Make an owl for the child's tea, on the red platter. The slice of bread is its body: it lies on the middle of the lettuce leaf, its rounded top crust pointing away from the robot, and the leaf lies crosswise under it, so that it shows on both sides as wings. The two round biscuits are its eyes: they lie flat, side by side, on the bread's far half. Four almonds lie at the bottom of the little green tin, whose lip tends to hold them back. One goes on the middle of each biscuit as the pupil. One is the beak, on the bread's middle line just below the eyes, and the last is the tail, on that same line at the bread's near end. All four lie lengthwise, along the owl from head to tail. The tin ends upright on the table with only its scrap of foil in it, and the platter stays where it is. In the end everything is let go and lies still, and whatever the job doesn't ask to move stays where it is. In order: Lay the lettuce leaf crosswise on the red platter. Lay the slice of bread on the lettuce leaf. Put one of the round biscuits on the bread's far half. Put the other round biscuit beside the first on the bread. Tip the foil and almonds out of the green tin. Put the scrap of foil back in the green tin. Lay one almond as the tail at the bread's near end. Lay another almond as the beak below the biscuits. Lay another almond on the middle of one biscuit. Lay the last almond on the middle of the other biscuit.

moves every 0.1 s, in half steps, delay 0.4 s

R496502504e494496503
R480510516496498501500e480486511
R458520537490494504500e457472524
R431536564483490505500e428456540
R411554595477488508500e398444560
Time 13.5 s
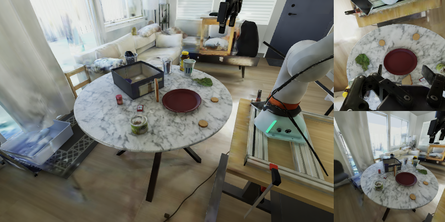C537 R561531424507599512436514425088e664477371

R396574623473488509500e369438579
R388594652471490510500e344440600
R390616678474492511500e326450619
R404642702477494511500e316466637
R427666720481496509500e316486651
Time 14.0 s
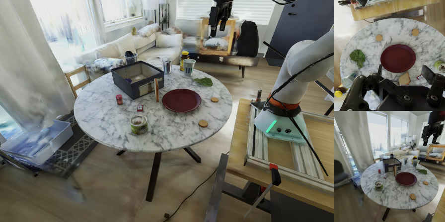C537 R551538435502600506439506421088e655472377

R451622661487498507500e363498615
R472634666491500505500e370516619
R493648677497500506500e377532623
R522674699501500504500e375550636
R522634652e405544606
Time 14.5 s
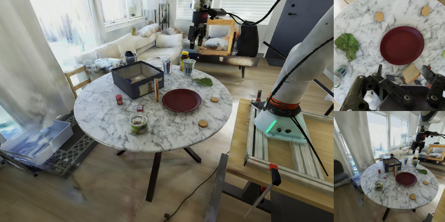C537 R538565470496600493441492420088e629466397

R541644651501500499500e410556609
R552644643506500497500e419564606
R570650645509500497500e426572605
R582644634509500495500e433574598
R573620610507498493500e448568582
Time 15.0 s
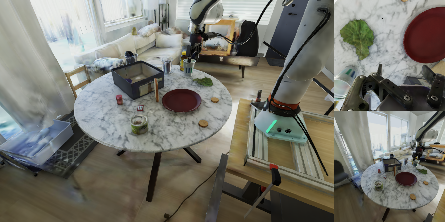C537 R543593499496600493440492421088e609472418

R546580578507496496500e463550557
R514540547e478530532
R496512525
R491496517
R493492512
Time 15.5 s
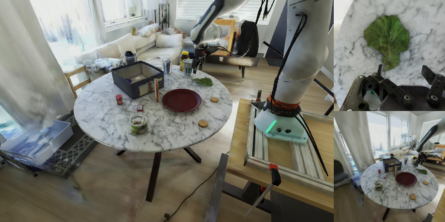C537 R559619519501600498439499421088e599482432

R493492510
R494494508
R496496507
R496496507
R496496507
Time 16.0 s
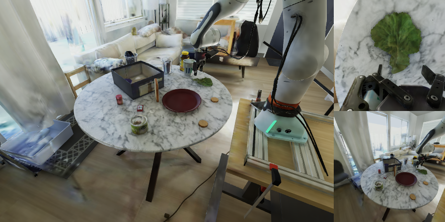C537 R559621522502600500440501420088e597485435

R496496507
R496496507
R496496507
R498498507
R500498503
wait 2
R497522503500502500493
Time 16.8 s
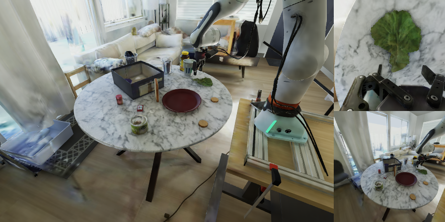C537 R559620522500600500440500420088e596485435

R493542504500502500493
R490562504500500500495
R489574505
R487568504
R489558505
R490544504
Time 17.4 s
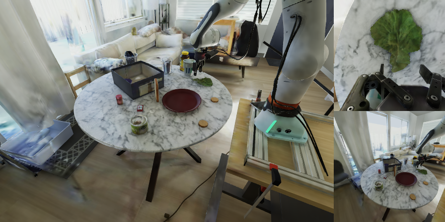C537 R559625523500600500440500420081e595487437

R491532505
R493520504
R493510504
R491506503499502501460
R493504501497502503460
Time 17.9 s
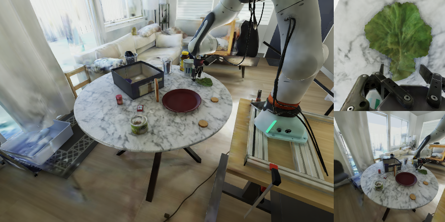C537 R558633523501600500440501420081e592491440

R493504501497502503460
R494506500497500503460
R494506497499500501460
R496506498499500501460
R496506498499500501460
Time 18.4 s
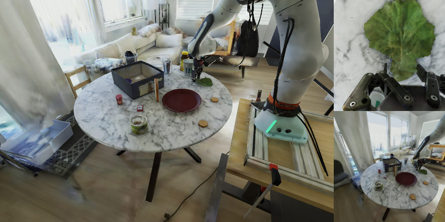C537 R558634523501600500440501420058e591492441

R496506498499500501460
R496506498
R496506498
R496506498
R496506498
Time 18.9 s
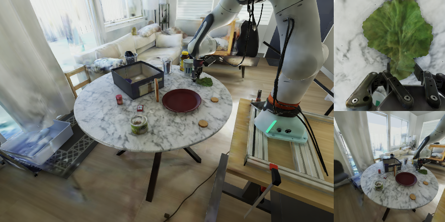C537 R558634523501600500440500420056e591492441

R494474497
R493444496
R481426468499488501490
R471414437497476500490
R468428407497462497490
R468446387496454496490
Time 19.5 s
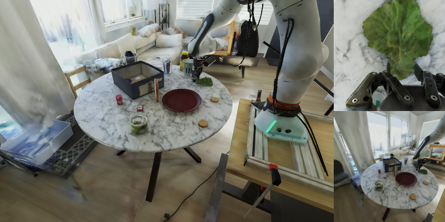C537 R557633524500600500440500420056e592491440

R485466402496462496490
R489476403497462494490
R490480405500458494490
R494482421500464494490
R488482418502462496490
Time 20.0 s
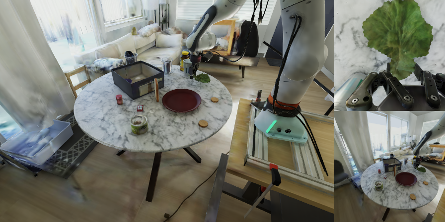C537 R547624512498600500458499409056e594485433

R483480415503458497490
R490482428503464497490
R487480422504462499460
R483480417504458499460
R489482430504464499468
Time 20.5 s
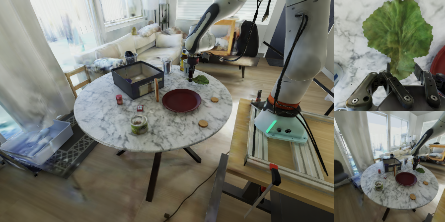C537 R543623500500600498478498402051e595482429

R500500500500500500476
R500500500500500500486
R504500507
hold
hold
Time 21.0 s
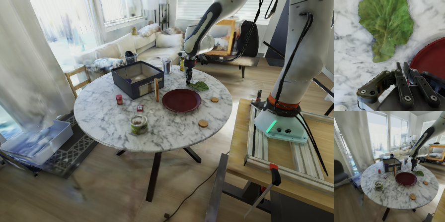C537 R537623489499600498498498400004e595480425

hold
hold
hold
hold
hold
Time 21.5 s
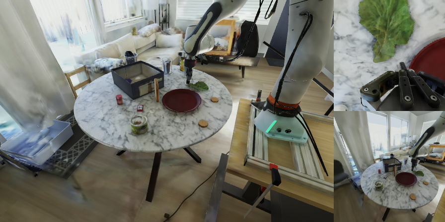C537 R537623490499600498497498400000e595480425

R509498513501510499540
R519494526501522499540
R524492538501530499540
R527492540501532499540
R524492535500530497540
R518494525500524497540
R515496519499520499538
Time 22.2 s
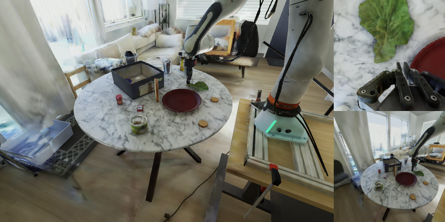C537 R539622492499600498491498400023e595480426

R514496515497520497529
R515496516497520497519
R515496516497520497509
R516494517497520497500
R514496512497516497500
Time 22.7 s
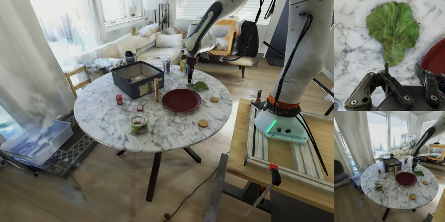C537 R541621498499600500479500402072e596480426

R510496507497512497500
R507498502497510497500
R506498500496508498500
R506498500496508498500
R506498500496508498500
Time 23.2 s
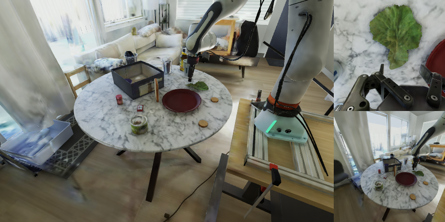C537 R543621500500600501472501404081e596480427

R507498499496508498500
R507498499497508497500
R507498499497506497500
R507498499497506497500
R507498499497506497500
R507498499497506497500
R507498499497506497500
R507498499497506497500
R506498500
R503498500
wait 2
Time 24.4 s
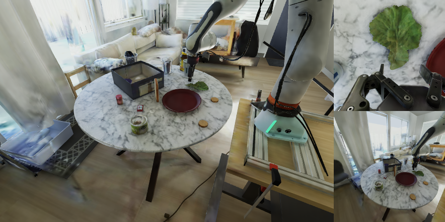C537 R543621500500600500470500405081e596480427

hold
hold
R501520501
R500542503
R498558504
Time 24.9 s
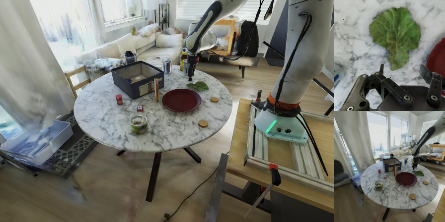C537 R544621500501600499469500405081e595481427

R496568507
R491564508
R488554508503500506500
R487540507501498507500
R487530507501498507500
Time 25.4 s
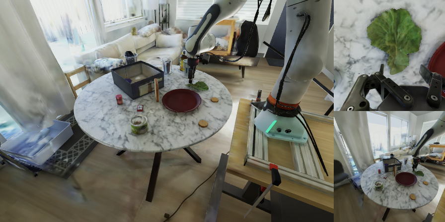C537 R545626500503600498468499405081e593483429

R487516507503496509500
R490508507503496509500
R490504507503496509460
R493502507501496507460
R493502507501496507460
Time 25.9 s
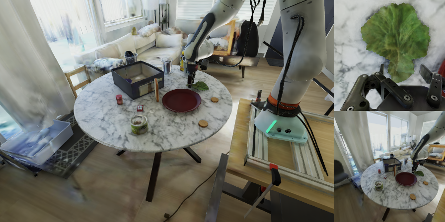C537 R545634500503600498466499406081e589487432

R493502504501496507460
R493502504501496507460
R493504504501496507460
R494502505501496507460
R494502505501496507460
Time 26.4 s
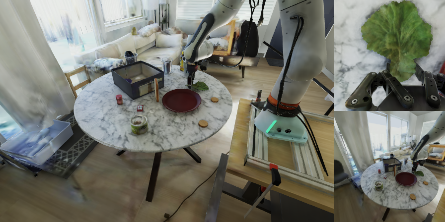C537 R544634500503600498466499406057e589487432

R494504505501496507490
R494504505501496507490
R494502505501496507490
R494504505501496507490
R493476504501496507490
R491448503501496507490
R484428483501482507490
R479416457500468506490
R474426428500454503490
R473442407500446503490
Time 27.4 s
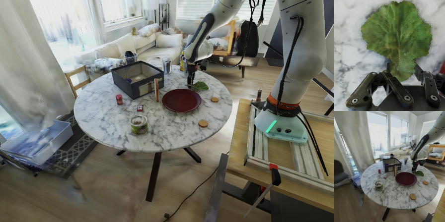C537 R544633501503600499466500406056e590486431

R476462396500444500490
R479474393500442500490
R479480396501442501490
R479480399501442501490
R479480405503442503490
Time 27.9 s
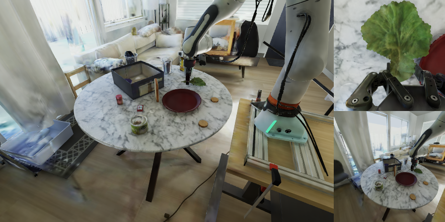C537 R536624492501600499487499401056e593481426

R476478407504442504490
R475478409504442504490
R473480410504440504490
R473480410505440506490
R473482410505440506490
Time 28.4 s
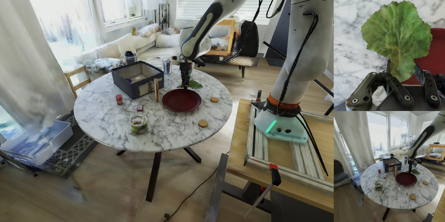C537 R528623471503600497522497403056e594478419

R476482416505444506490
R478484427504450507490
R482484440504456507490
R489492456504466507490
R494500467505476506490
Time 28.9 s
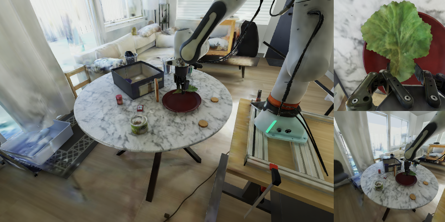C537 R521622454504600497552496414056e594477415

R498504474505482506490
R498506480505484506490
R498508483504486507490
R496510484504488507490
R495512486503488506490
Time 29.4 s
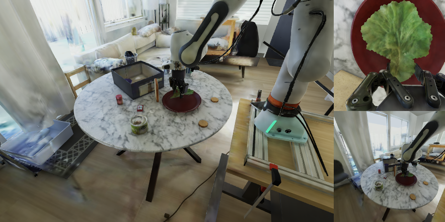C537 R518622447503600498562496422056e593477413

R493512484504488504490
R493510487504488504490
R492506491504490507490
R493504496504492507490
R496502498504492507490
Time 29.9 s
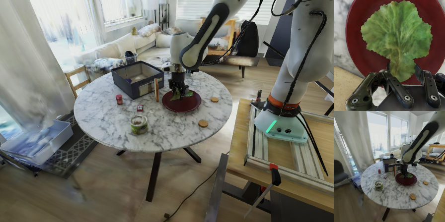C537 R517624444503600498565496424056e592477412

R497500500503492506490
R499500499503492506490
R499500499503492506490
R496514501503494506490
R494530505503494506490
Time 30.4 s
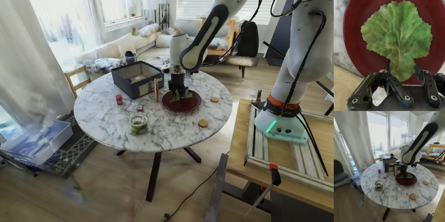C537 R517625443503600498566496425056e591478413

R494538505504496507490
R493540507505496506490
R494534508504496504490
R493526507504498504490
R491514508505498506490
R488506508505496506490
R490502507505496506519
R490502507505496506519
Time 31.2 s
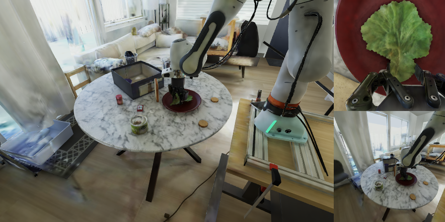C537 R517632443503600498566496425056e588480414

R490502507504496507519
R490502507503496506512
R491502505504496504500
R493500507504496504500
R493500507504496504500
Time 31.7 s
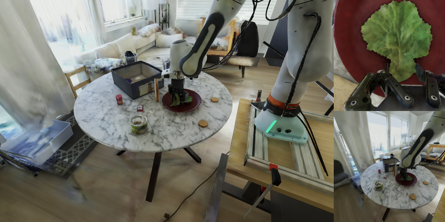C537 R517632443503600498566497425073e587481415

R494500505504496504500
R494500505504496504500
R494500505504496504500
R494500505504496504500
R494500505504496504500
R494474505506496503500
R497448503507494502500
R500426503519486496500
R506410500529478490500
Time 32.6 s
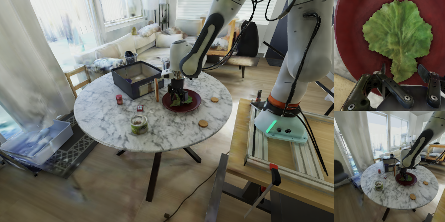C537 R516632443502600499567498425075e587480414

R511402495534474484478
R514400492537474481478
R517402495537474481481
R516406499540474481492
R508408500540472481500
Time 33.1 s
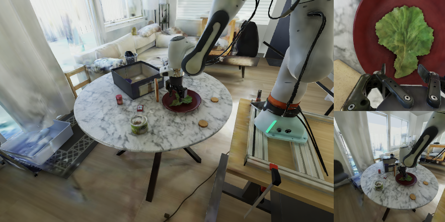C537 R514622445505599514576506435067e591477410

R501410501540472481500
R487418498540472481500
R475424496540472481500
R461438493540472481500
R451450489540472481500
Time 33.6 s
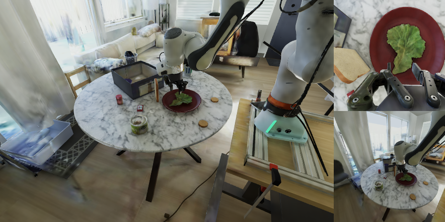C537 R514609444510592538587511451053e596473403

R441468487540474481500
R434484485540474481500
R430498486540474481500
R427506486540474479500
R427516486540474479500
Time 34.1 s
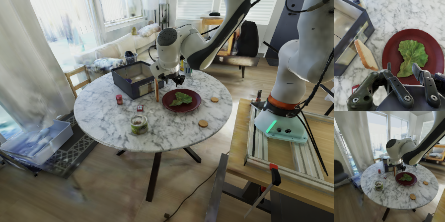C537 R505597443508576564596512475053e593474398

R430520486539474480500
R449518490529482487500
R469526493519490491500
R483528499511496495500
R490528501509498495500
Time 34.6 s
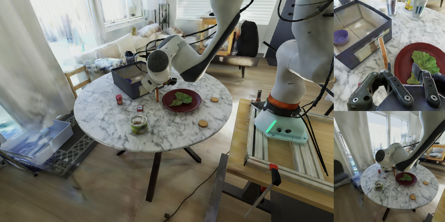C537 R493598441501559581600505495053e584480394

R494526500507500496500
R496522498506500497500
R497520497506500497500
R499516499504500496500
R500516497504500496500
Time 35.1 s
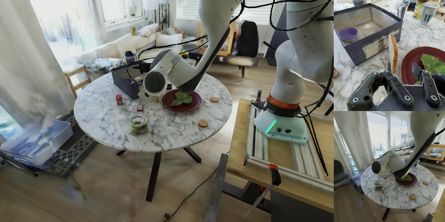C537 R488604440498552585600502501053e576486392

R500516497
R501512499
R501506499
hold
hold
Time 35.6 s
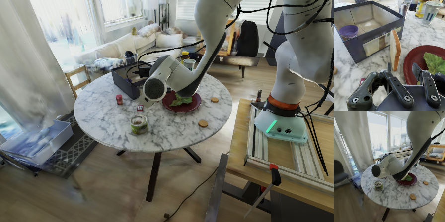C537 R488608440498551586600501502053e573488392

R504496499
R504496499
R504498499
R504498499
R504500499
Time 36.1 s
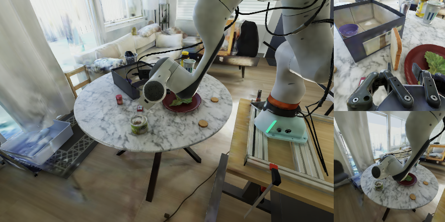C537 R487609440498551586600501502053e572489392

R504500499
hold
hold
hold
hold
hold
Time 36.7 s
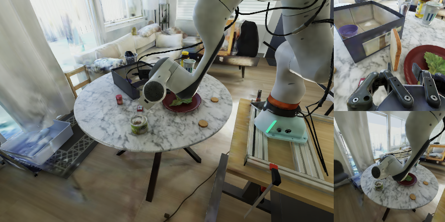C537 R487608440498550587600500502053e572489392

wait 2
R498508516500492500500
R495518532500484500500
R491528552500480500500
R495540565497480500500
R499540564494486500500
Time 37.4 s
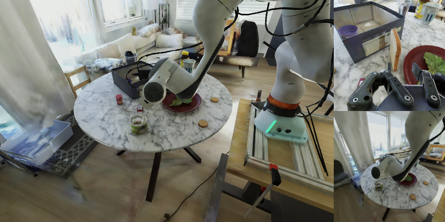C537 R487608440498549587600500502053e572490392

R501538554493490501500
R500530538493494501500
R498526527493494501500
R498518516494494503500
R495514510494496503500
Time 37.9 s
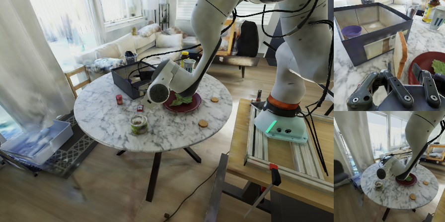C537 R486613451491547588599499511053e570491395

R497510506494496503460
R496510504494496503460
R496508504494496503460
R496508504494496503462
R496508504494496503472
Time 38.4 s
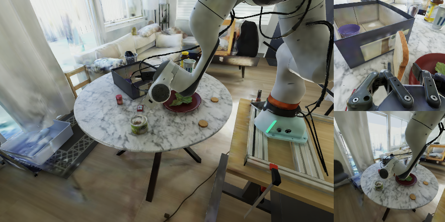C537 R486615453490548587599499512049e569492396

R496508504494496503482
R496508504494496503488
R498508504494496500488
R500508503494498500488
R503508503
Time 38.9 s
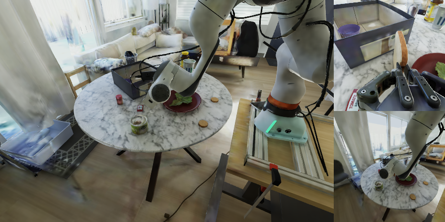C537 R486615453490548587599499512012e569492396

R504508502
R504508502
R504508502
R506478500
R506448500
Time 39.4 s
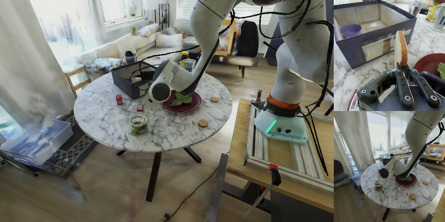C537 R485615454489548587599500513012e570492397

R508430500493500484490
R513414496490502469490
R520412492483504456490
R522412488480504450490
R529418484480504447490
R539424483483506444490
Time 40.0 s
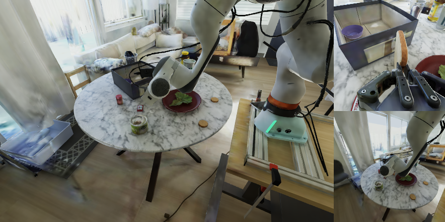C537 R484609455492553584599494513012e572489398

R550436480482506443490
R557444476481506441490
R566454474481506441490
R572460471479506440490
R575468468478506441490
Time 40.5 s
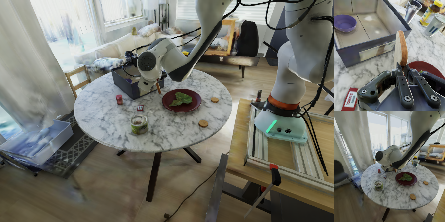C537 R487597455510563577594468514012e577485399

R575474466476506440490
R576480464476506440490
R575486463476506440490
R572494463474506440490
R571500461474506440490
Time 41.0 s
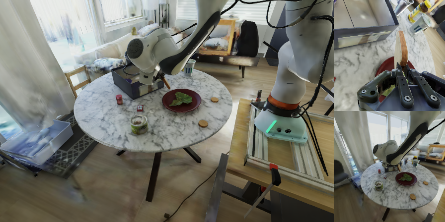C537 R497593454530564571582445516012e577485400

R568506461474508440490
R565510461474508440490
R556520461472508438490
R549528462472508438490
R537536463472508438490
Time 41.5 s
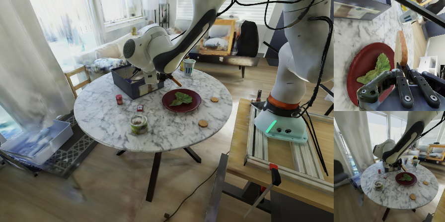C537 R510593452553558562559423523012e574488401

R527542464472510438490
R514528465477508453490
R507526466481508465490
R505520465485508475490
R507512463486508480490
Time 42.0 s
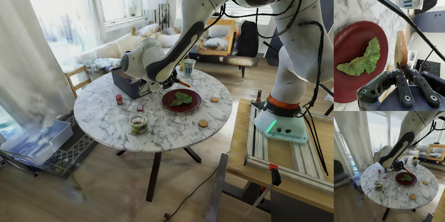C537 R518600451569547556535412531012e567496402

R507506463488508481490
R510502464488508481490
R510502464489508483490
R511502465488508484490
R511502465488508484490
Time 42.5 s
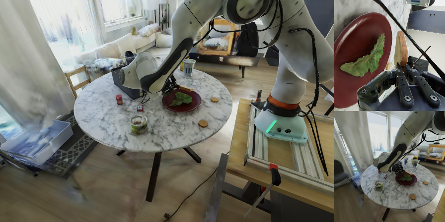C537 R517608451574541553526410534012e560506403

R511498465488508484490
R511492465491508484490
R512488464489506486490
R512484464491506487490
R512482464491506487490
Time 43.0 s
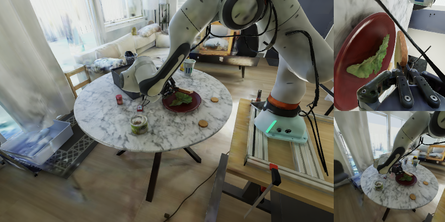C537 R517612451575540552524409535012e558510404

R512480464491506487490
R512480464491506487490
R512480464491506487490
R512480464491506487490
R512480464491506487490
R511482471492506488490
R509486480496504490490
R507494490500502494490
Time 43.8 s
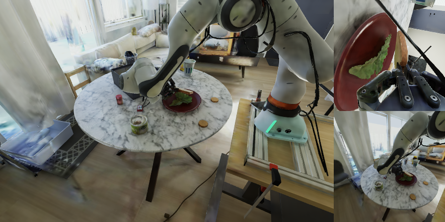C537 R517612450576540551523410536012e557511404

R506496495
R507498496
R504496496
R504494496
R504494496
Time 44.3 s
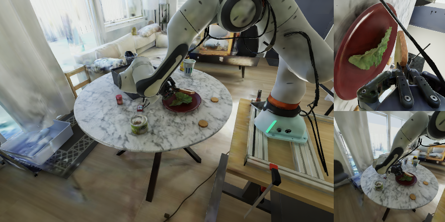C537 R518610447578539549520410539012e557511404

R504494496
R506494497
R507494496
R507494496
R507494496
R510508496
R513522496
R513530496
R510534496
R506530497
R501526499
R499518499
R496514498
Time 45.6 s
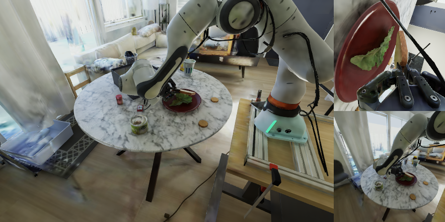C537 R519613447579537548518410539012e556513404

R496510498503502506530
R496508498503502506530
R496508498503500506529
R497508500503500506518
R499508499503500506509
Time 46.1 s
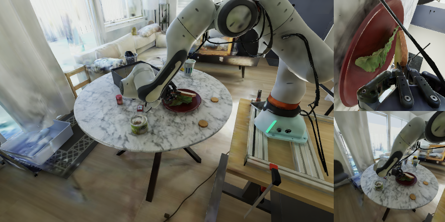C537 R520616447580536548517410539018e555515404

R499508499
R499508499
R499508499
R499508499
R500506500
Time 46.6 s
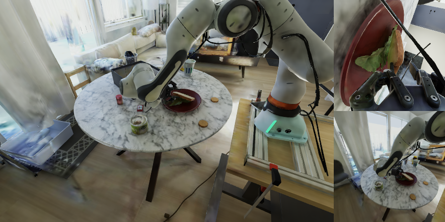C537 R520615447580536548517410540042e555515404

R503504500
R504502499
R493496493
R483490485
R463480475
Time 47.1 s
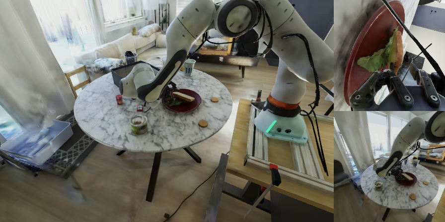C537 R519616447579538548519410539042e555515404

R446472466
R461450465499504501500
R484434468494506505500
R514444465488508517500
R538454462482512528500
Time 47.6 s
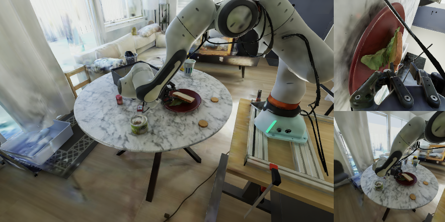C537 R515615444578539549521410539042e555514403

R554472455479512536527
R567482454477514543527
R575490451479514545524
R581494452479512545514
R582498450479512545500
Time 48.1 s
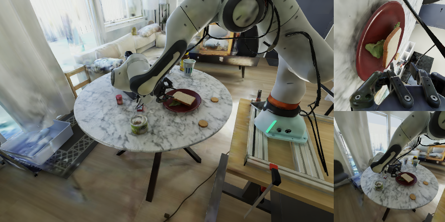C537 R513610436575552542533416544045e560507402

R584500449480512546500
R581500449480512546500
R581498449482512545500
R579498450482512545500
R578498452480512546500
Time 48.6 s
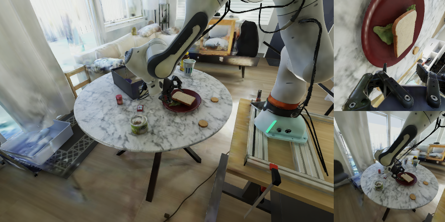C537 R520612426559576526559437550069e576487404

R577498450482512548500
R576496453480510546500
R575496454480506546500
R574496456482504548500
R572496457483504546500
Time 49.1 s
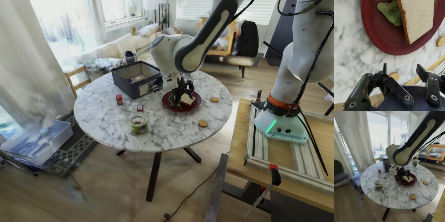C537 R529615416536593509580464549069e594474402

R571496458484504548500
R566502460490502536500
R561508462496496525500
R552510468500494514500
R539508472500492511500
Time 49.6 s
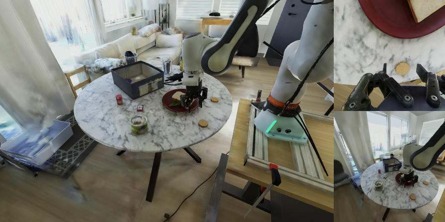C537 R538618406508599492590497543069e610468397

R528506480500492508500
R519506488500492506500
R511508495501492501500
R507510499500490500500
R503514500500490497500
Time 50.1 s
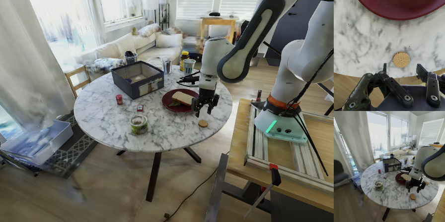C537 R547622399497599489591507540069e616466393

R503518500500490497500
R500520500500492497500
R497516500500490497500
R494510500500490500500
R492506500500490500500
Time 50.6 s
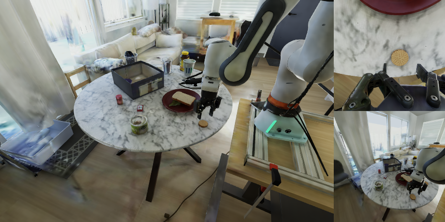C537 R549624399498599489591506540069e615467393

R492502500500490500500
R492500500500490500500
R493500501500490500500
R494500500500490500500
R494500500500490500500
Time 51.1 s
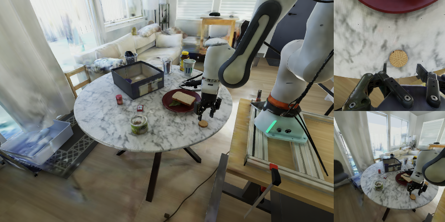C537 R549626399499599489592505540069e613467394

R494500500500490500500
R494500500500490500500
R494500500500490500500
R496502501500492500500
R499502501500494500500
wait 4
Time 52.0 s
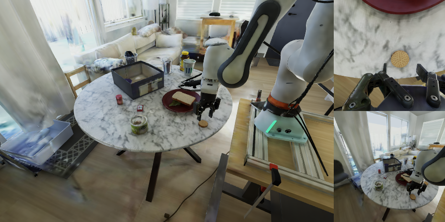C537 R548626399499599489590506542069e612467394

R497512500499498496500
R493526501496498490500
R493534501495500489500
R494538500493500487500
R499534499493500487500
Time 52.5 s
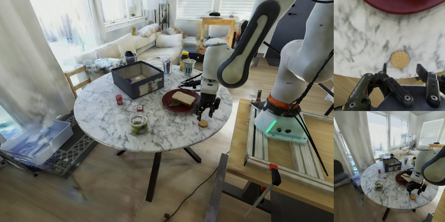C537 R548626399499599489590505544069e610468395

R501528499495500489500
R501520499495500491500
R501514499495500494500
R503510500496500496500
R503508500
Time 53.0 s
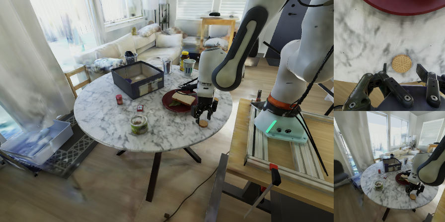C537 R547632399504599487590502544069e603470397

R503506500
R503504500
R503502500497502497460
R501500501497502497460
R501498501499502499460
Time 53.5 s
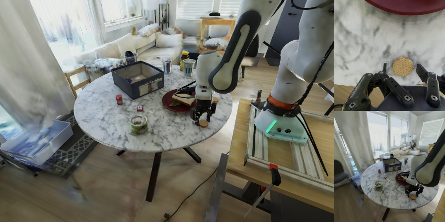C537 R547634399506599486590501545069e599471398

R501498501499502499460
R504498502499502499460
R504498502499502499460
R504498502499502499460
R504498502
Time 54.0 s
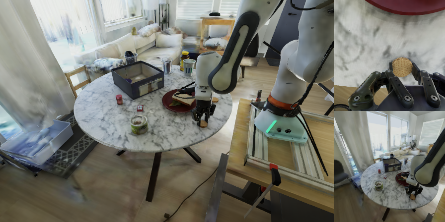C537 R547634399506599486590500544046e599471398

R504498502
R504498502
R503498500
R501468499497504500490
R501438499497506500490
R485418519499522501490
R469404543501538504490
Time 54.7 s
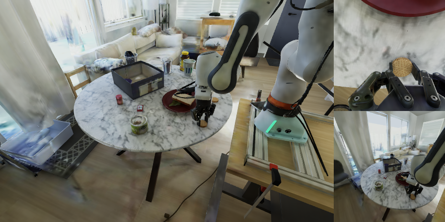C537 R547634400506599486590500544046e600471398

R460416562500546506490
R457432571500550506490
R466454557500540503490
R463468554501540501490
R457472557501542501490
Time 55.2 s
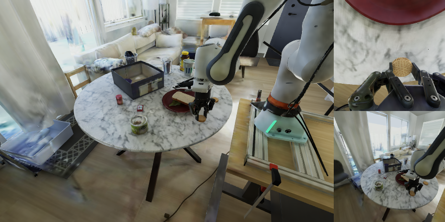C537 R543624405503599484595502531046e607469398

R462478547500536500490
R459480555499538501490
R453482561499542501490
R459488552499536501490
R453488555497538500490
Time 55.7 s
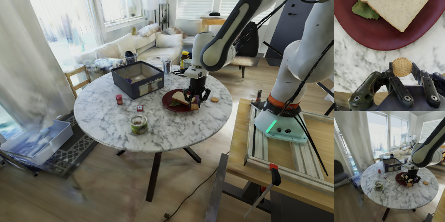C537 R535618417495599485600506506046e611468399

R449488559497542500490
R453490549497538500490
R450490555497540500490
R449490559497542500490
R453490549497536500490
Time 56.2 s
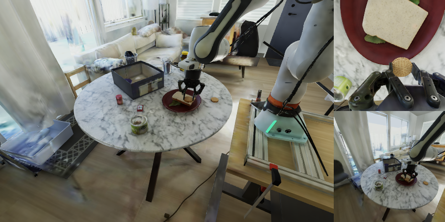C537 R528614429489599487598508483046e609468402

R455498548497528500490
R459506544499518499490
R461510540499514499490
R464512534497512497490
R468512527497510497490
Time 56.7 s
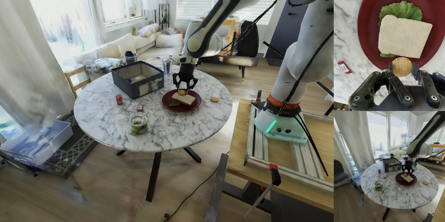C537 R521611441485598489592510462046e605470405

R475510515497508497490
R484514504497506494490
R489518497497504494490
R492520494497504494490
R492522494497504494490
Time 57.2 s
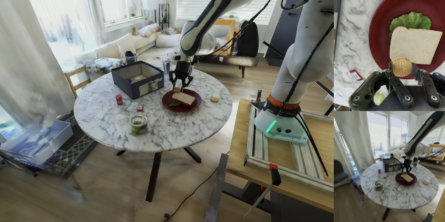C537 R516612448484598490590511458046e601472408

R493524493496504493490
R492522494496504493490
R492516494497502494490
R493510496
R493506496
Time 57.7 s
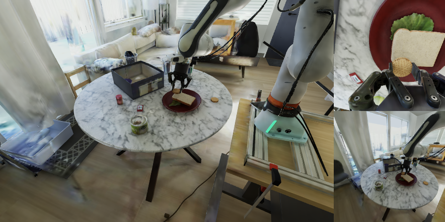C537 R515616449486598488590508457046e598473410

R495502494
R495502494
R495502494
R495502494
R495502494
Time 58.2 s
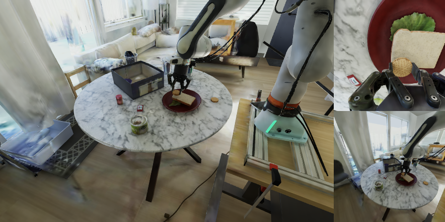C537 R515617449487598488590507457046e596474411

R495502494
R495502494
R496502496
R497502494
R497502494
R497500494
R497500494
R497500494
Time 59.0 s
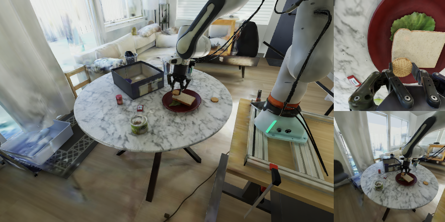C537 R515617449488598487590505456046e596475411

R497500494
R497500494
R499500496
hold
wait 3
R504506502
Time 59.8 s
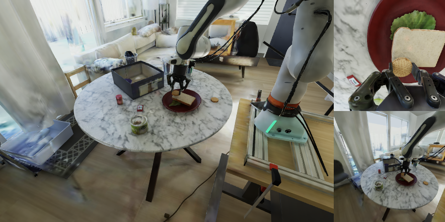C537 R514617448488598487590505456046e595475411

R506510503500502497490
R507514504
R508516506
R507514507500502497490
R505514509
R504510507
R503508509
R501506507500502500490
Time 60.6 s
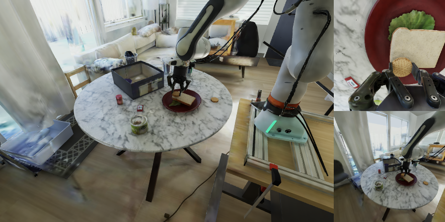C537 R515619448490599487589503455046e595475411

R500504508
R500502508
R500502508
R501502507500500500514
R500500506500500500514
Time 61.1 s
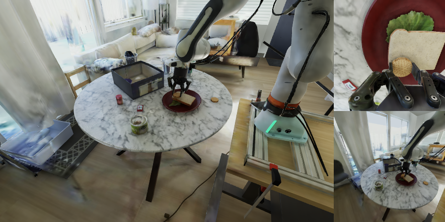C537 R516621448491599486589502455046e594476412

R500500506500500500514
R500500506500500500507
R500500506
R503500506
R503502506
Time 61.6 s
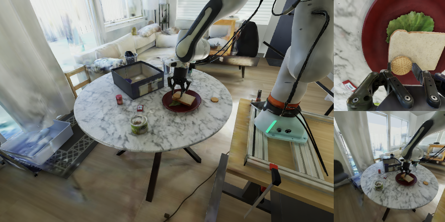C537 R516621448491599487589502455060e594476412

R501502504
R501500504
R501500504
R501500504
R503478503
R503458503
R523426504501498501500
R544400503504498502500
R574408502504496502509
R598428499506496503509
R616452495504496504506
R594472492
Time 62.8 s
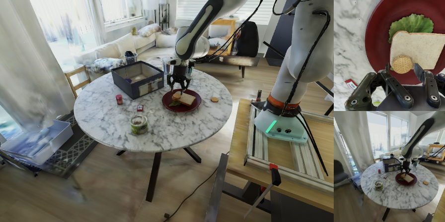C537 R516616450491599487590502456060e597474411

R595482493503492503500
R595486496504490504500
R605488500507490504500
R582488500505492506500
R583486501507490507500
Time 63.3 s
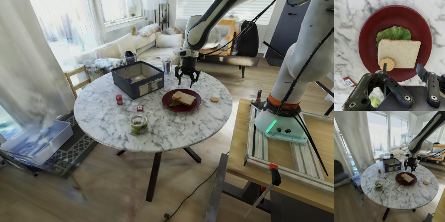C537 R530608452492599489590503456069e610469406

R588486503508490509500
R600488505508490509500
R579486502508492509500
R581486501508490509500
R585486503510490510500
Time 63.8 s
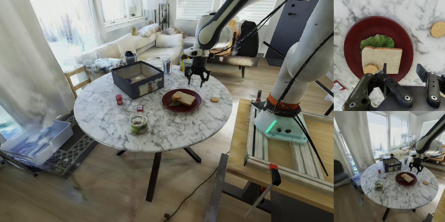C537 R546608453493599489591502458069e620467403

R597488504510490510500
R576490502510492510500
R575498501510490510500
R576508500510490510500
R588518503511490509500
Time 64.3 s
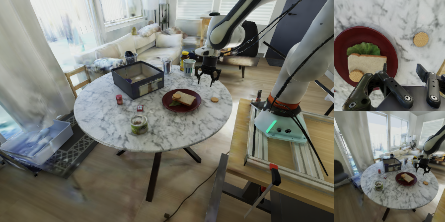C537 R560608454493599491592503461069e628466399

R569538501508492509500
R545548499508492509500
R524554497507492507500
R510554496505494506500
R503550497504496504500
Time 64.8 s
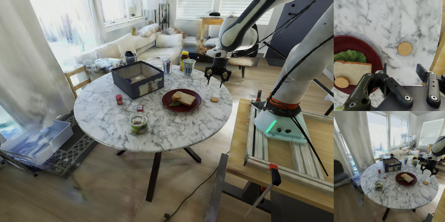C537 R574611456492599493593505463069e633466397

R501540501504496504500
R503534503503496503500
R501526504500496503500
R500522506
R498520510501498501500
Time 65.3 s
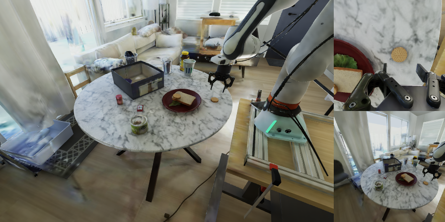C537 R577619455491599494593507465069e629466402

R498520510501498501500
R498520510
R500514511
R501510510
R501504510
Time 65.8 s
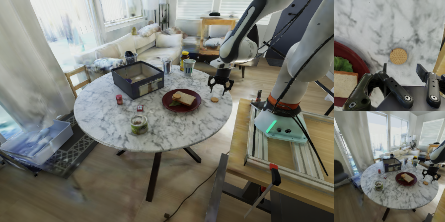C537 R577624454492599492593505465069e623467406

R500502508
R500500508
R500498508
R500498508
R500498508
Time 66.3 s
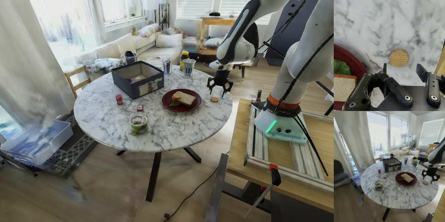C537 R577626454493599491594504465069e620467408

R501500507
R501500507
R501500504
hold
hold
hold
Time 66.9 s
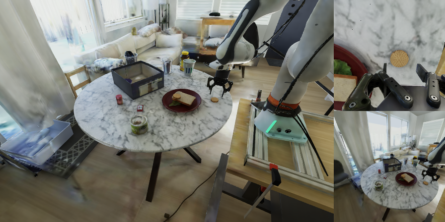C537 R577626455492599492593505465069e620467408

hold
hold
hold
R503500497
R503500497
hold
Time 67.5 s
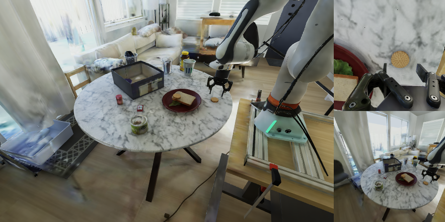C537 R577626456491599493594506465069e620467408

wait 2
R496512501496500496500
R491524505493500493500
R490532507492500491500
R490536510492500491500
R490536507490500493500
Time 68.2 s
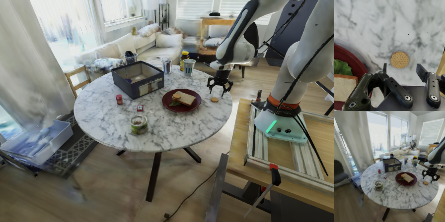C537 R577626455491599493594506466069e618468408

R490532504490498493500
R489524500492498494500
R487520498492498497500
R485514495493500498500
R485512495493500498500
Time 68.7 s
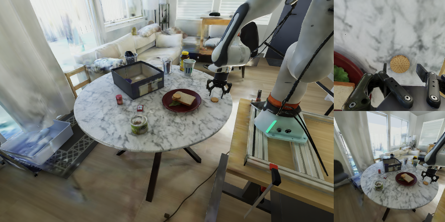C537 R578631457495599491594502465069e611469411

R487508495494500500500
R487506495493500501500
R487504495493500501460
R486502497494500500460
R487502495494500500460
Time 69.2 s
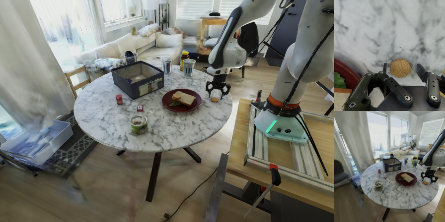C537 R578633457497599490594500465069e607471413

R487502495494500500460
R487502495494500500460
R487502495494500500460
R487502495494500500460
R490502495
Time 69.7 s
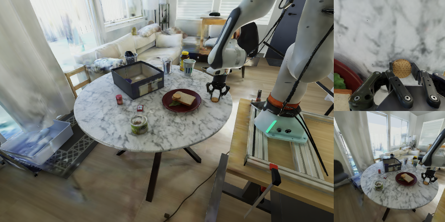C537 R577634457496599490594500465046e606471413

R496502498
hold
hold
R501474499
R501446499
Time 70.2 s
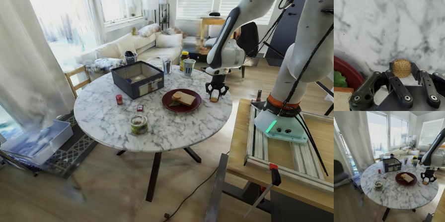C537 R576634457496599489594500466046e606471413

R501402499499494501490
R497364494501486507490
R475342491502482511490
R458338485504482513490
R438374484504482510490
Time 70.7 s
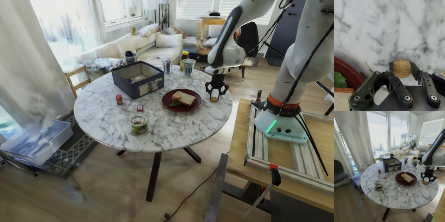C537 R576631458500599488595496468046e612470411

R424412486504484507490
R418448492504484504490
R412476494503484500490
R405492496503484500490
R400500498501486499490
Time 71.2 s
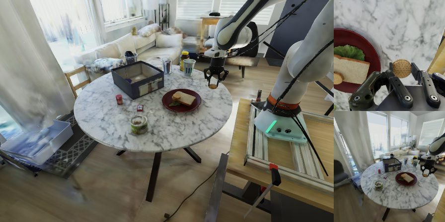C537 R566606458495599489598503482046e630466402

R397506501501484499490
R397508504501484499490
R397508507500482500490
R397510507500482500490
R397512507500480500490
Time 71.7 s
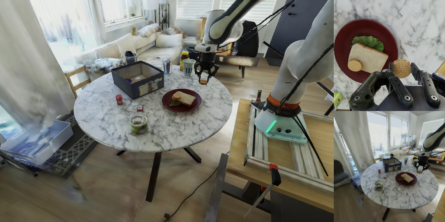C537 R549603458495599491600504492046e624466403

R398512505500480500490
R426512503500486500490
R445528503500490500490
R460542502
R466546502
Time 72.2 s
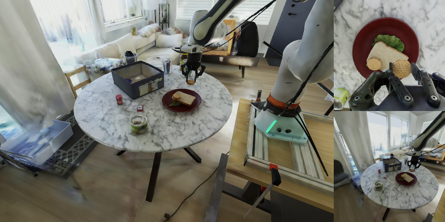C537 R532604458495600492600505502046e612468406

R467546503
R469540508
R474528508
R481522506501498501490
R486520505
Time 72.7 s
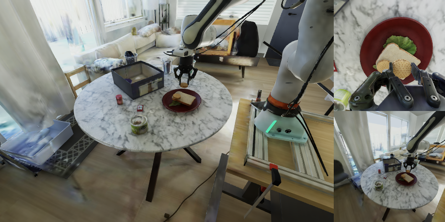C537 R525610458497599490600504506046e602471409

R487520504500498500490
R489520502
R490522504500498500490
R491520503499498499490
R491514503
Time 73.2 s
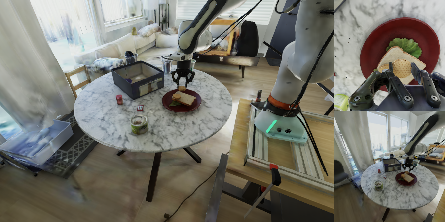C537 R523615459498599490600502506046e596474410

R491508503
R493504501
R494500500
hold
hold
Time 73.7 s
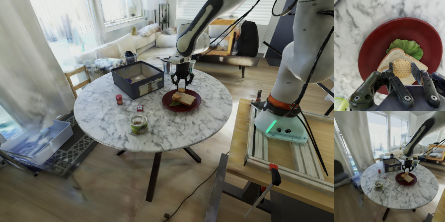C537 R523618459500599489600501506046e594476411

hold
R499506501
R497512503
R497516506501500499490
R497518508
R495518510
R495516510501500499490
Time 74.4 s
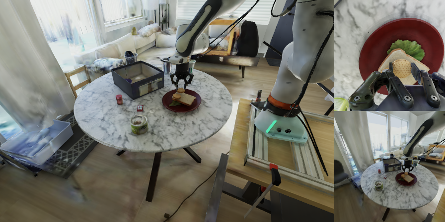C537 R522618459499599489600501507046e593476411

R494514508
R494510508
R496508507
R496506507
R497504506
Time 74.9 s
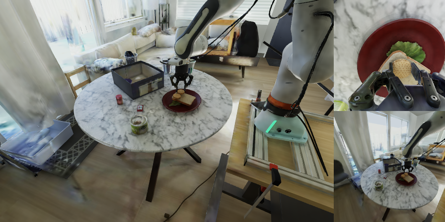C537 R522621459501599489600500507046e591477412

R497502506
R498502504501500501514
R498502504501500501514
R498502504501500501514
R498502504501500501507
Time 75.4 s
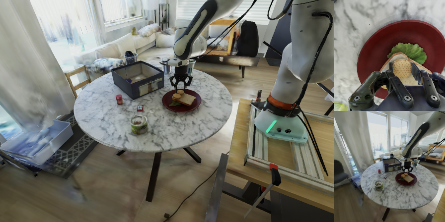C537 R522622460501599489600499507046e590478412

R498502504
R498502504
hold
hold
hold
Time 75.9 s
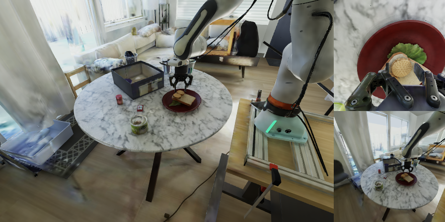C537 R522622460501599489600499507060e590478412

hold
hold
R500478500
R501456499
R493426484507500499500
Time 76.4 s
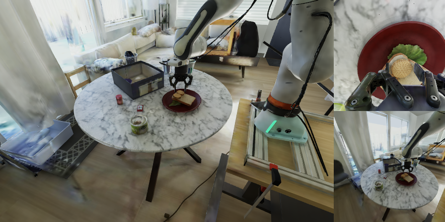C537 R521622461501599489600500507060e590478412

R490400469514500500500
R483408441524500499500
R480424417531500501500
R489450415531500501500
R487472416535500503529
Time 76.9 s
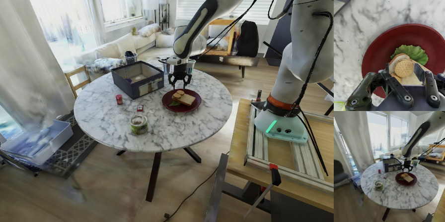C537 R518617461499600492600502508060e592477411

R486484420537502504529
R485490432534502504525
R480490429534502507515
R475488430537502507505
R477488437535502508500
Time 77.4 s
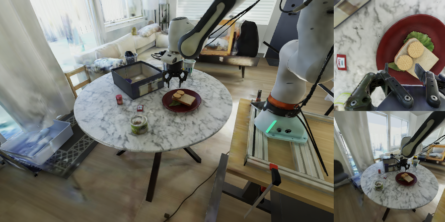C537 R510608447498599512599501511073e597473404

R474490434535502508500
R471492437538502508500
R473494448538502505500
R465492448541502506500
R456490448542502507500
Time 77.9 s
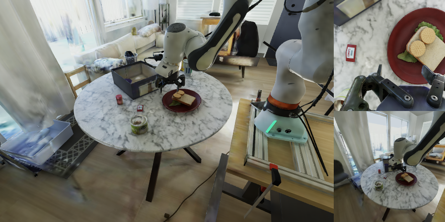C537 R502608430492594533599503515088e596473397

R453490453541502508500
R448490447544502508500
R445490445545502510500
R446490449542502510500
R442488447544500511500
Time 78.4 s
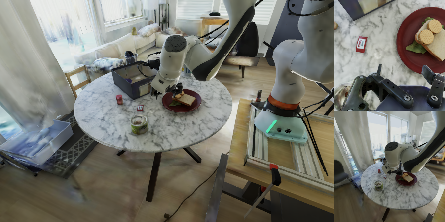C537 R497608418490586549598502517088e592475391

R438488446546500514500
R441486451543500514500
R438486446546500514500
R434484441548498516500
R435482446545498516500
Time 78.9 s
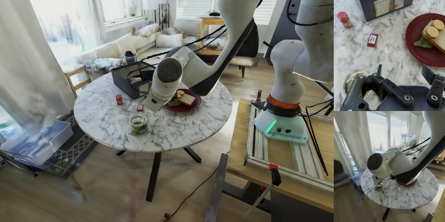C537 R490608405487574566598500519088e585480381

R433486440546498517500
R431488438546498517500
R432488443543496517500
R437510447542496518500
R439526453539496518500
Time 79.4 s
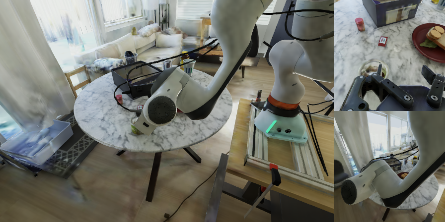C537 R482608392484557581598497521088e577491369

R445534461536498518500
R453536476528498518500
R461530487522498518500
R466518496516498517500
R472504499514498517500
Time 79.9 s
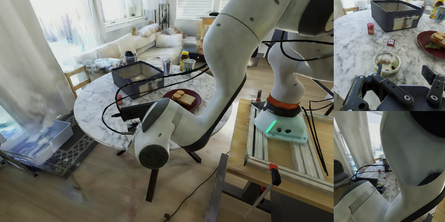C537 R476614381481541590597495523088e570505358

R473496501512498516500
R477490502512498516500
R477488502511498514500
R479488504509498516500
R480488502509498516500
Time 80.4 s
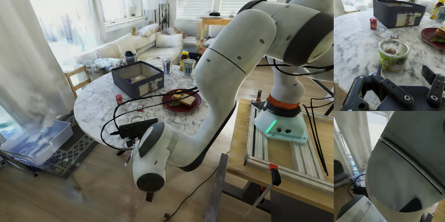C537 R473625379481536591597494522088e566517353

R481488504509498516500
R481484504509498516500
R480480502509498516500
R480476502508498514500
R480474502508498514500
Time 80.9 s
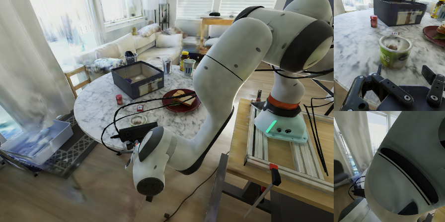C537 R473628379481536591597495522088e565520353

R481472504509498513500
R481472504509498513500
R481472504509498513500
R481472504509498513500
R481472504509498513500
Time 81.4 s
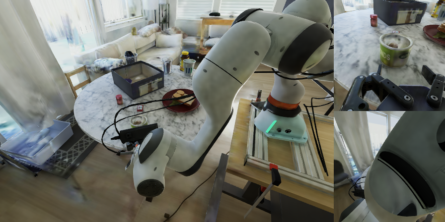C537 R473629379481536591597495522088e564521352

R484476504508498512500
R489484502507498510500
R496492501505498506500
R497494500
R499494499
R499494499
R499492499
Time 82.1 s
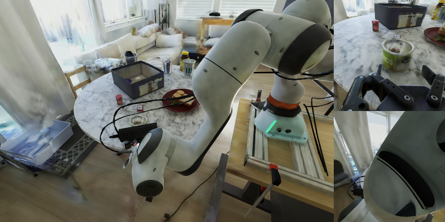C537 R471626380479532592597499523088e564521352

R499492499
R499494499
R499496499
R500496500
R500496500
R500496500
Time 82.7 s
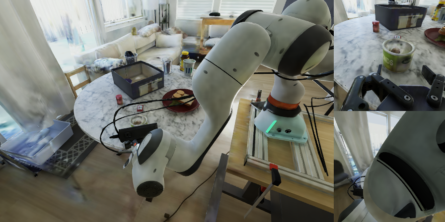C537 R471626380478531593597499523088e564522352

R494496511
R491496522
R485500542
R480502557
R480508566
R481510567494498500500
R487512559493498498500
R491510549493496498500
R495510535493496498500
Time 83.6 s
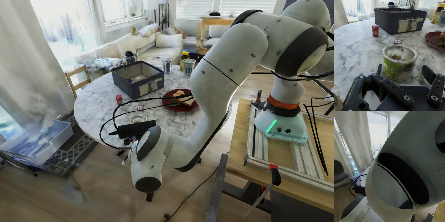C537 R467624388479527594598500522088e563522354

R499508525493496498500
R502506514493496498500
R504506507493498498500
R504506504493498498500
R504506504493498498500
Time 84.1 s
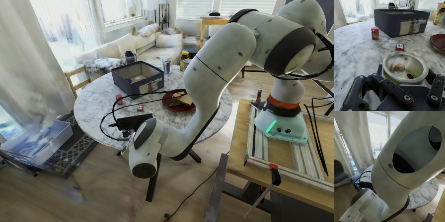C537 R465625396479527594598500522088e561522356

R504506504493498498460
R504506504493498498460
R506504503493498498460
R506504503493498498460
R507504502494498500460
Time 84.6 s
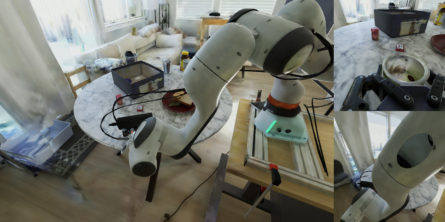C537 R465625397479528594597500522085e561522357

R507504502
R506504500
R506504500
R506504500
R511478500
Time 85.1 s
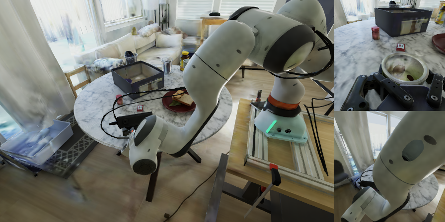C537 R465625397478529593597500523084e562521357

R517452498
R543438496501504499490
R565430491506506500490
R581432487508508500490
R598440482517514501490
R608446481521518502490
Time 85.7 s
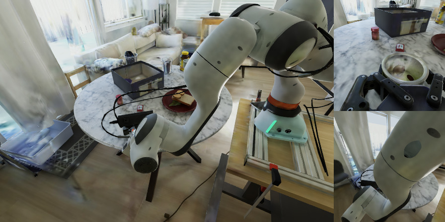C537 R466623398478530593597501523084e563518357

R611454481523522501490
R614458481524526502490
R608460484523526501490
R597462483521524502490
R580468486516520502490
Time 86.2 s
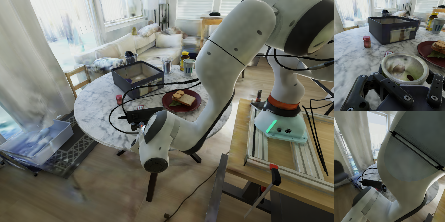C537 R479614396483522596598500518084e568511355

R570480487516520502490
R560490488513520502490
R551496487513518502490
R543502487513516502490
R539504486513516502490
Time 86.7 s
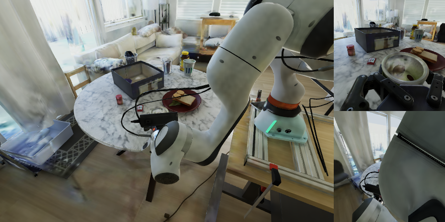C537 R495610394493509599600499507084e571511350

R534504484511516500490
R532504481511514500490
R529502481511514500490
R526502481510514502490
R520500481508512503490
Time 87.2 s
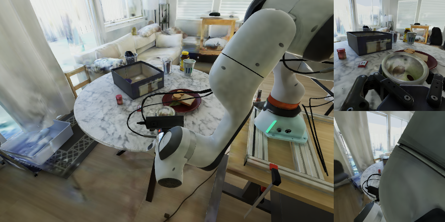C537 R501611394498504600600500502084e571513349

R515498481507512502490
R512496481506510500490
R512494481504510502490
R512494481504510502490
R513494482504510502490
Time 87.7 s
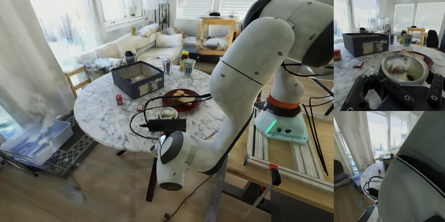C537 R503612394500502600600500500084e571515348

R513494482504510502490
R513496482506510500490
R513496482506510500490
R512496483506510500490
R512496483503510500490
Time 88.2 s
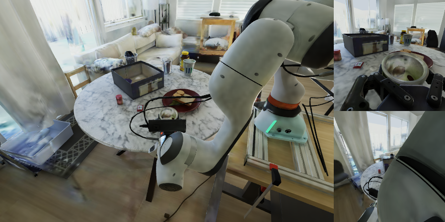C537 R503612394500501600600500500084e571515347

R512496483503510500490
R509496483503508500490
R509496486503506500490
R507496488504506499490
R507496488504506499490
R507496488503506500490
R507496488503506500490
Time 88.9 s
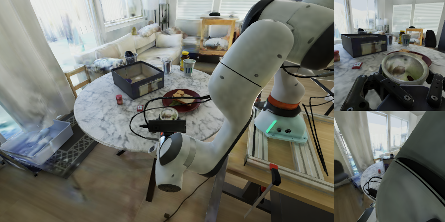C537 R503612394502501600600501498084e570516347

R507494488503506500490
R507494488503506500490
R507494488503506500490
R507496488503506500490
R506498489
R502500493
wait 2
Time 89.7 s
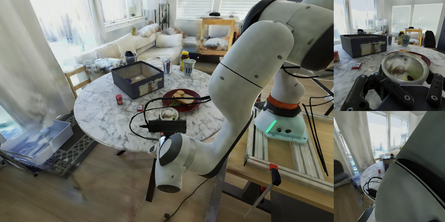C537 R504611393503500600600501497084e570516347

hold
hold
hold
hold
hold
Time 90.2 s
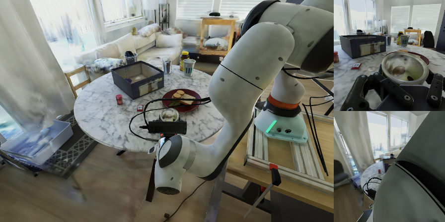C537 R504611392504500600600501496084e570517346

hold
hold
hold
R500498500502500537490
R500498500502500578490
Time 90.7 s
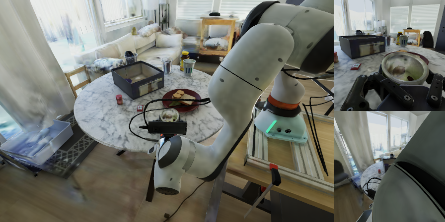C537 R504611392504499600600501496084e571517346

R501498501504500612490
R499500501504498627490
R497504503506496635490
R494508503506496637490
R496508504506496637490
R494508505504496639490
R494506505504494639490
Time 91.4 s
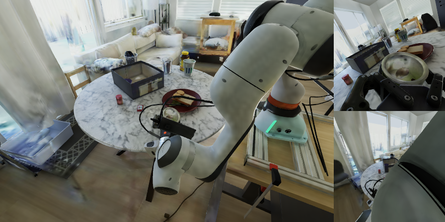C537 R505610391506499600581558495084e572518344

R493506507504494639490
R496506507503496615490
R497506508503496591490
R495506510502496572490
R495506510501496565490
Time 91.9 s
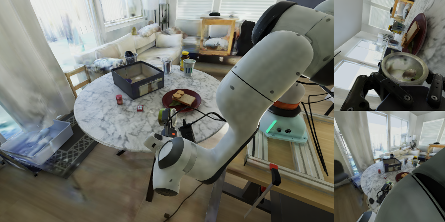C537 R505611391506500600508600500084e575520339

R495510510499496561490
R495512510499496561490
R494516508501494559490
R491518508501494559490
R487522507501496559490
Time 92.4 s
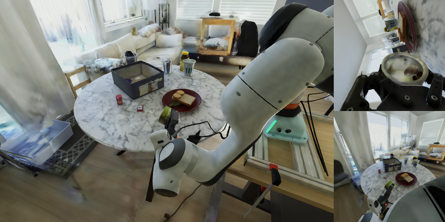C537 R505611391506499600460592503084e578522336

R483524505501496559490
R476526503500496558490
R470528503500496558490
R463528502501496559490
R458526499502496558490
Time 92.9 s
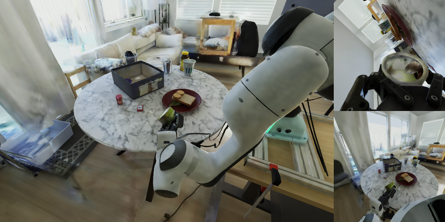C537 R505614391505500600431572504084e579525334

R451524497502496558490
R445522497502494558490
R439516497502494558490
R438512498502496558490
R435508498501496559490
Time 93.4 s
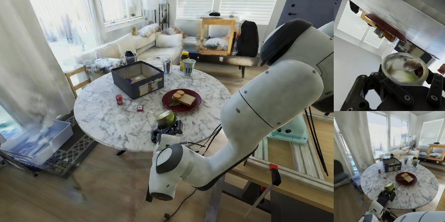C537 R501618390505500600411545505084e578531333

R435506498502496561490
R435504501504496560490
R436504502502496558490
R436504505502498558490
R438504507502498558490
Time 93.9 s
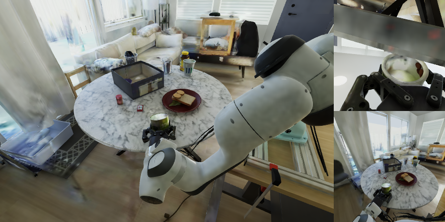C537 R492620389504500600401511504084e577540332

R439502508502500558490
R443498507504500560490
R457498507503500544490
R472498505503500527490
R483498505502500514490
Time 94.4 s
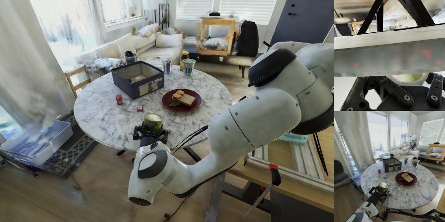C537 R482620388503501600404474503084e574548334

R489496505501500510490
R490478507502500493490
R490460507499500476490
R490440507498500460490
R491424505499500452490
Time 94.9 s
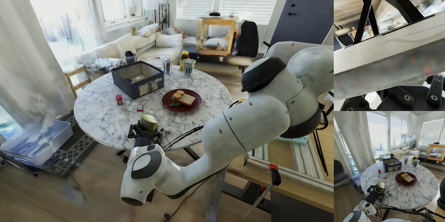C537 R478621388503500600407462503084e573552336

R493432507497500418490
R497448508495498387490
R500468511494498365490
R501480513493500355490
R500484511493500350490
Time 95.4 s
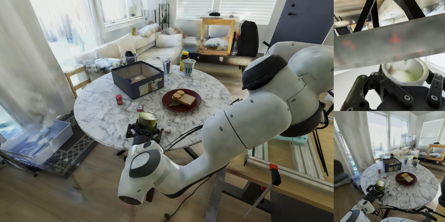C537 R477615388504500600401486504084e572550336

R498484510492500348490
R504480493492498381490
R510476482493498416490
R515476472495498445490
R512476481497498467490
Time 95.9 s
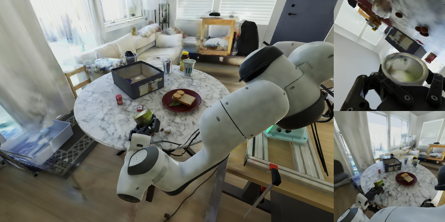C537 R478613388505499600429570504084e570545338

R510478485498496474490
R509478489499496479490
R509478489501496480490
R509476489502496482490
R509476489502494482490
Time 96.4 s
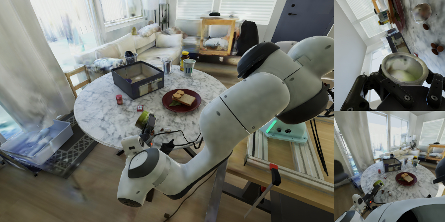C537 R481613384506501600461592501084e570542338

R506476489501494483490
R506476492500494486490
R504476496500496489490
R501476501502496493490
R500478506502496496490
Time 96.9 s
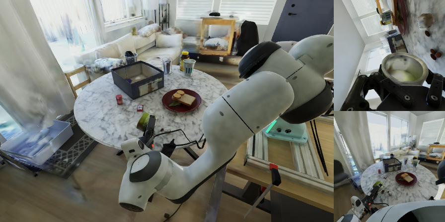C537 R483613381506501600469595501084e571542338

R498478507502496496490
R498478507502494496490
R498478507502494496490
R498480507502494496490
R497480506502494496490
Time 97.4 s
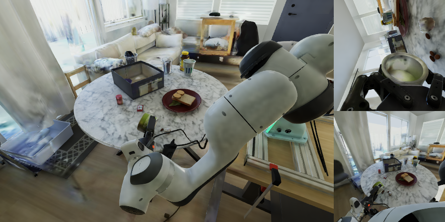C537 R483612380506501600472596501084e571541337

R498480504500494497490
R497480506
R497480506
R497480506
R497482506
R497482506
R500486506
R501490507
R500492508
R500492508
R498494507
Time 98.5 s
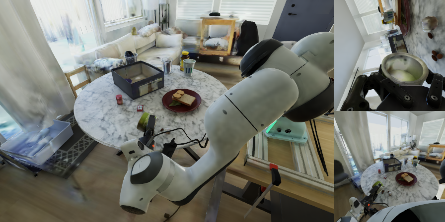C537 R483611379505501600473596501084e571540337

R498494507
R497494506
R497492508
R497492508
R497492508
R497492508
R496494507
R497496506
R498500504
hold
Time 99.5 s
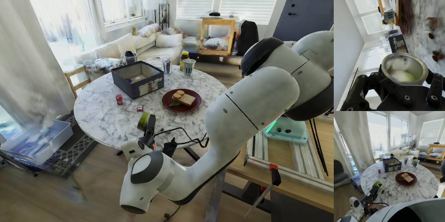C537 R484610380505500600473596501084e571539337

R497502503
R497502503
R496502501
hold
hold
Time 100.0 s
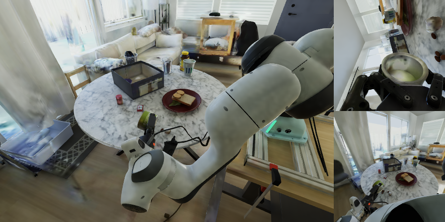C537 R484609380504500600474597501084e572538337

hold
R499502501499500455490
R499500501497500409490
R500500503496500373490
R500498506496502358490
R504494507495506351490
R505492509498506349490
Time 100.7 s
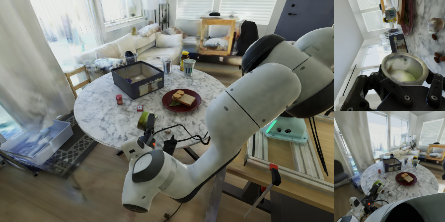C537 R483610380502500600500600500084e571537338

R498484521492502381490
R490478536486500415490
R484484553481498439490
R477494566475498450490
R475502573473496454490
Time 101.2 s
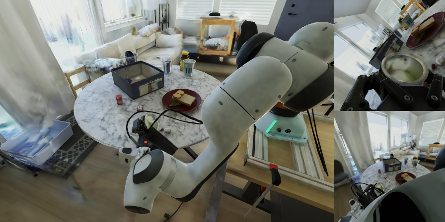C537 R482610380501501600577564498084e568533342

R475510576475496455490
R476512574475494455490
R475516573475494455490
R475516570473494457490
R474514571474494458490
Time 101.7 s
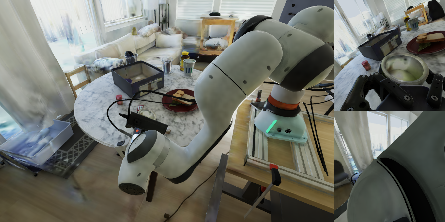C537 R476608391501515599593535494084e566524349

R471516577477494461490
R466518581478496465490
R468536580485498475490
R468554577492500486490
R471556563497500491490
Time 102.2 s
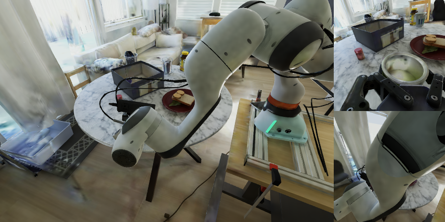C537 R470611403502530595599509495084e562518358

R478554540
R479552522
R481544512
R481538509
R481534512
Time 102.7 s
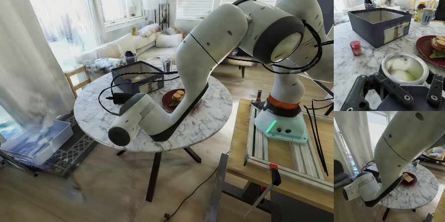C537 R468617414504536593600500496084e559518364

R483532514
R483532514
R484532515
R484530515
R484528515
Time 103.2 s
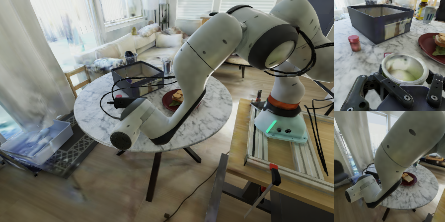C537 R467621413503535593600499497084e558521364

R485524517
R485522517
R487520515500504503514
R487520515500504503505
R487520515501504501505
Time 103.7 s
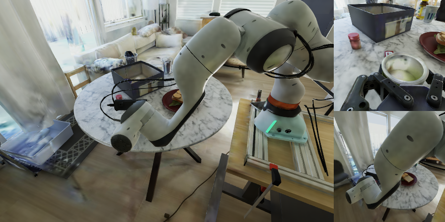C537 R467623413503535594600499498084e557523364

R487518515
R487518515
R488520517
R490520515
R490520515
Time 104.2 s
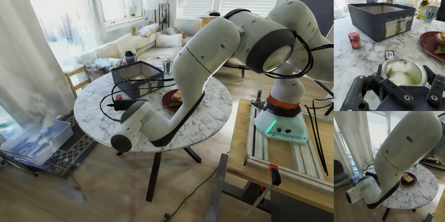C537 R467623413503535594600499498088e557524364

R490520515
R490520515
R490518504
R489514488
R490506466
R492498445
R495492425
R499488408501506501500
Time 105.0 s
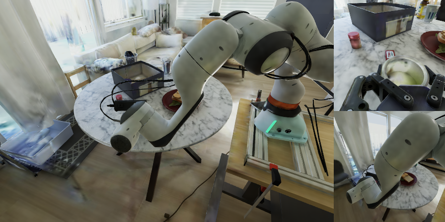C537 R466625414503535594600499498088e557525364

R501490422503506500500
R504466449496510501500
R506444478490514504500
R513432493477522508500
R521424496464526512500
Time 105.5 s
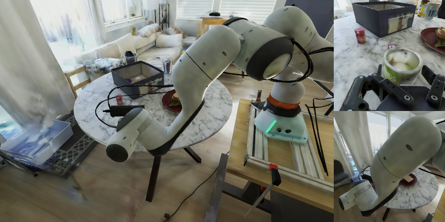C537 R464624401501536593600501499088e557527362

R540430493456530514466
R556442486451530515466
R571460480450530517470
R583474474450530520481
R589486472450530520491
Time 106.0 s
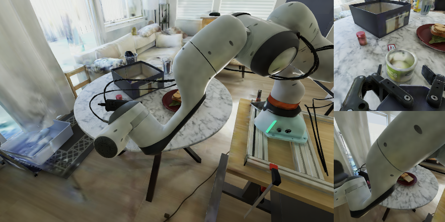C537 R464614398508549587599507487080e560519364

R593492470451530521500
R594496472451530521500
R596496473451532521500
R596496473451532521500
R596494473451532521500
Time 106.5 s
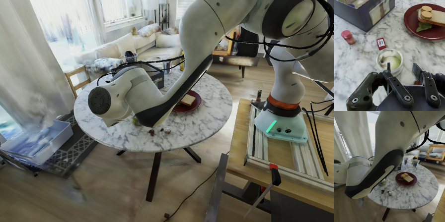C537 R472610395513571569595511470054e565503372

R596494473451534521500
R596494473451534521500
R594496475451534521500
R591496475451534521500
R587502476451534521500
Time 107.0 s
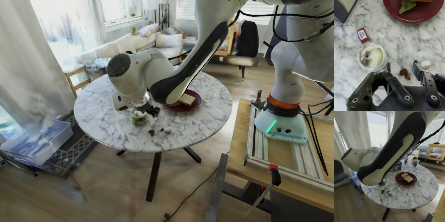C537 R484611390512590541586510451054e576487381

R584508479454532521500
R566504485467522515500
R548512493478514509500
R533516494486508505500
R521520494487506504500
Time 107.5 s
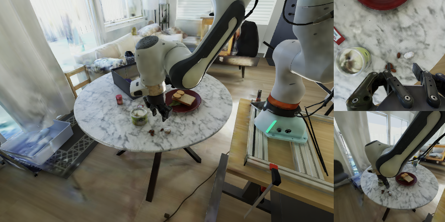C537 R496614385505599511574504433054e586478388

R517522495490506504500
R513520499490506504500
R508520500491504503500
R507522502491504503500
R506524500493504501500
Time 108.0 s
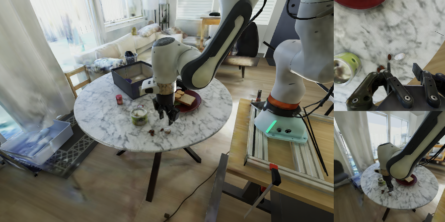C537 R501617384502600505572502430054e589476390

R506524500493504501500
R504518502493504501500
R503512500494504500500
R503506503494504500500
R501504501
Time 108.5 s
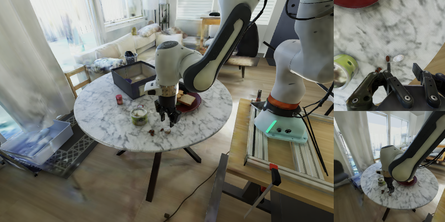C537 R502620384501600502571501429054e588477390

hold
hold
hold
hold
R500502503
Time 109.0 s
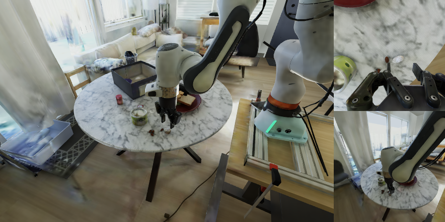C537 R502621384501600502570500429054e588477390

R501502501
hold
hold
hold
R501502501500544500500
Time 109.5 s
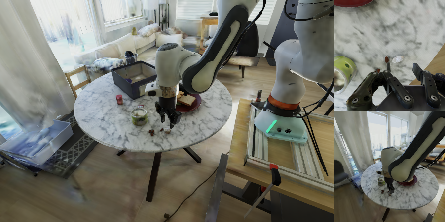C537 R502621384501600500570499428054e588477390

R501502501500590500500
R501500501503626500500
R500500500503642500500
R500500497503648500500
R500500497503652500500
R500518500503608500485
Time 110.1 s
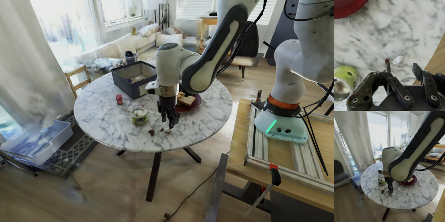C537 R502621384501600498542498409054e588477390

R499536501503564500485
R500548503503532500488
R498554504504518499500
R497548503503512497500
R496540501501508499500
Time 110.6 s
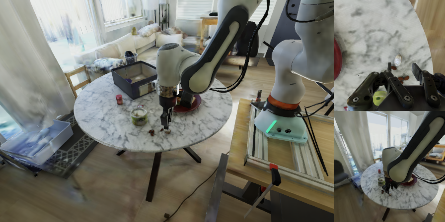C537 R502623383499600498468498405041e587478387

R490528498503506500500
R489522497
R489512494
R489506494
R490502493501504499461
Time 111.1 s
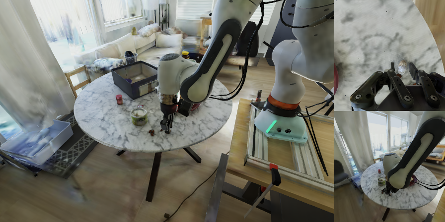C537 R503631384500600499462499407039e582481386

R490500493501504499461
R490500493501504499465
R490500493501504499475
R493502493501504499483
R495502494501504499483
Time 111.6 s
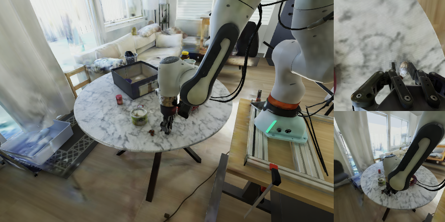C537 R503633385500600499462499407025e581482385

R497502497500504497483
hold
hold
hold
hold
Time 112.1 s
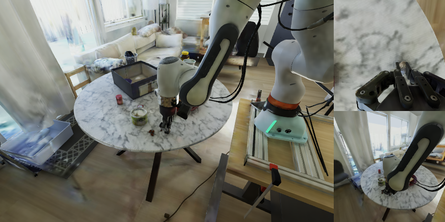C537 R502633384499600499462499408018e580483385

R501474501
R500448503
R475422520
R455402537501504499490
R440410550
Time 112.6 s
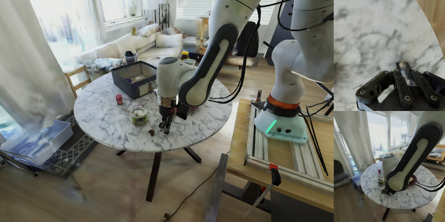C537 R501633384500600499461499408018e581482385

R434426559
R440448559503500500490
R439462563
R434470564504496499490
R433476563506496497490
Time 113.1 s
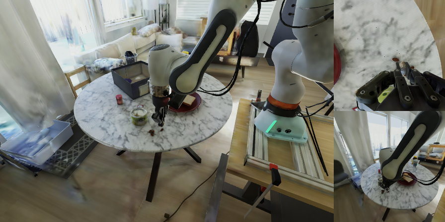C537 R492620388500600498457498410017e582481387

R429480561506496497490
R430484560504494496490
R436486557504494496490
R446490551504494496490
R455500542504494499490
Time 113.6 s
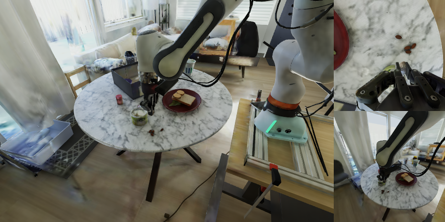C537 R479612398499600498454497411017e579483390

R464510534504494499490
R471514530503494497490
R476514528503492497490
R479512528503492497490
R481510526501494499490
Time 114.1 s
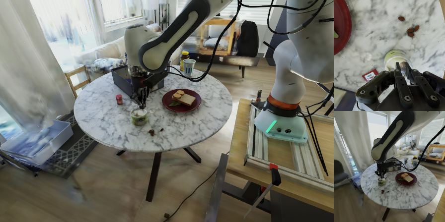C537 R470610404499600498453498412017e574487391

R482510525501494499490
R484508524501494499490
R488506519500494497490
R492504515500494497490
R495502513500494497490
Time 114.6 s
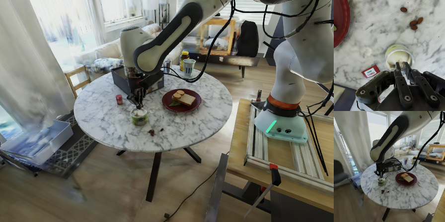C537 R466613406499600499453499412017e571490392

R498502510501494499490
R498502510500494500490
R501502510500494500490
R501500510500494500490
R501500510500494500490
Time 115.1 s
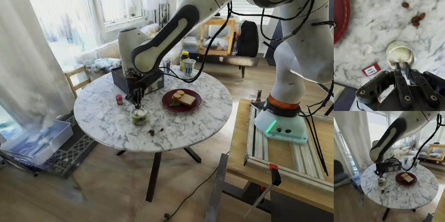C537 R465613407500600499453499412017e569492392

R501500510500494500490
R501500510500494500490
R501500510500494500490
R500500508
R500500506
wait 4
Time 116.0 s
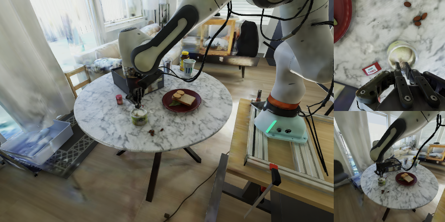C537 R465613409500600499455499411016e569492392

R499522493
R498542486
R496562484
R493572484
R490566490
R489554494
R487538495
R486526497
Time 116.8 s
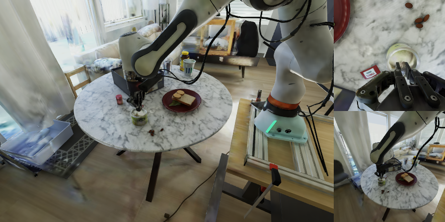C537 R466620407501600499456500410016e567494392

R486516497
R489508497
R489504497498502504514
R490502498498502504512
R492502497498502504512
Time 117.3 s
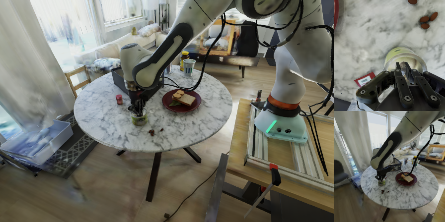C537 R466628407502600500456501410016e564498392

R492504497
R492504497
R492504497
R492504497
R492504497
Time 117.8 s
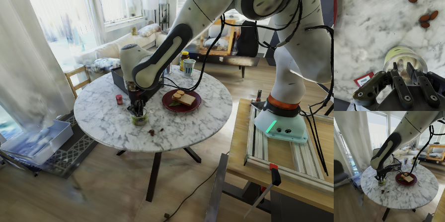C537 R466628407501600500456500410028e564499392

R493504498
R496502498
hold
R500486500
R500472500
R501450499
R506432500
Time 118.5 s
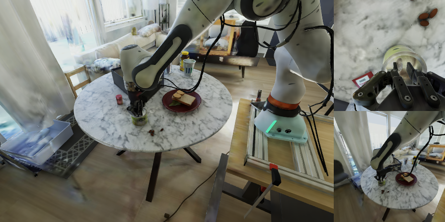C537 R465628406500600499455499410028e564499392

R513416499500498497500
R520408501
R527408499503482494500
R534412501504466496500
R550424494507454496500
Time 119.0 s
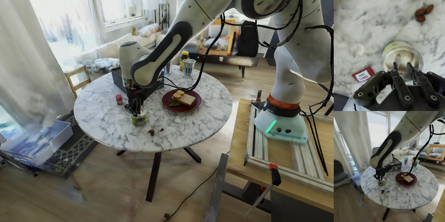C537 R462623406497600499456498410028e565497392

R565436488507448496500
R583452477507446496500
R593460473507444496500
R597470472507444499500
R596476473507444502500
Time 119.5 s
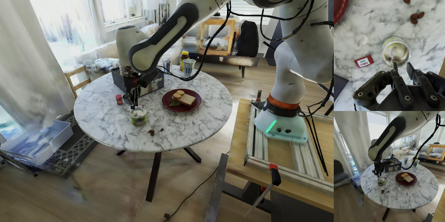C537 R463609404496600498476497403028e572490392

R596482476508444503500
R596484476508444503500
R596486476508444503500
R594486475507444504500
R593492476507444504500
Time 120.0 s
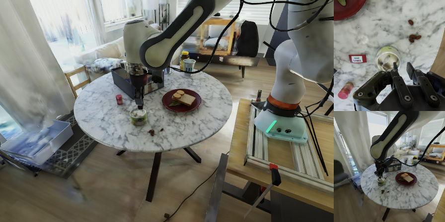C537 R473606397497600498506499400028e579483392

R591496477507444504500
R584508481508444506500
R578518484508442506500
R565534491508442506500
R555544497507444504500
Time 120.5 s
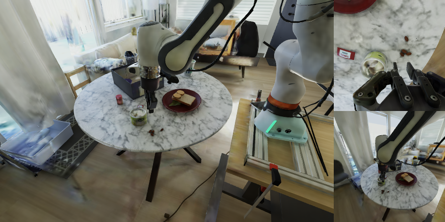C537 R484607391495600498540500408028e586478392

R539552504507456504500
R527554508506470503500
R518554508506478503500
R512550507506484500500
R511542506506486500500
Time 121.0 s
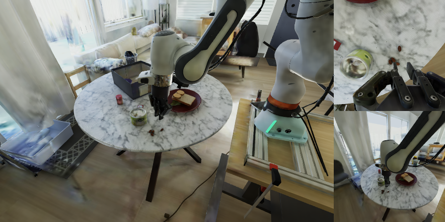C537 R493614387492600498567504426028e588477392

R510526507504490502500
R508518506504492499500
R507516507504494499500
R505516506503494497500
R504518504504496496500
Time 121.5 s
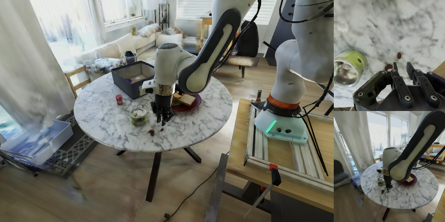C537 R494623387492600498573505432028e584479392

R503518506504496496500
R503518506504496496500
R503512506504496496500
R503506506503496497500
R503502506504496499500
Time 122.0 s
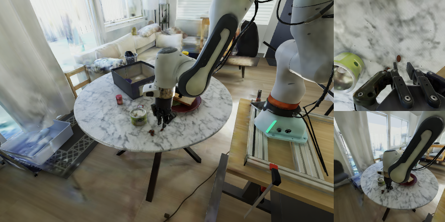C537 R495626387494600498574503432028e582481392

R505500506504496499500
R505498506504496499500
R505498506504496499500
R505498506504496499500
R505498506504496499500
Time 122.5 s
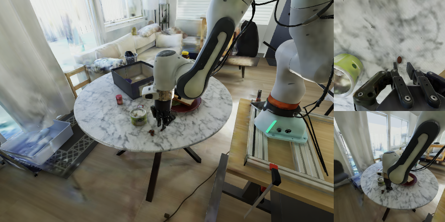C537 R495628387494600498574503433028e580482392

R505498506504496499500
R505498506
R505498506
R506498503
R506498503
R506498500
R506498500
R506510503502498496500
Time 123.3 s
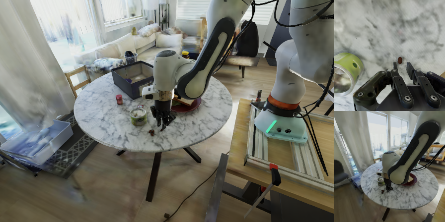C537 R495628388494600499576504435028e580482393

R503522506502494493500
R503530506500492492500
R498532504500492492500
R497526503500492494500
R496520498499494496500
R497514497
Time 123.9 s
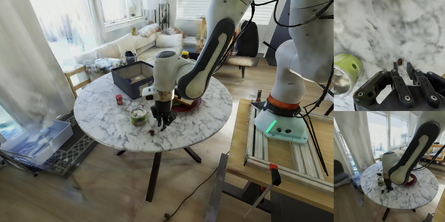C537 R495630389496600500577503436028e579483393

R497510497
R497510497
R497510497
R496510496
R496508496
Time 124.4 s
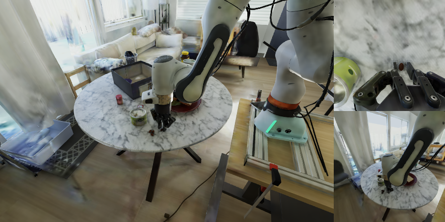C537 R495634389498600500578502437028e577485393

R496508496500496500488
R499510496499496499488
R499510496499496499491
R500512497
R500512497
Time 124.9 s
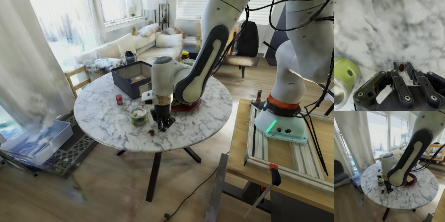C537 R495634389498600500578501437020e576485393

R500512497
R500512497499496499484
R500512497499496499484
R500512497499498499488
R499512499499498499490
R499512499499498499490
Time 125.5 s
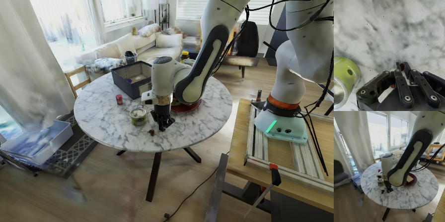C537 R495634389498600500578501438012e576485393

R499512499499498499490
R499512499
R499512499
R500512497
R500512497
R500480497
R500450497
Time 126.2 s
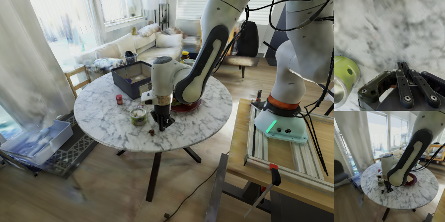C537 R495634389498600500579501438010e576485393

R500418497500518500490
R501390499499534501490
R513370505498548504490
R524364511498556504490
R544376527498560504490
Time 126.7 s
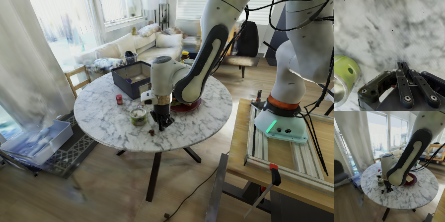C537 R494632389499600500578501438010e578484393

R562392537497562503490
R578422551497562503490
R584442558496560504490
R572462539494546503490
R572472539494546503490
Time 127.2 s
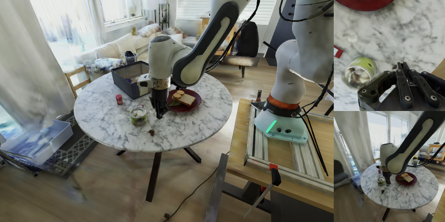C537 R493614394497600502557503418010e588477394

R571476546494550505490
R560478534494542505490
R559478543496544507490
R561476547495548510490
R551478534495540510490
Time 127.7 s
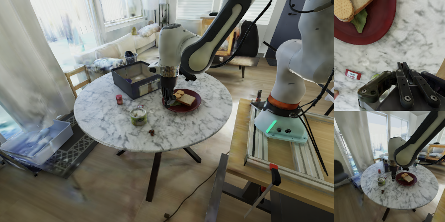C537 R505609407498600503529503404010e598472396

R555478541498544510490
R561478547498548510490
R551478537498540510490
R557478546498542510490
R559478551498546510490
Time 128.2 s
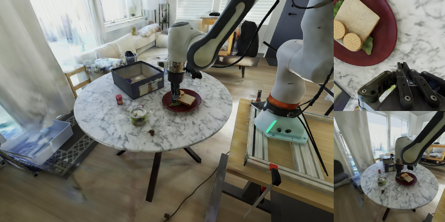C537 R512609417497600503505503400010e603470398

R550478538500538508490
R554478546501542510490
R558480550501546510490
R550480538501538510490
R555484544500540508490
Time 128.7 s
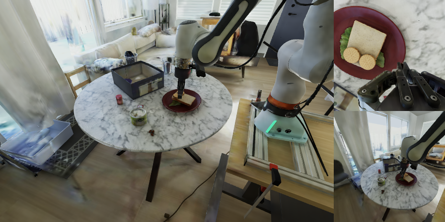C537 R520609427497600503483502401010e608469400

R556486548501546510490
R547486538501538510490
R542504530500526508490
R533518518500516508490
R528528512500510508490
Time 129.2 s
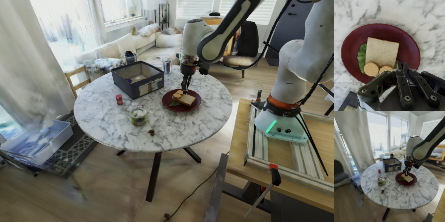C537 R529609438496600505458503409010e612468402

R524532511500508506490
R520530509500506506490
R512520507500504506490
R508516503498504504490
R504514499497502503490
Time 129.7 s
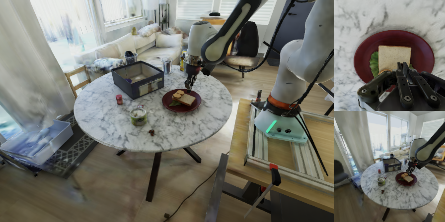C537 R534614443495600506451503413010e611468403

R503512497
R500512497496502501490
R497514497
R496512498496502501490
R493506498
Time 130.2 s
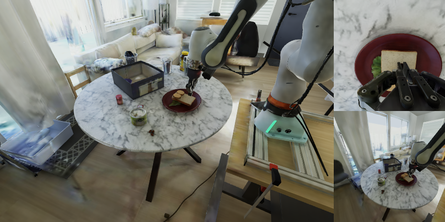C537 R535618444497600505451503413010e608469404

R492500497
R492496497497504506490
R493494496497504506490
R493492496497502506490
R493492496
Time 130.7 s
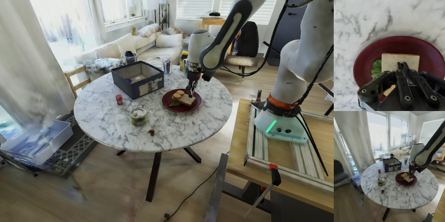C537 R536621445499600504451503413010e605470405

R493492496
R495492494498504504490
R495492494498504504490
R495492494
R495492494
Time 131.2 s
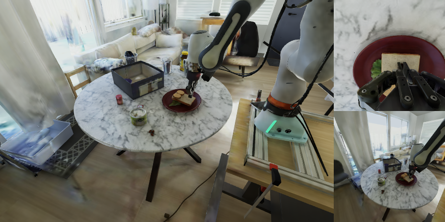C537 R536621445499600504451503413010e604470405

R495492494
R496494493
R496494493
R497494494
R497494494
R497494494
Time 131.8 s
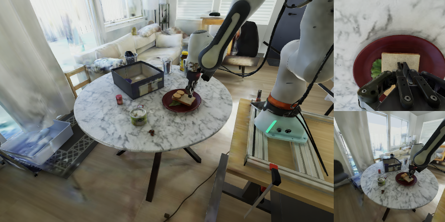C537 R536621445498600503450502413010e604470405

R500500494
R502506493500498500490
R504512493
R506516495
R507518496500498497490
R507518496
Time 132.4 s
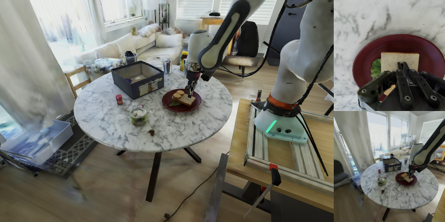C537 R535621444498600503450502414010e604470405

R506516495
R503514497499498499490
R502510496
R500508497
R499506499
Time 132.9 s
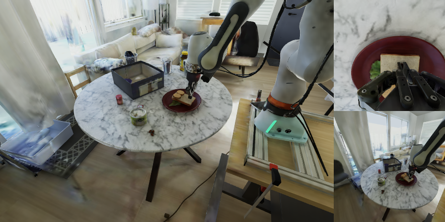C537 R536623444499600503450502413010e603471405

R499506499
R499504499500500500514
R499504499500500500510
R499504499500500500509
R499504499
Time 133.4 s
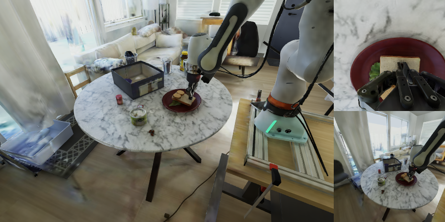C537 R536624444499600503451502413010e602471405

R499504499
R499504499
hold
hold
hold
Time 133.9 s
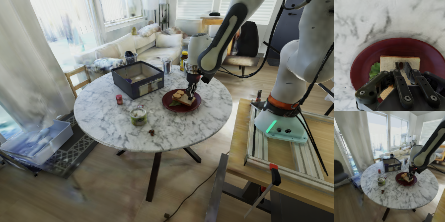C537 R537624444500600503450502413019e602471406

hold
hold
hold
R500478500
R500458500
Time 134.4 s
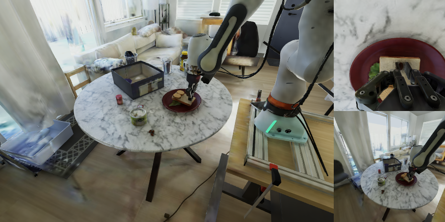C537 R536624443499600503450502413019e602471405

R491428487500506500500
R485400473499512499500
R475406450497518500507
R467424435497520500507
R464448427499522499505
R461470424499524499500
R457484425499526499500
R456490426497526497500
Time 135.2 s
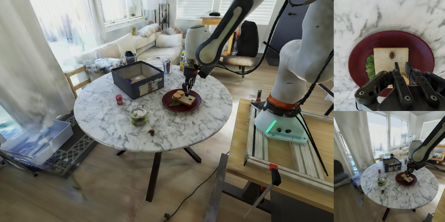C537 R529613438497600501446499416027e607469403

R453494429497528497500
R450498429497528497500
R448502430497528497500
R447502429496528496500
R446502430496528496500
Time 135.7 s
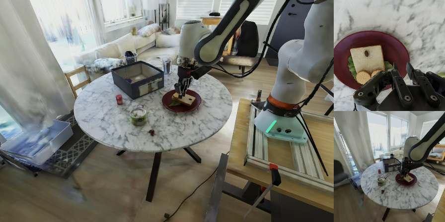C537 R519609423494600500436496423027e608469400

R444502432497528494500
R444502432499528496500
R444504432499528496500
R446504430499528496500
R446504433499528496500
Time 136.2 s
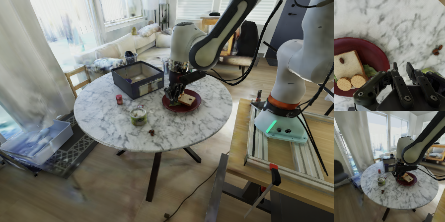C537 R506609407492600499425493434027e601471396

R444504435499528496500
R444504435499528496500
R444512435499526496500
R444520437499526496500
R445528439499526496500
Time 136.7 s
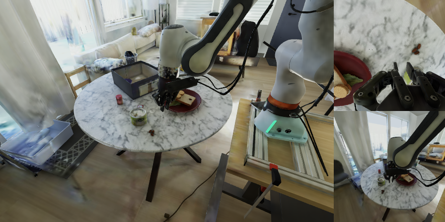C537 R496609394490599498418490444027e595473393

R460548461500520494500
R475560479500514494500
R487564495502510496500
R489558502503508497500
R491548503501508499500
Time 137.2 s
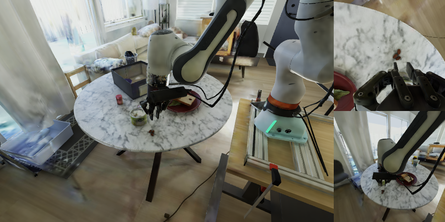C537 R485613380489599497411489455027e586478390

R493532501501506499500
R494524503501506499500
R496520501502506496500
R497518503502506496500
R497520503500506494500
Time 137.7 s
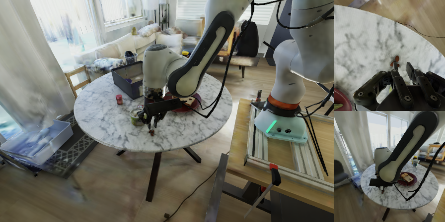C537 R484622379490600498411490456027e579483388

R500520503502506493500
R501520504502506493500
R503514503502506493500
R504508504500506494500
R504502504502506496500
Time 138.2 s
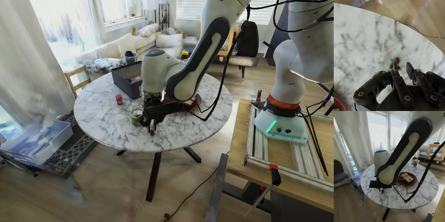C537 R483626379491600498411492456027e577485388

R506500503502506496500
R506498503502506496500
R506498503502506496500
R507498504502506496500
R507500504502506496500
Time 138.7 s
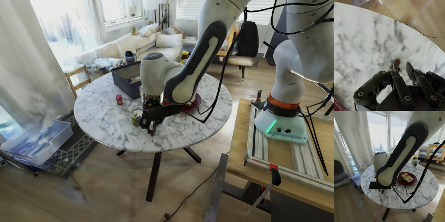C537 R483628379492600498411492456027e575487388

R507500504502506496500
R507500504502506496500
R507500504502506496500
R507500504502506496500
R507500504502506496500
R504498504
R503498506
R501498504
R501498504
R501498504
R506510500502492496500
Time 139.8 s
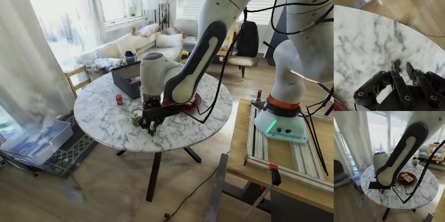C537 R483628379493600498409493459027e575487387

R507524496503482492500
R507530496503478492500
R501532499503476494500
R498526504503480497500
R497518508503486497500
R495512510501490499500
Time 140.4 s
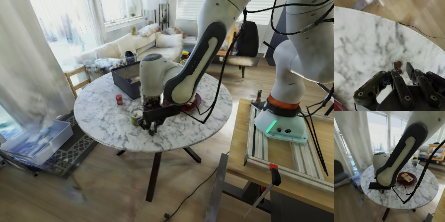C537 R484630378496600498410496456027e574488387

R495508510503490500500
R497508508503490500500
R497508508503490500500
R497508508501492501500
R497508508501492501500
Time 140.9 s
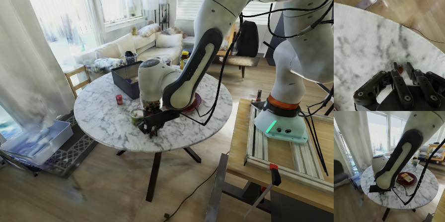C537 R485634377498600498412497452027e572490387

R497506508501492501489
R497508508501492501489
R497506508501492501493
R497508508501492501500
R497508508501492501500
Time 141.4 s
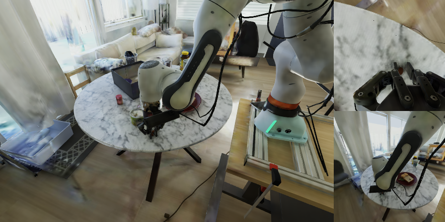C537 R485634377498600499413498452024e571490387

R497508508501492501500
R497508508501492501484
R497508508501492501484
R497508508501494501488
R497508508501496501491
R497508508501498501491
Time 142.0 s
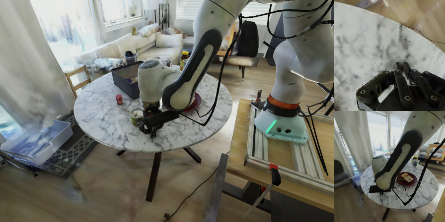C537 R485634377498600499413498451013e571490387

R497508508501498501491
R497508508
R497508508
R497508508
R497508508
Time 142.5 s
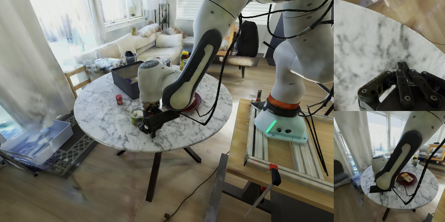C537 R484634377498600499414498449010e571490387

R500480508
R500452508
R519424532501492501491
R537398554501484501491
R559400571503480500491
R578412580501480499491
R590430578501480499491
R592446575501480499491
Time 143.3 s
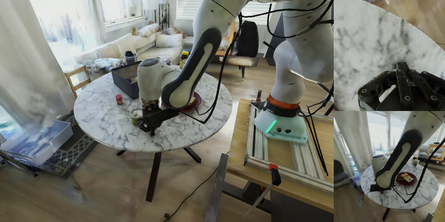C537 R483631381496600499416496446010e573488389

R590452572503480500491
R583456571503480503491
R580456570501480504491
R578456572501480504491
R577456570501482504491
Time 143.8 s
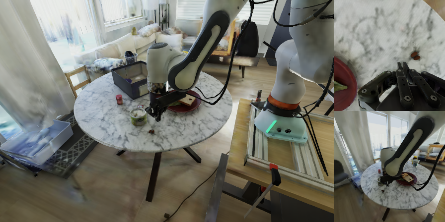C537 R493623398497600500424498435010e582481394

R577456570501482504491
R576456569501482507491
R574456567501480507491
R574456567501480507491
R573456566500482506491
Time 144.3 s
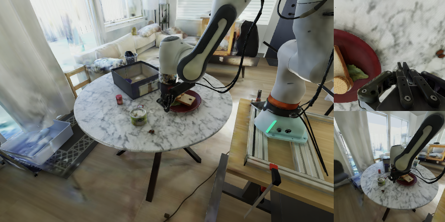C537 R503620413496600501433498426010e590476399

R572458565500482506491
R570458563500482506491
R570460563498482507491
R567460560498484507491
R550464536498490507491
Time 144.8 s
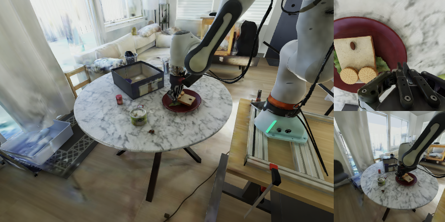C537 R515617431495600502444499417010e597473403

R546472528498496507491
R540478522498500507491
R540484522496502507491
R536484521496502507491
R532484517496502507491
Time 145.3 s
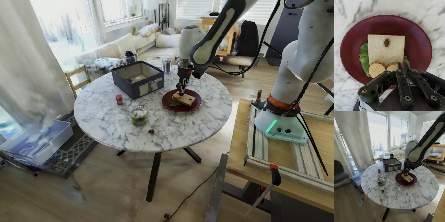C537 R524616444495600503452500412010e602471405

R524482505497502506491
R516488493496502504491
R510492488496504504491
R508498485494504503491
R506502486496504501491
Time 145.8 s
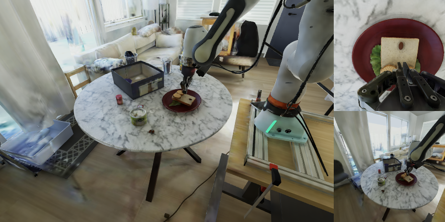C537 R529617449494600503453500412010e603471407

R505506487494502500491
R503508489494502500491
R499502490
R496496490497504503491
R493490493496504504491
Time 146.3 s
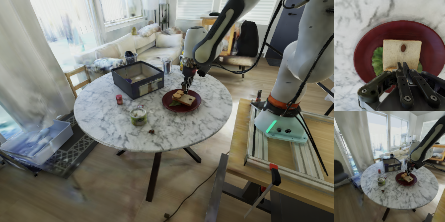C537 R530618449496600502452500412010e603471407

R492486491497504506491
R492486491497504506491
R495486491497504506491
R495486491496504504491
R495486491497504503491
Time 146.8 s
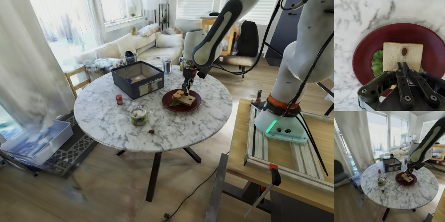C537 R530620449497600501453499412010e601472408

R495486491
R495486491
R496486490
R496488490
R496488490
R498488489
R498494489
R496500487
R498504486496502501491
R495508486
R495508486497500500491
R492506488
R492504488
R490502490497500500491
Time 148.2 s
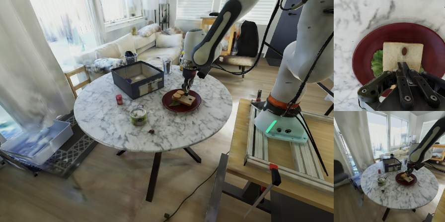C537 R531621449497600501452499412010e600472408

R490498490
R490496490
R492494488
R493494487
R496494487497502503514
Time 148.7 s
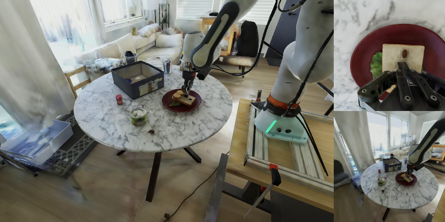C537 R531623449499600500453499412010e599473408

R499494490497502503510
R499494493499500501509
R500494494
R500494494
R500494494
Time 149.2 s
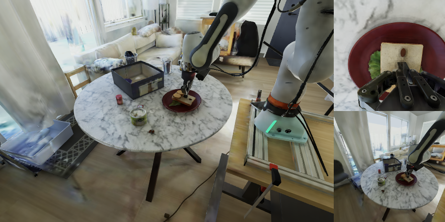C537 R530623448498600499453499412020e598473408

R502494496
R502494496
R502494496
R502494496
R502494496
R503494497
R503470497
R503448497
R504408499499510501500
R507376499497518500500
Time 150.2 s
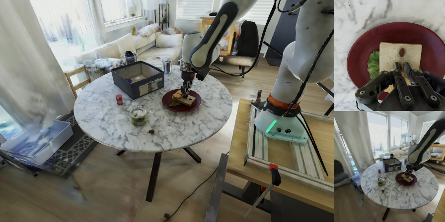C537 R529623447498600499453498412019e599473408

R504354493497534500500
R503342486499544499500
R492372469501546499507
R482404451503546497507
R474436440502542496505
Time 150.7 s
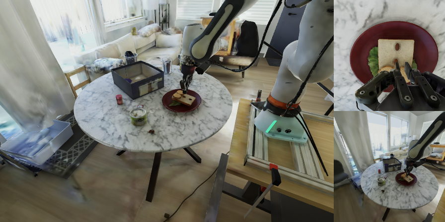C537 R527610446496600497448495415019e607470405

R465466434503542494500
R458486435503542494500
R455496435503542494500
R469500458503530494500
R464504459500530494500
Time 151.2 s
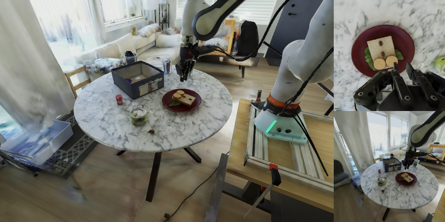C537 R521590436493600496428492431027e620466399

R459508456500534494500
R448510445500540494500
R458510455500532494500
R455510452500532494500
R451510450500534497500
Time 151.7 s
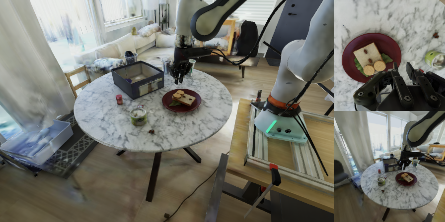C537 R514589424492600497416491446027e619466397

R444510443500538497500
R455510458502530496500
R452512455502532496500
R449512452502536496500
R441512443502538496500
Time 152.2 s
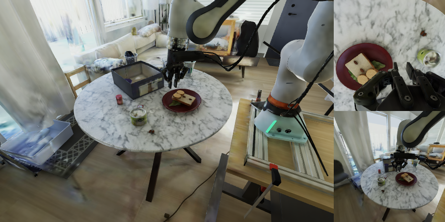C537 R505588411491600496407491464027e613467396

R453512459502530496500
R452516457503530497500
R449518457504534496500
R442520447504538496500
R453520462504530496500
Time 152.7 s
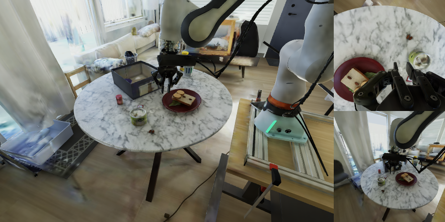C537 R497588399490599495403490480027e608468395

R456542467504532496500
R457560472503534497500
R454576472504538499500
R458594479504536499500
R468606489503534500500
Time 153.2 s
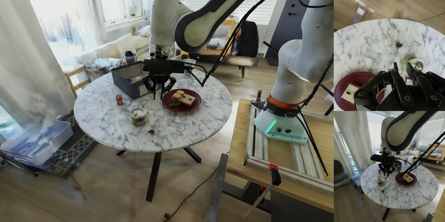C537 R490590388490599496400490499027e600471394

R473612501503532500500
R478586509504524502500
R483582514506516500500
R484576515507510502500
R485574514507508502500
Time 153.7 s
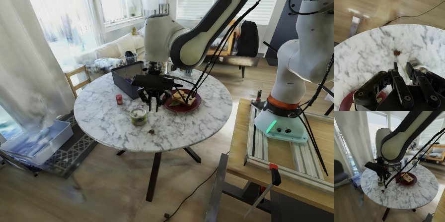C537 R486604383491599496402492517026e591475394

R487570512507506502500
R487562512506504500500
R487552512504504502500
R487544512506504500500
R488538514507504499500
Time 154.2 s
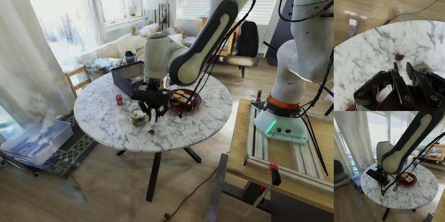C537 R485616383491600497403492521026e584480394

R490536512506504497500
R490534512506504497500
R490534512506504497500
R493534512507504496500
R493530512506504497500
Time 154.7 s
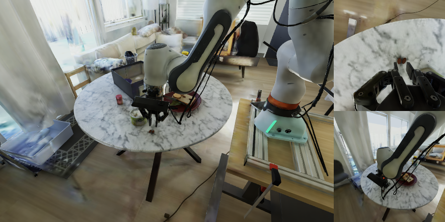C537 R485622383492600497403493521026e579483394

R493524512506504497500
R494518514506504497500
R494516514507504499500
R497514514507504499500
R497514514507504499500
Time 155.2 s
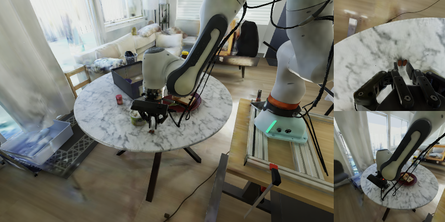C537 R485625383493600496402494521026e577484394

R497516514507504499500
R497514514507504499500
R497514514506504497500
R497514514506504497500
R497516514506504497500
R498516513506504497500
R500516514506504497500
R496522501507504496492
R492526491506506495492
R489530483506506492495
R492528491507506493500
R492528497507504493500
R493528501507504493500
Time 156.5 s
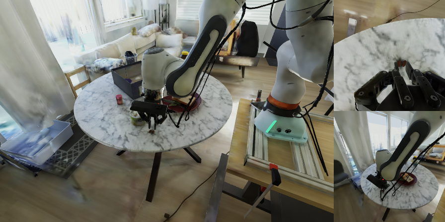C537 R484626382493600496402494521018e576485394

R493528504507504493500
R493528504507506493500
R496530507507506493500
R495532510507506493500
R498530513506504495500
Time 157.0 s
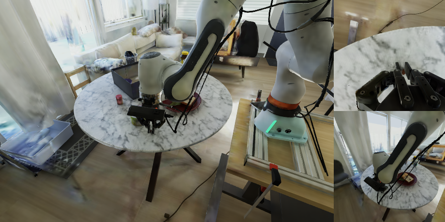C537 R483628377495600496402496521018e574487392

R498526516507504496500
R498520516507504496500
R498516516507504496500
R498514516507504496500
R501516516507504496500
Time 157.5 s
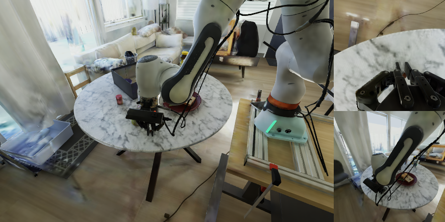C537 R482630376497600496402498522018e572489392

R501516516507504496500
R501516516507504496500
R501516516507504496500
R501516516507504496500
R501516516507504496500
R501514513506504497500
R498510507
R500504503
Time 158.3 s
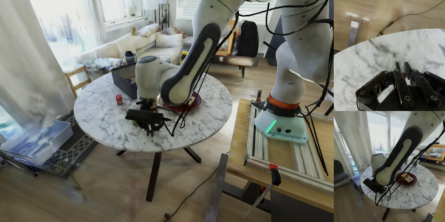C537 R482631377497600497402498522018e571490392

hold
hold
hold
R504502502
R507504502
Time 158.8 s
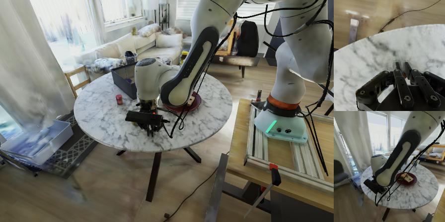C537 R482633378498600499403499523018e570491392

R507508502
R508510503
R507508507
R507506510
R507502513
R507502513
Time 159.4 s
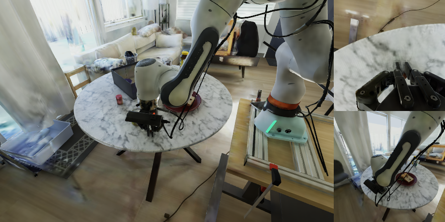C537 R482633378499600499403499523018e570491392

R508502514
R509500516
R509500516
R512500516
R514500517
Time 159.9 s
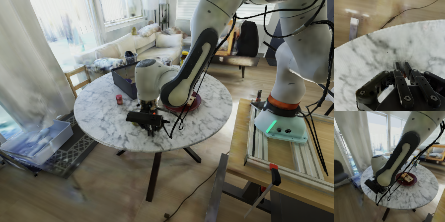C537 R482634380499600500403499524018e570491392

R514500517
R512500519
R512498519
R512500516
R512500513499494501500
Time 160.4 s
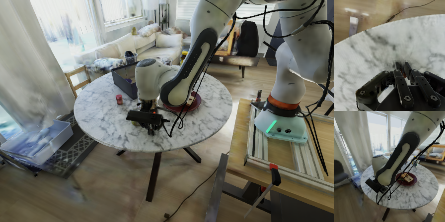C537 R483634382499600500403499525018e570491392

R514502509499494501500
R512502507499494501500
R512504507499494501500
R512504507499494501500
R512506507499494501500
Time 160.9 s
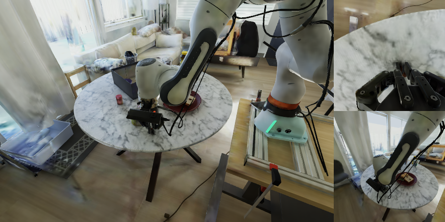C537 R483634384499600500403499526018e570491393

R512506507499494501500
R512506507499494501500
R512508507499494501500
R512506507499494501482
R512506507499496501482
R514508506499496501485
R514508506499496501490
R514508506499496501490
R514508506499496501490
R514508506
R514506506
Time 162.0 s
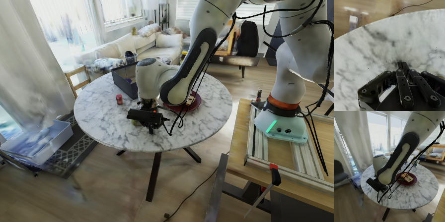C537 R483634384499600500403499525010e570491393

R514506506
R514506506
R514476506497496500490
R515446508497494500490
R521424522499480501490
R526404531499466501490
R538406546500454500490
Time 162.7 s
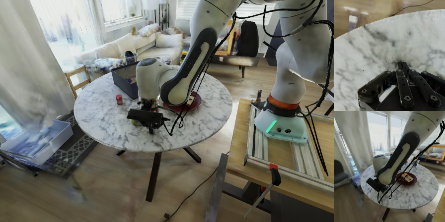C537 R483634384499600500403499524010e571490393

R548416557500448500490
R554434567503446500490
R559446571503446500490
R559454571503446500490
R554456570501446501490
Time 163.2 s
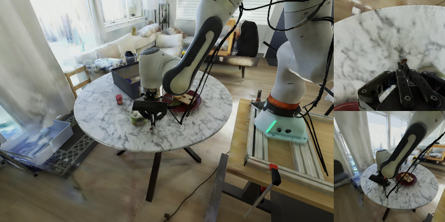C537 R486624392498600500400498504010e577485396

R552456570501444504490
R547456571501444504490
R544456571503444506490
R543456569501444507490
R540456569501444507490
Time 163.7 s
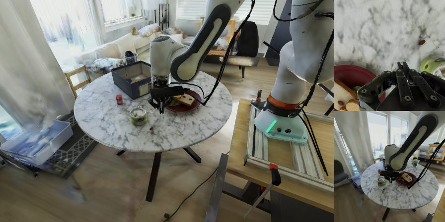C537 R497619410499600501406499467010e587478402

R540456569501446507490
R540456569501446507490
R539456568501446507490
R538456566500446508490
R536458565500448508490
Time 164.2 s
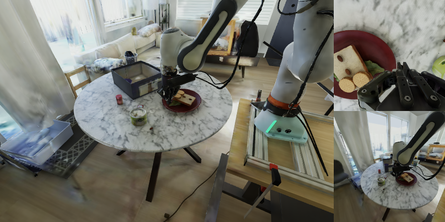C537 R505615425498600502421500438010e594475405

R523464542500464508490
R519472537500478508490
R515478533498488507490
R514482536497494508490
R512482536497496508490
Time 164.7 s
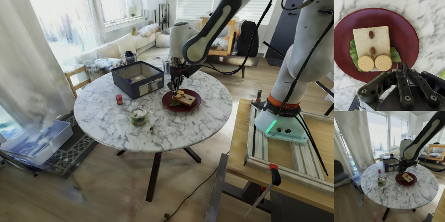C537 R514612440497600503446501416010e600472407

R509482533498498507490
R501480518498498507490
R494488508498500507490
R489492500497500506490
R489498497
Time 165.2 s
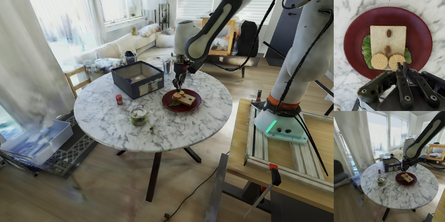C537 R519612447497600502451500413010e602471408

R487502498497502503490
R484508498496502501490
R483510499
R482506501
R479500504
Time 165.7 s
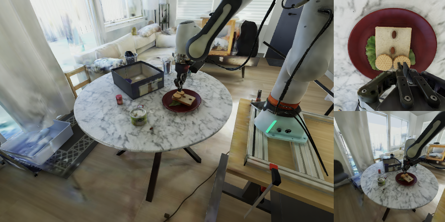C537 R520613448498600502451500413010e602472409

R474494505
R473490506
R477490505
R480494502
R482494501
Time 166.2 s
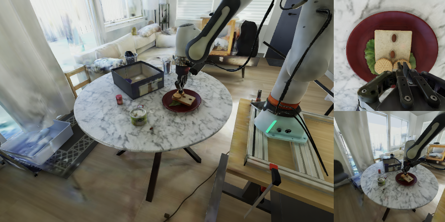C537 R521615447499600501451500413010e601472409

R482494501
R482494501
R482494501
R482494501
R484496501
R489498500
R496500498
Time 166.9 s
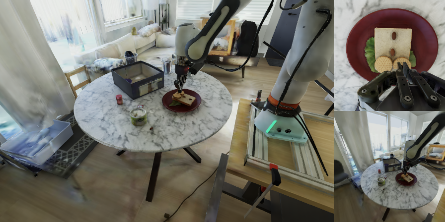C537 R520614448498600501451500413010e601472410

hold
hold
hold
hold
R499506496499498499490
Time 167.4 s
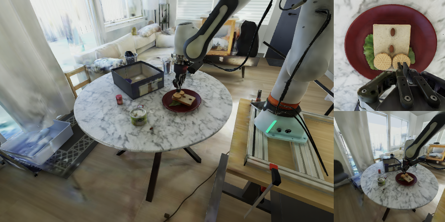C537 R518614448497600500451498413010e600473410

R497512494
R497516494497498497490
R496518496
R494516497
R494514497497500497490
R494510497
R497508497
R497506497
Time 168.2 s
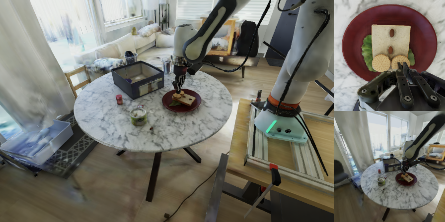C537 R518617447498600499451498413010e598474411

R500504497
hold
hold
R499500499499500499514
R499500499499500499510
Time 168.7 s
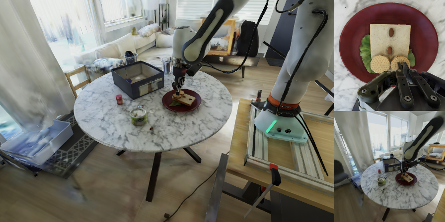C537 R517618447499600498451498413010e597474412

R499500499499500499509
hold
hold
hold
R503498497
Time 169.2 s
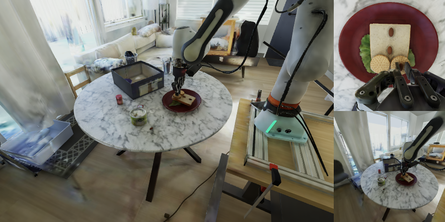C537 R517618447499600498451498413020e597474412

R503498497
R503498497
R503498497
R503498497
R503498497
R502476496
R500454494
R489450480503484500500
R481450463504468502500
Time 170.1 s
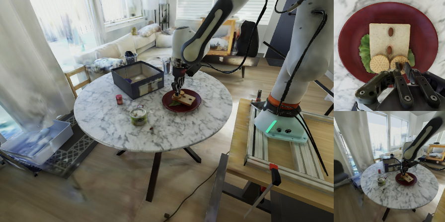C537 R517618447499600497451497413019e597474411

R476464448506456503500
R475478444506452503500
R475490447506448503507
R476496451507446502507
R473500457508446503505
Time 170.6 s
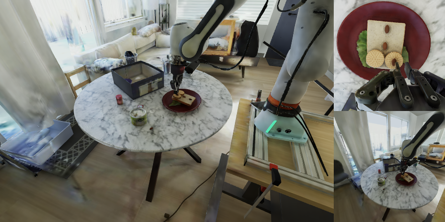C537 R513613442499600497462497407019e598473410

R470504457508446503500
R466510458510446505500
R463514458508444506500
R457516458508444506500
R455518458508444506500
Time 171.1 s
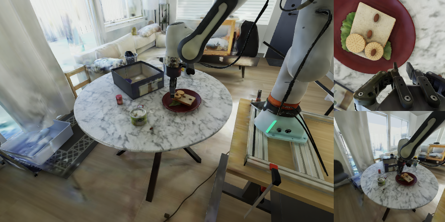C537 R508612430498600497495497400027e597473407

R453518459508444509500
R452518457508444509500
R453518456508446509500
R452516455508446509500
R452516455508444509500
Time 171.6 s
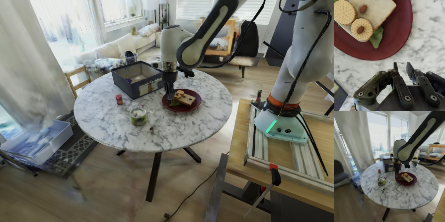C537 R502613419498600498529499404027e594475406

R451516453507444507500
R451516453505444509500
R451518453505444509500
R451518453505444509500
R449518452507444510500
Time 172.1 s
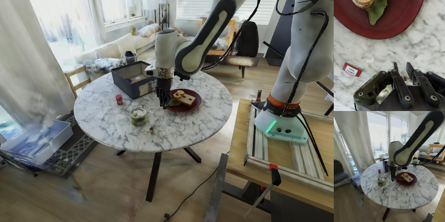C537 R495616408496600499560502420027e589477406

R449526452505458509500
R452530455505472509500
R455532460504482507500
R460530469504488507500
R464526479504492507500
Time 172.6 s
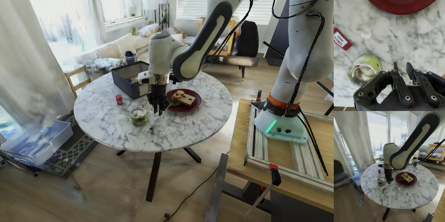C537 R489618398495600499583504444027e584480406

R472526491503496506500
R479526501
R481526506504500502500
R484526509
R486526508
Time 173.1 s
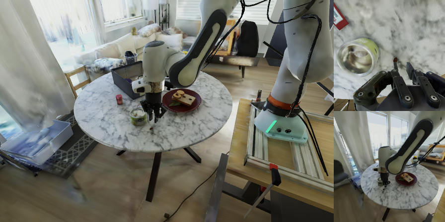C537 R484622391495600498587504451027e579484406

R490524510506500500500
R490518510507500502500
R490512510507500502500
R493508510507500502500
R494506511507500502500
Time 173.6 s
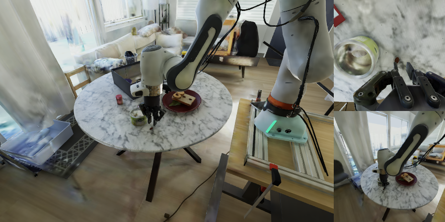C537 R483626390496600497587502451027e576487406

R494504511507500502500
R494504511507500502500
R495504513507500502500
R497504511507500502500
R497506511506500503500
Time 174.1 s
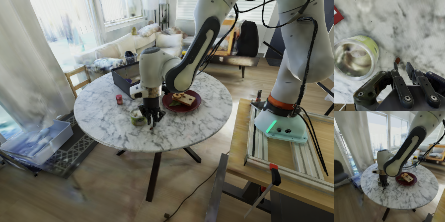C537 R483627390497600497587501451027e575488406

R497504511506500503500
R497504511506500503500
R497504511506500503500
R497504511506500503500
R494516508504514499500
R494526503500530494500
R493534498499528496500
R493536496499520496500
R494528497500512497500
R494520497500508500500
R494514497
R494510497
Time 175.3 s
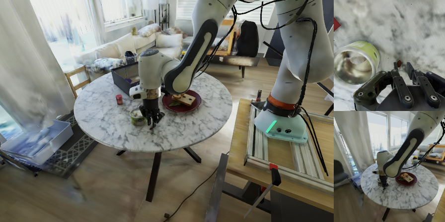C537 R483631391499600497582500442027e573490407

R493508498
R493508498
R493510498
R493510498
R492510497
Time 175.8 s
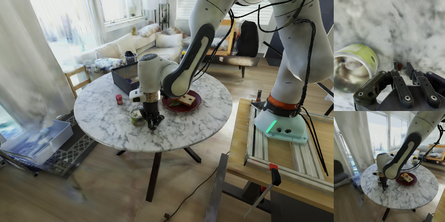C537 R483633391500600497581499441027e571492407

R492510497
R490508498500504503489
R490508498501504504489
R493510498500504503493
R494510497
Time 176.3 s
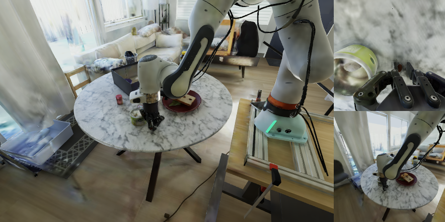C537 R483634391500600497581498441027e570492407

R494510497
R494512497
R494512497500504503484
R494512497500502503484
R494512497500502503488
R494512497500502503490
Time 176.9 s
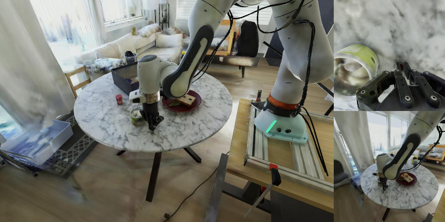C537 R483634391500600497581498441016e570492407

R494512497500502503490
R494512497500502503490
R494512497
R496512498
R496512498
R496512498
R496482498
R496452498
R497416497500514503490
R500384497500528503490
R511360498500540500490
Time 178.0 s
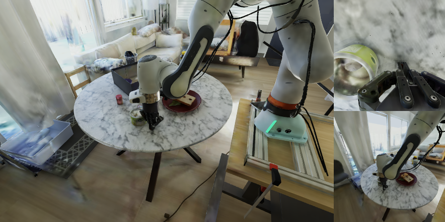C537 R482634391500600497580499440010e571492406

R523350501500546500490
R541358514499550499490
R556368527499552499490
R572398548497552497490
R583424568500550497490
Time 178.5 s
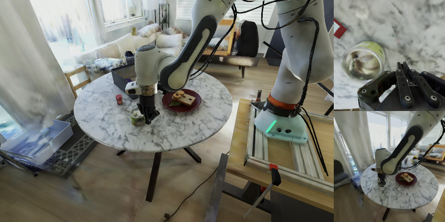C537 R477620392495600498570502428010e576487405

R579450560499540496490
R581468563497538497490
R581476566497540497490
R572480556499534499490
R572480559499536501490
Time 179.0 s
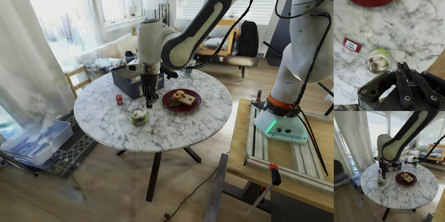C537 R482604400493600499545503411010e587478402

R572480562498540504490
R564480550498536504490
R568478557498538504490
R569478562497540506490
R562480551497534506490
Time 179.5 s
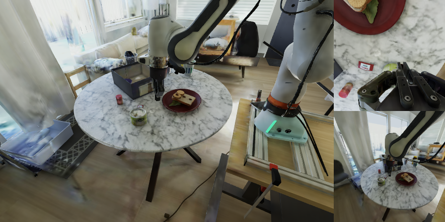C537 R491603413494600501524502403010e594474403

R565480557498536504490
R567482560498540504490
R559482549498534504490
R563482553497536506490
R566482559497540506490
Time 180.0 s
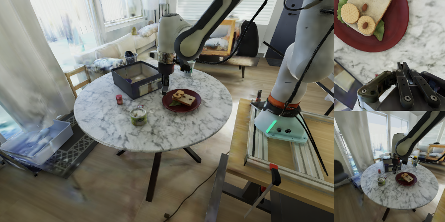C537 R500603426493600502499502400010e599472404

R559482549498536504490
R562482554498538504490
R563482556498540504490
R558482547498534504490
R561484553498532504490
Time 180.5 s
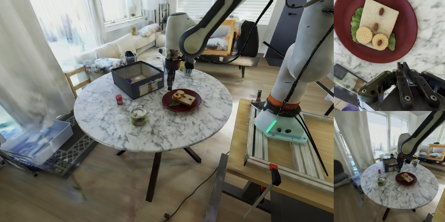C537 R507603438493600504479502402010e603471405

R563488556497532506490
R559490551497528506490
R551508540498520504490
R542522524498512504490
R534530512497508503490
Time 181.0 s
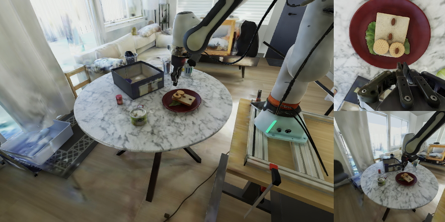C537 R515603452493600505457502410010e605470406

R528534509
R522532509
R517522506
R514518500
R511514498497500500490
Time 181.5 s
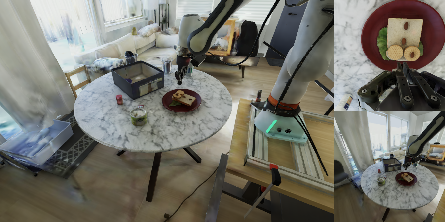C537 R521607457492600506452501413010e605470408

R510514496496498498490
R510514496
R509514497496498498490
R506514500496498498490
R504508502
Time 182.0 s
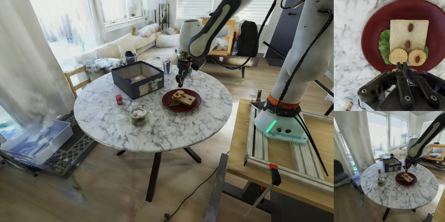C537 R522612458493600505451501413010e603472410

hold
R503498503
R503494503
R503494500
R501494499
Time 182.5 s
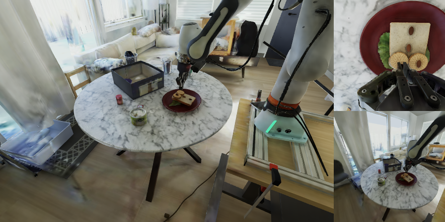C537 R522615458495600504451501413010e601473411

R502494496
R502494496
R502496496
R502496496
R502496496
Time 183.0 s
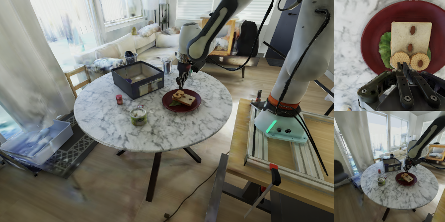C537 R523615459494600504451501413010e601473412

R502496496
R502496496
R502496496
R502496496
R502496496
R502496496
R502496496
R503496497
R503496497
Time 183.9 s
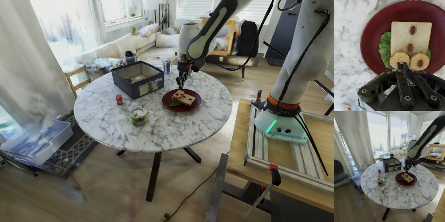C537 R523615459494600503451500413010e601473412

R504496499
R504496499
R504502499499502499490
R504508499497500497490
R503514497
R503518497497500494490
R503522497497500494490
R503524497497500494490
R501522499497500494490
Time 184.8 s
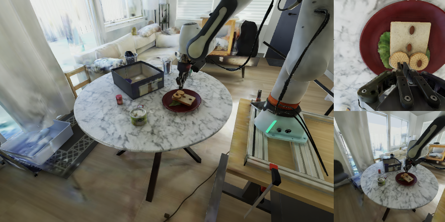C537 R522615458494600503451499413010e601473412

R500520500
R499516501
R497514503
R497512503
R496512504
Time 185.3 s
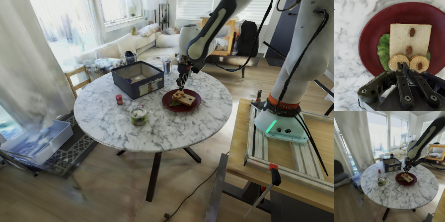C537 R523617458495600502451499413010e600473413

R496510504499500496514
R496510504499500496510
R497510503499500496509
R499510501
R499510501
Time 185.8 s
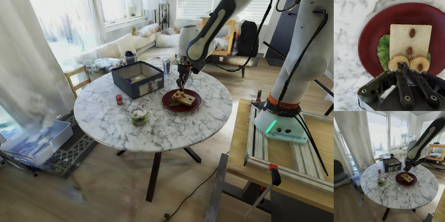C537 R523618458495600502451499413010e599474413

R499510501
R499510501
R499510501
R499510501
R499510501
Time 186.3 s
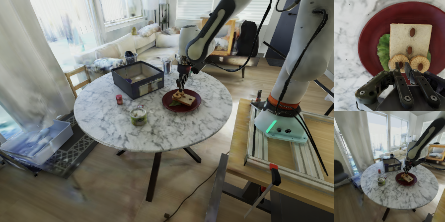C537 R523618458495600502451499413019e599474413

R499508501
R499504501
R500482500
R501462501
R493430496501500499540
R485402490501500501540
R463386478501500501539
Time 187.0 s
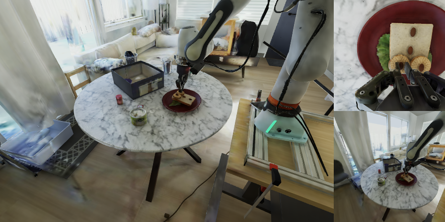C537 R523619458497600501451499413019e599474413

R445380464501502501529
R457414466500504500519
R477448475500506500509
R496480487500506500500
R506494495500506500500
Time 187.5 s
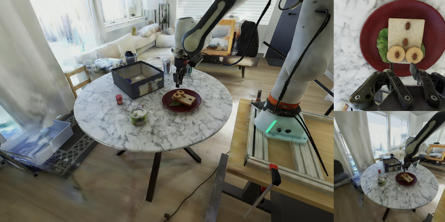C537 R517605457497600501453499412052e602472411

R507496493500506500500
R507496493500506500500
R507496493500506500500
R507496493500506500500
R507496493500506500500
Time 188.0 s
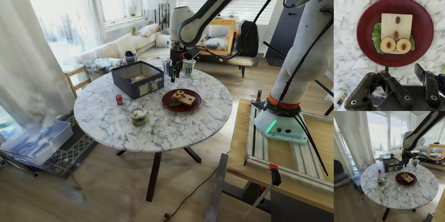C537 R513599455497600501454499411062e604471408

R507496493500506500500
R506496495
R507496496
R507496496
R507496496
R507496496
R507496496
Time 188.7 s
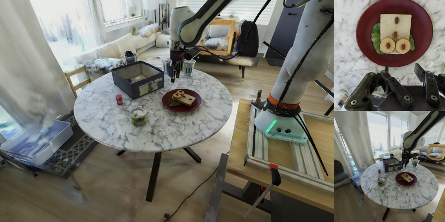C537 R513599454497600501452499412062e604471408

R506496497
R506496500
R504496502
R504498502
hold
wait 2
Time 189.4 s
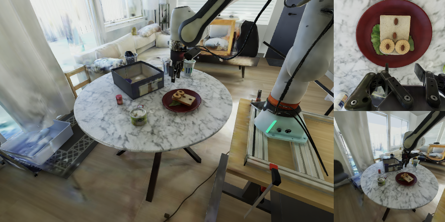C537 R514599454497600501451499413062e605470407

hold
hold
hold
hold
hold
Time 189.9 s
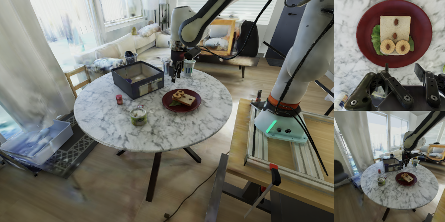C537 R514599454497600501451499413062e605470407

done
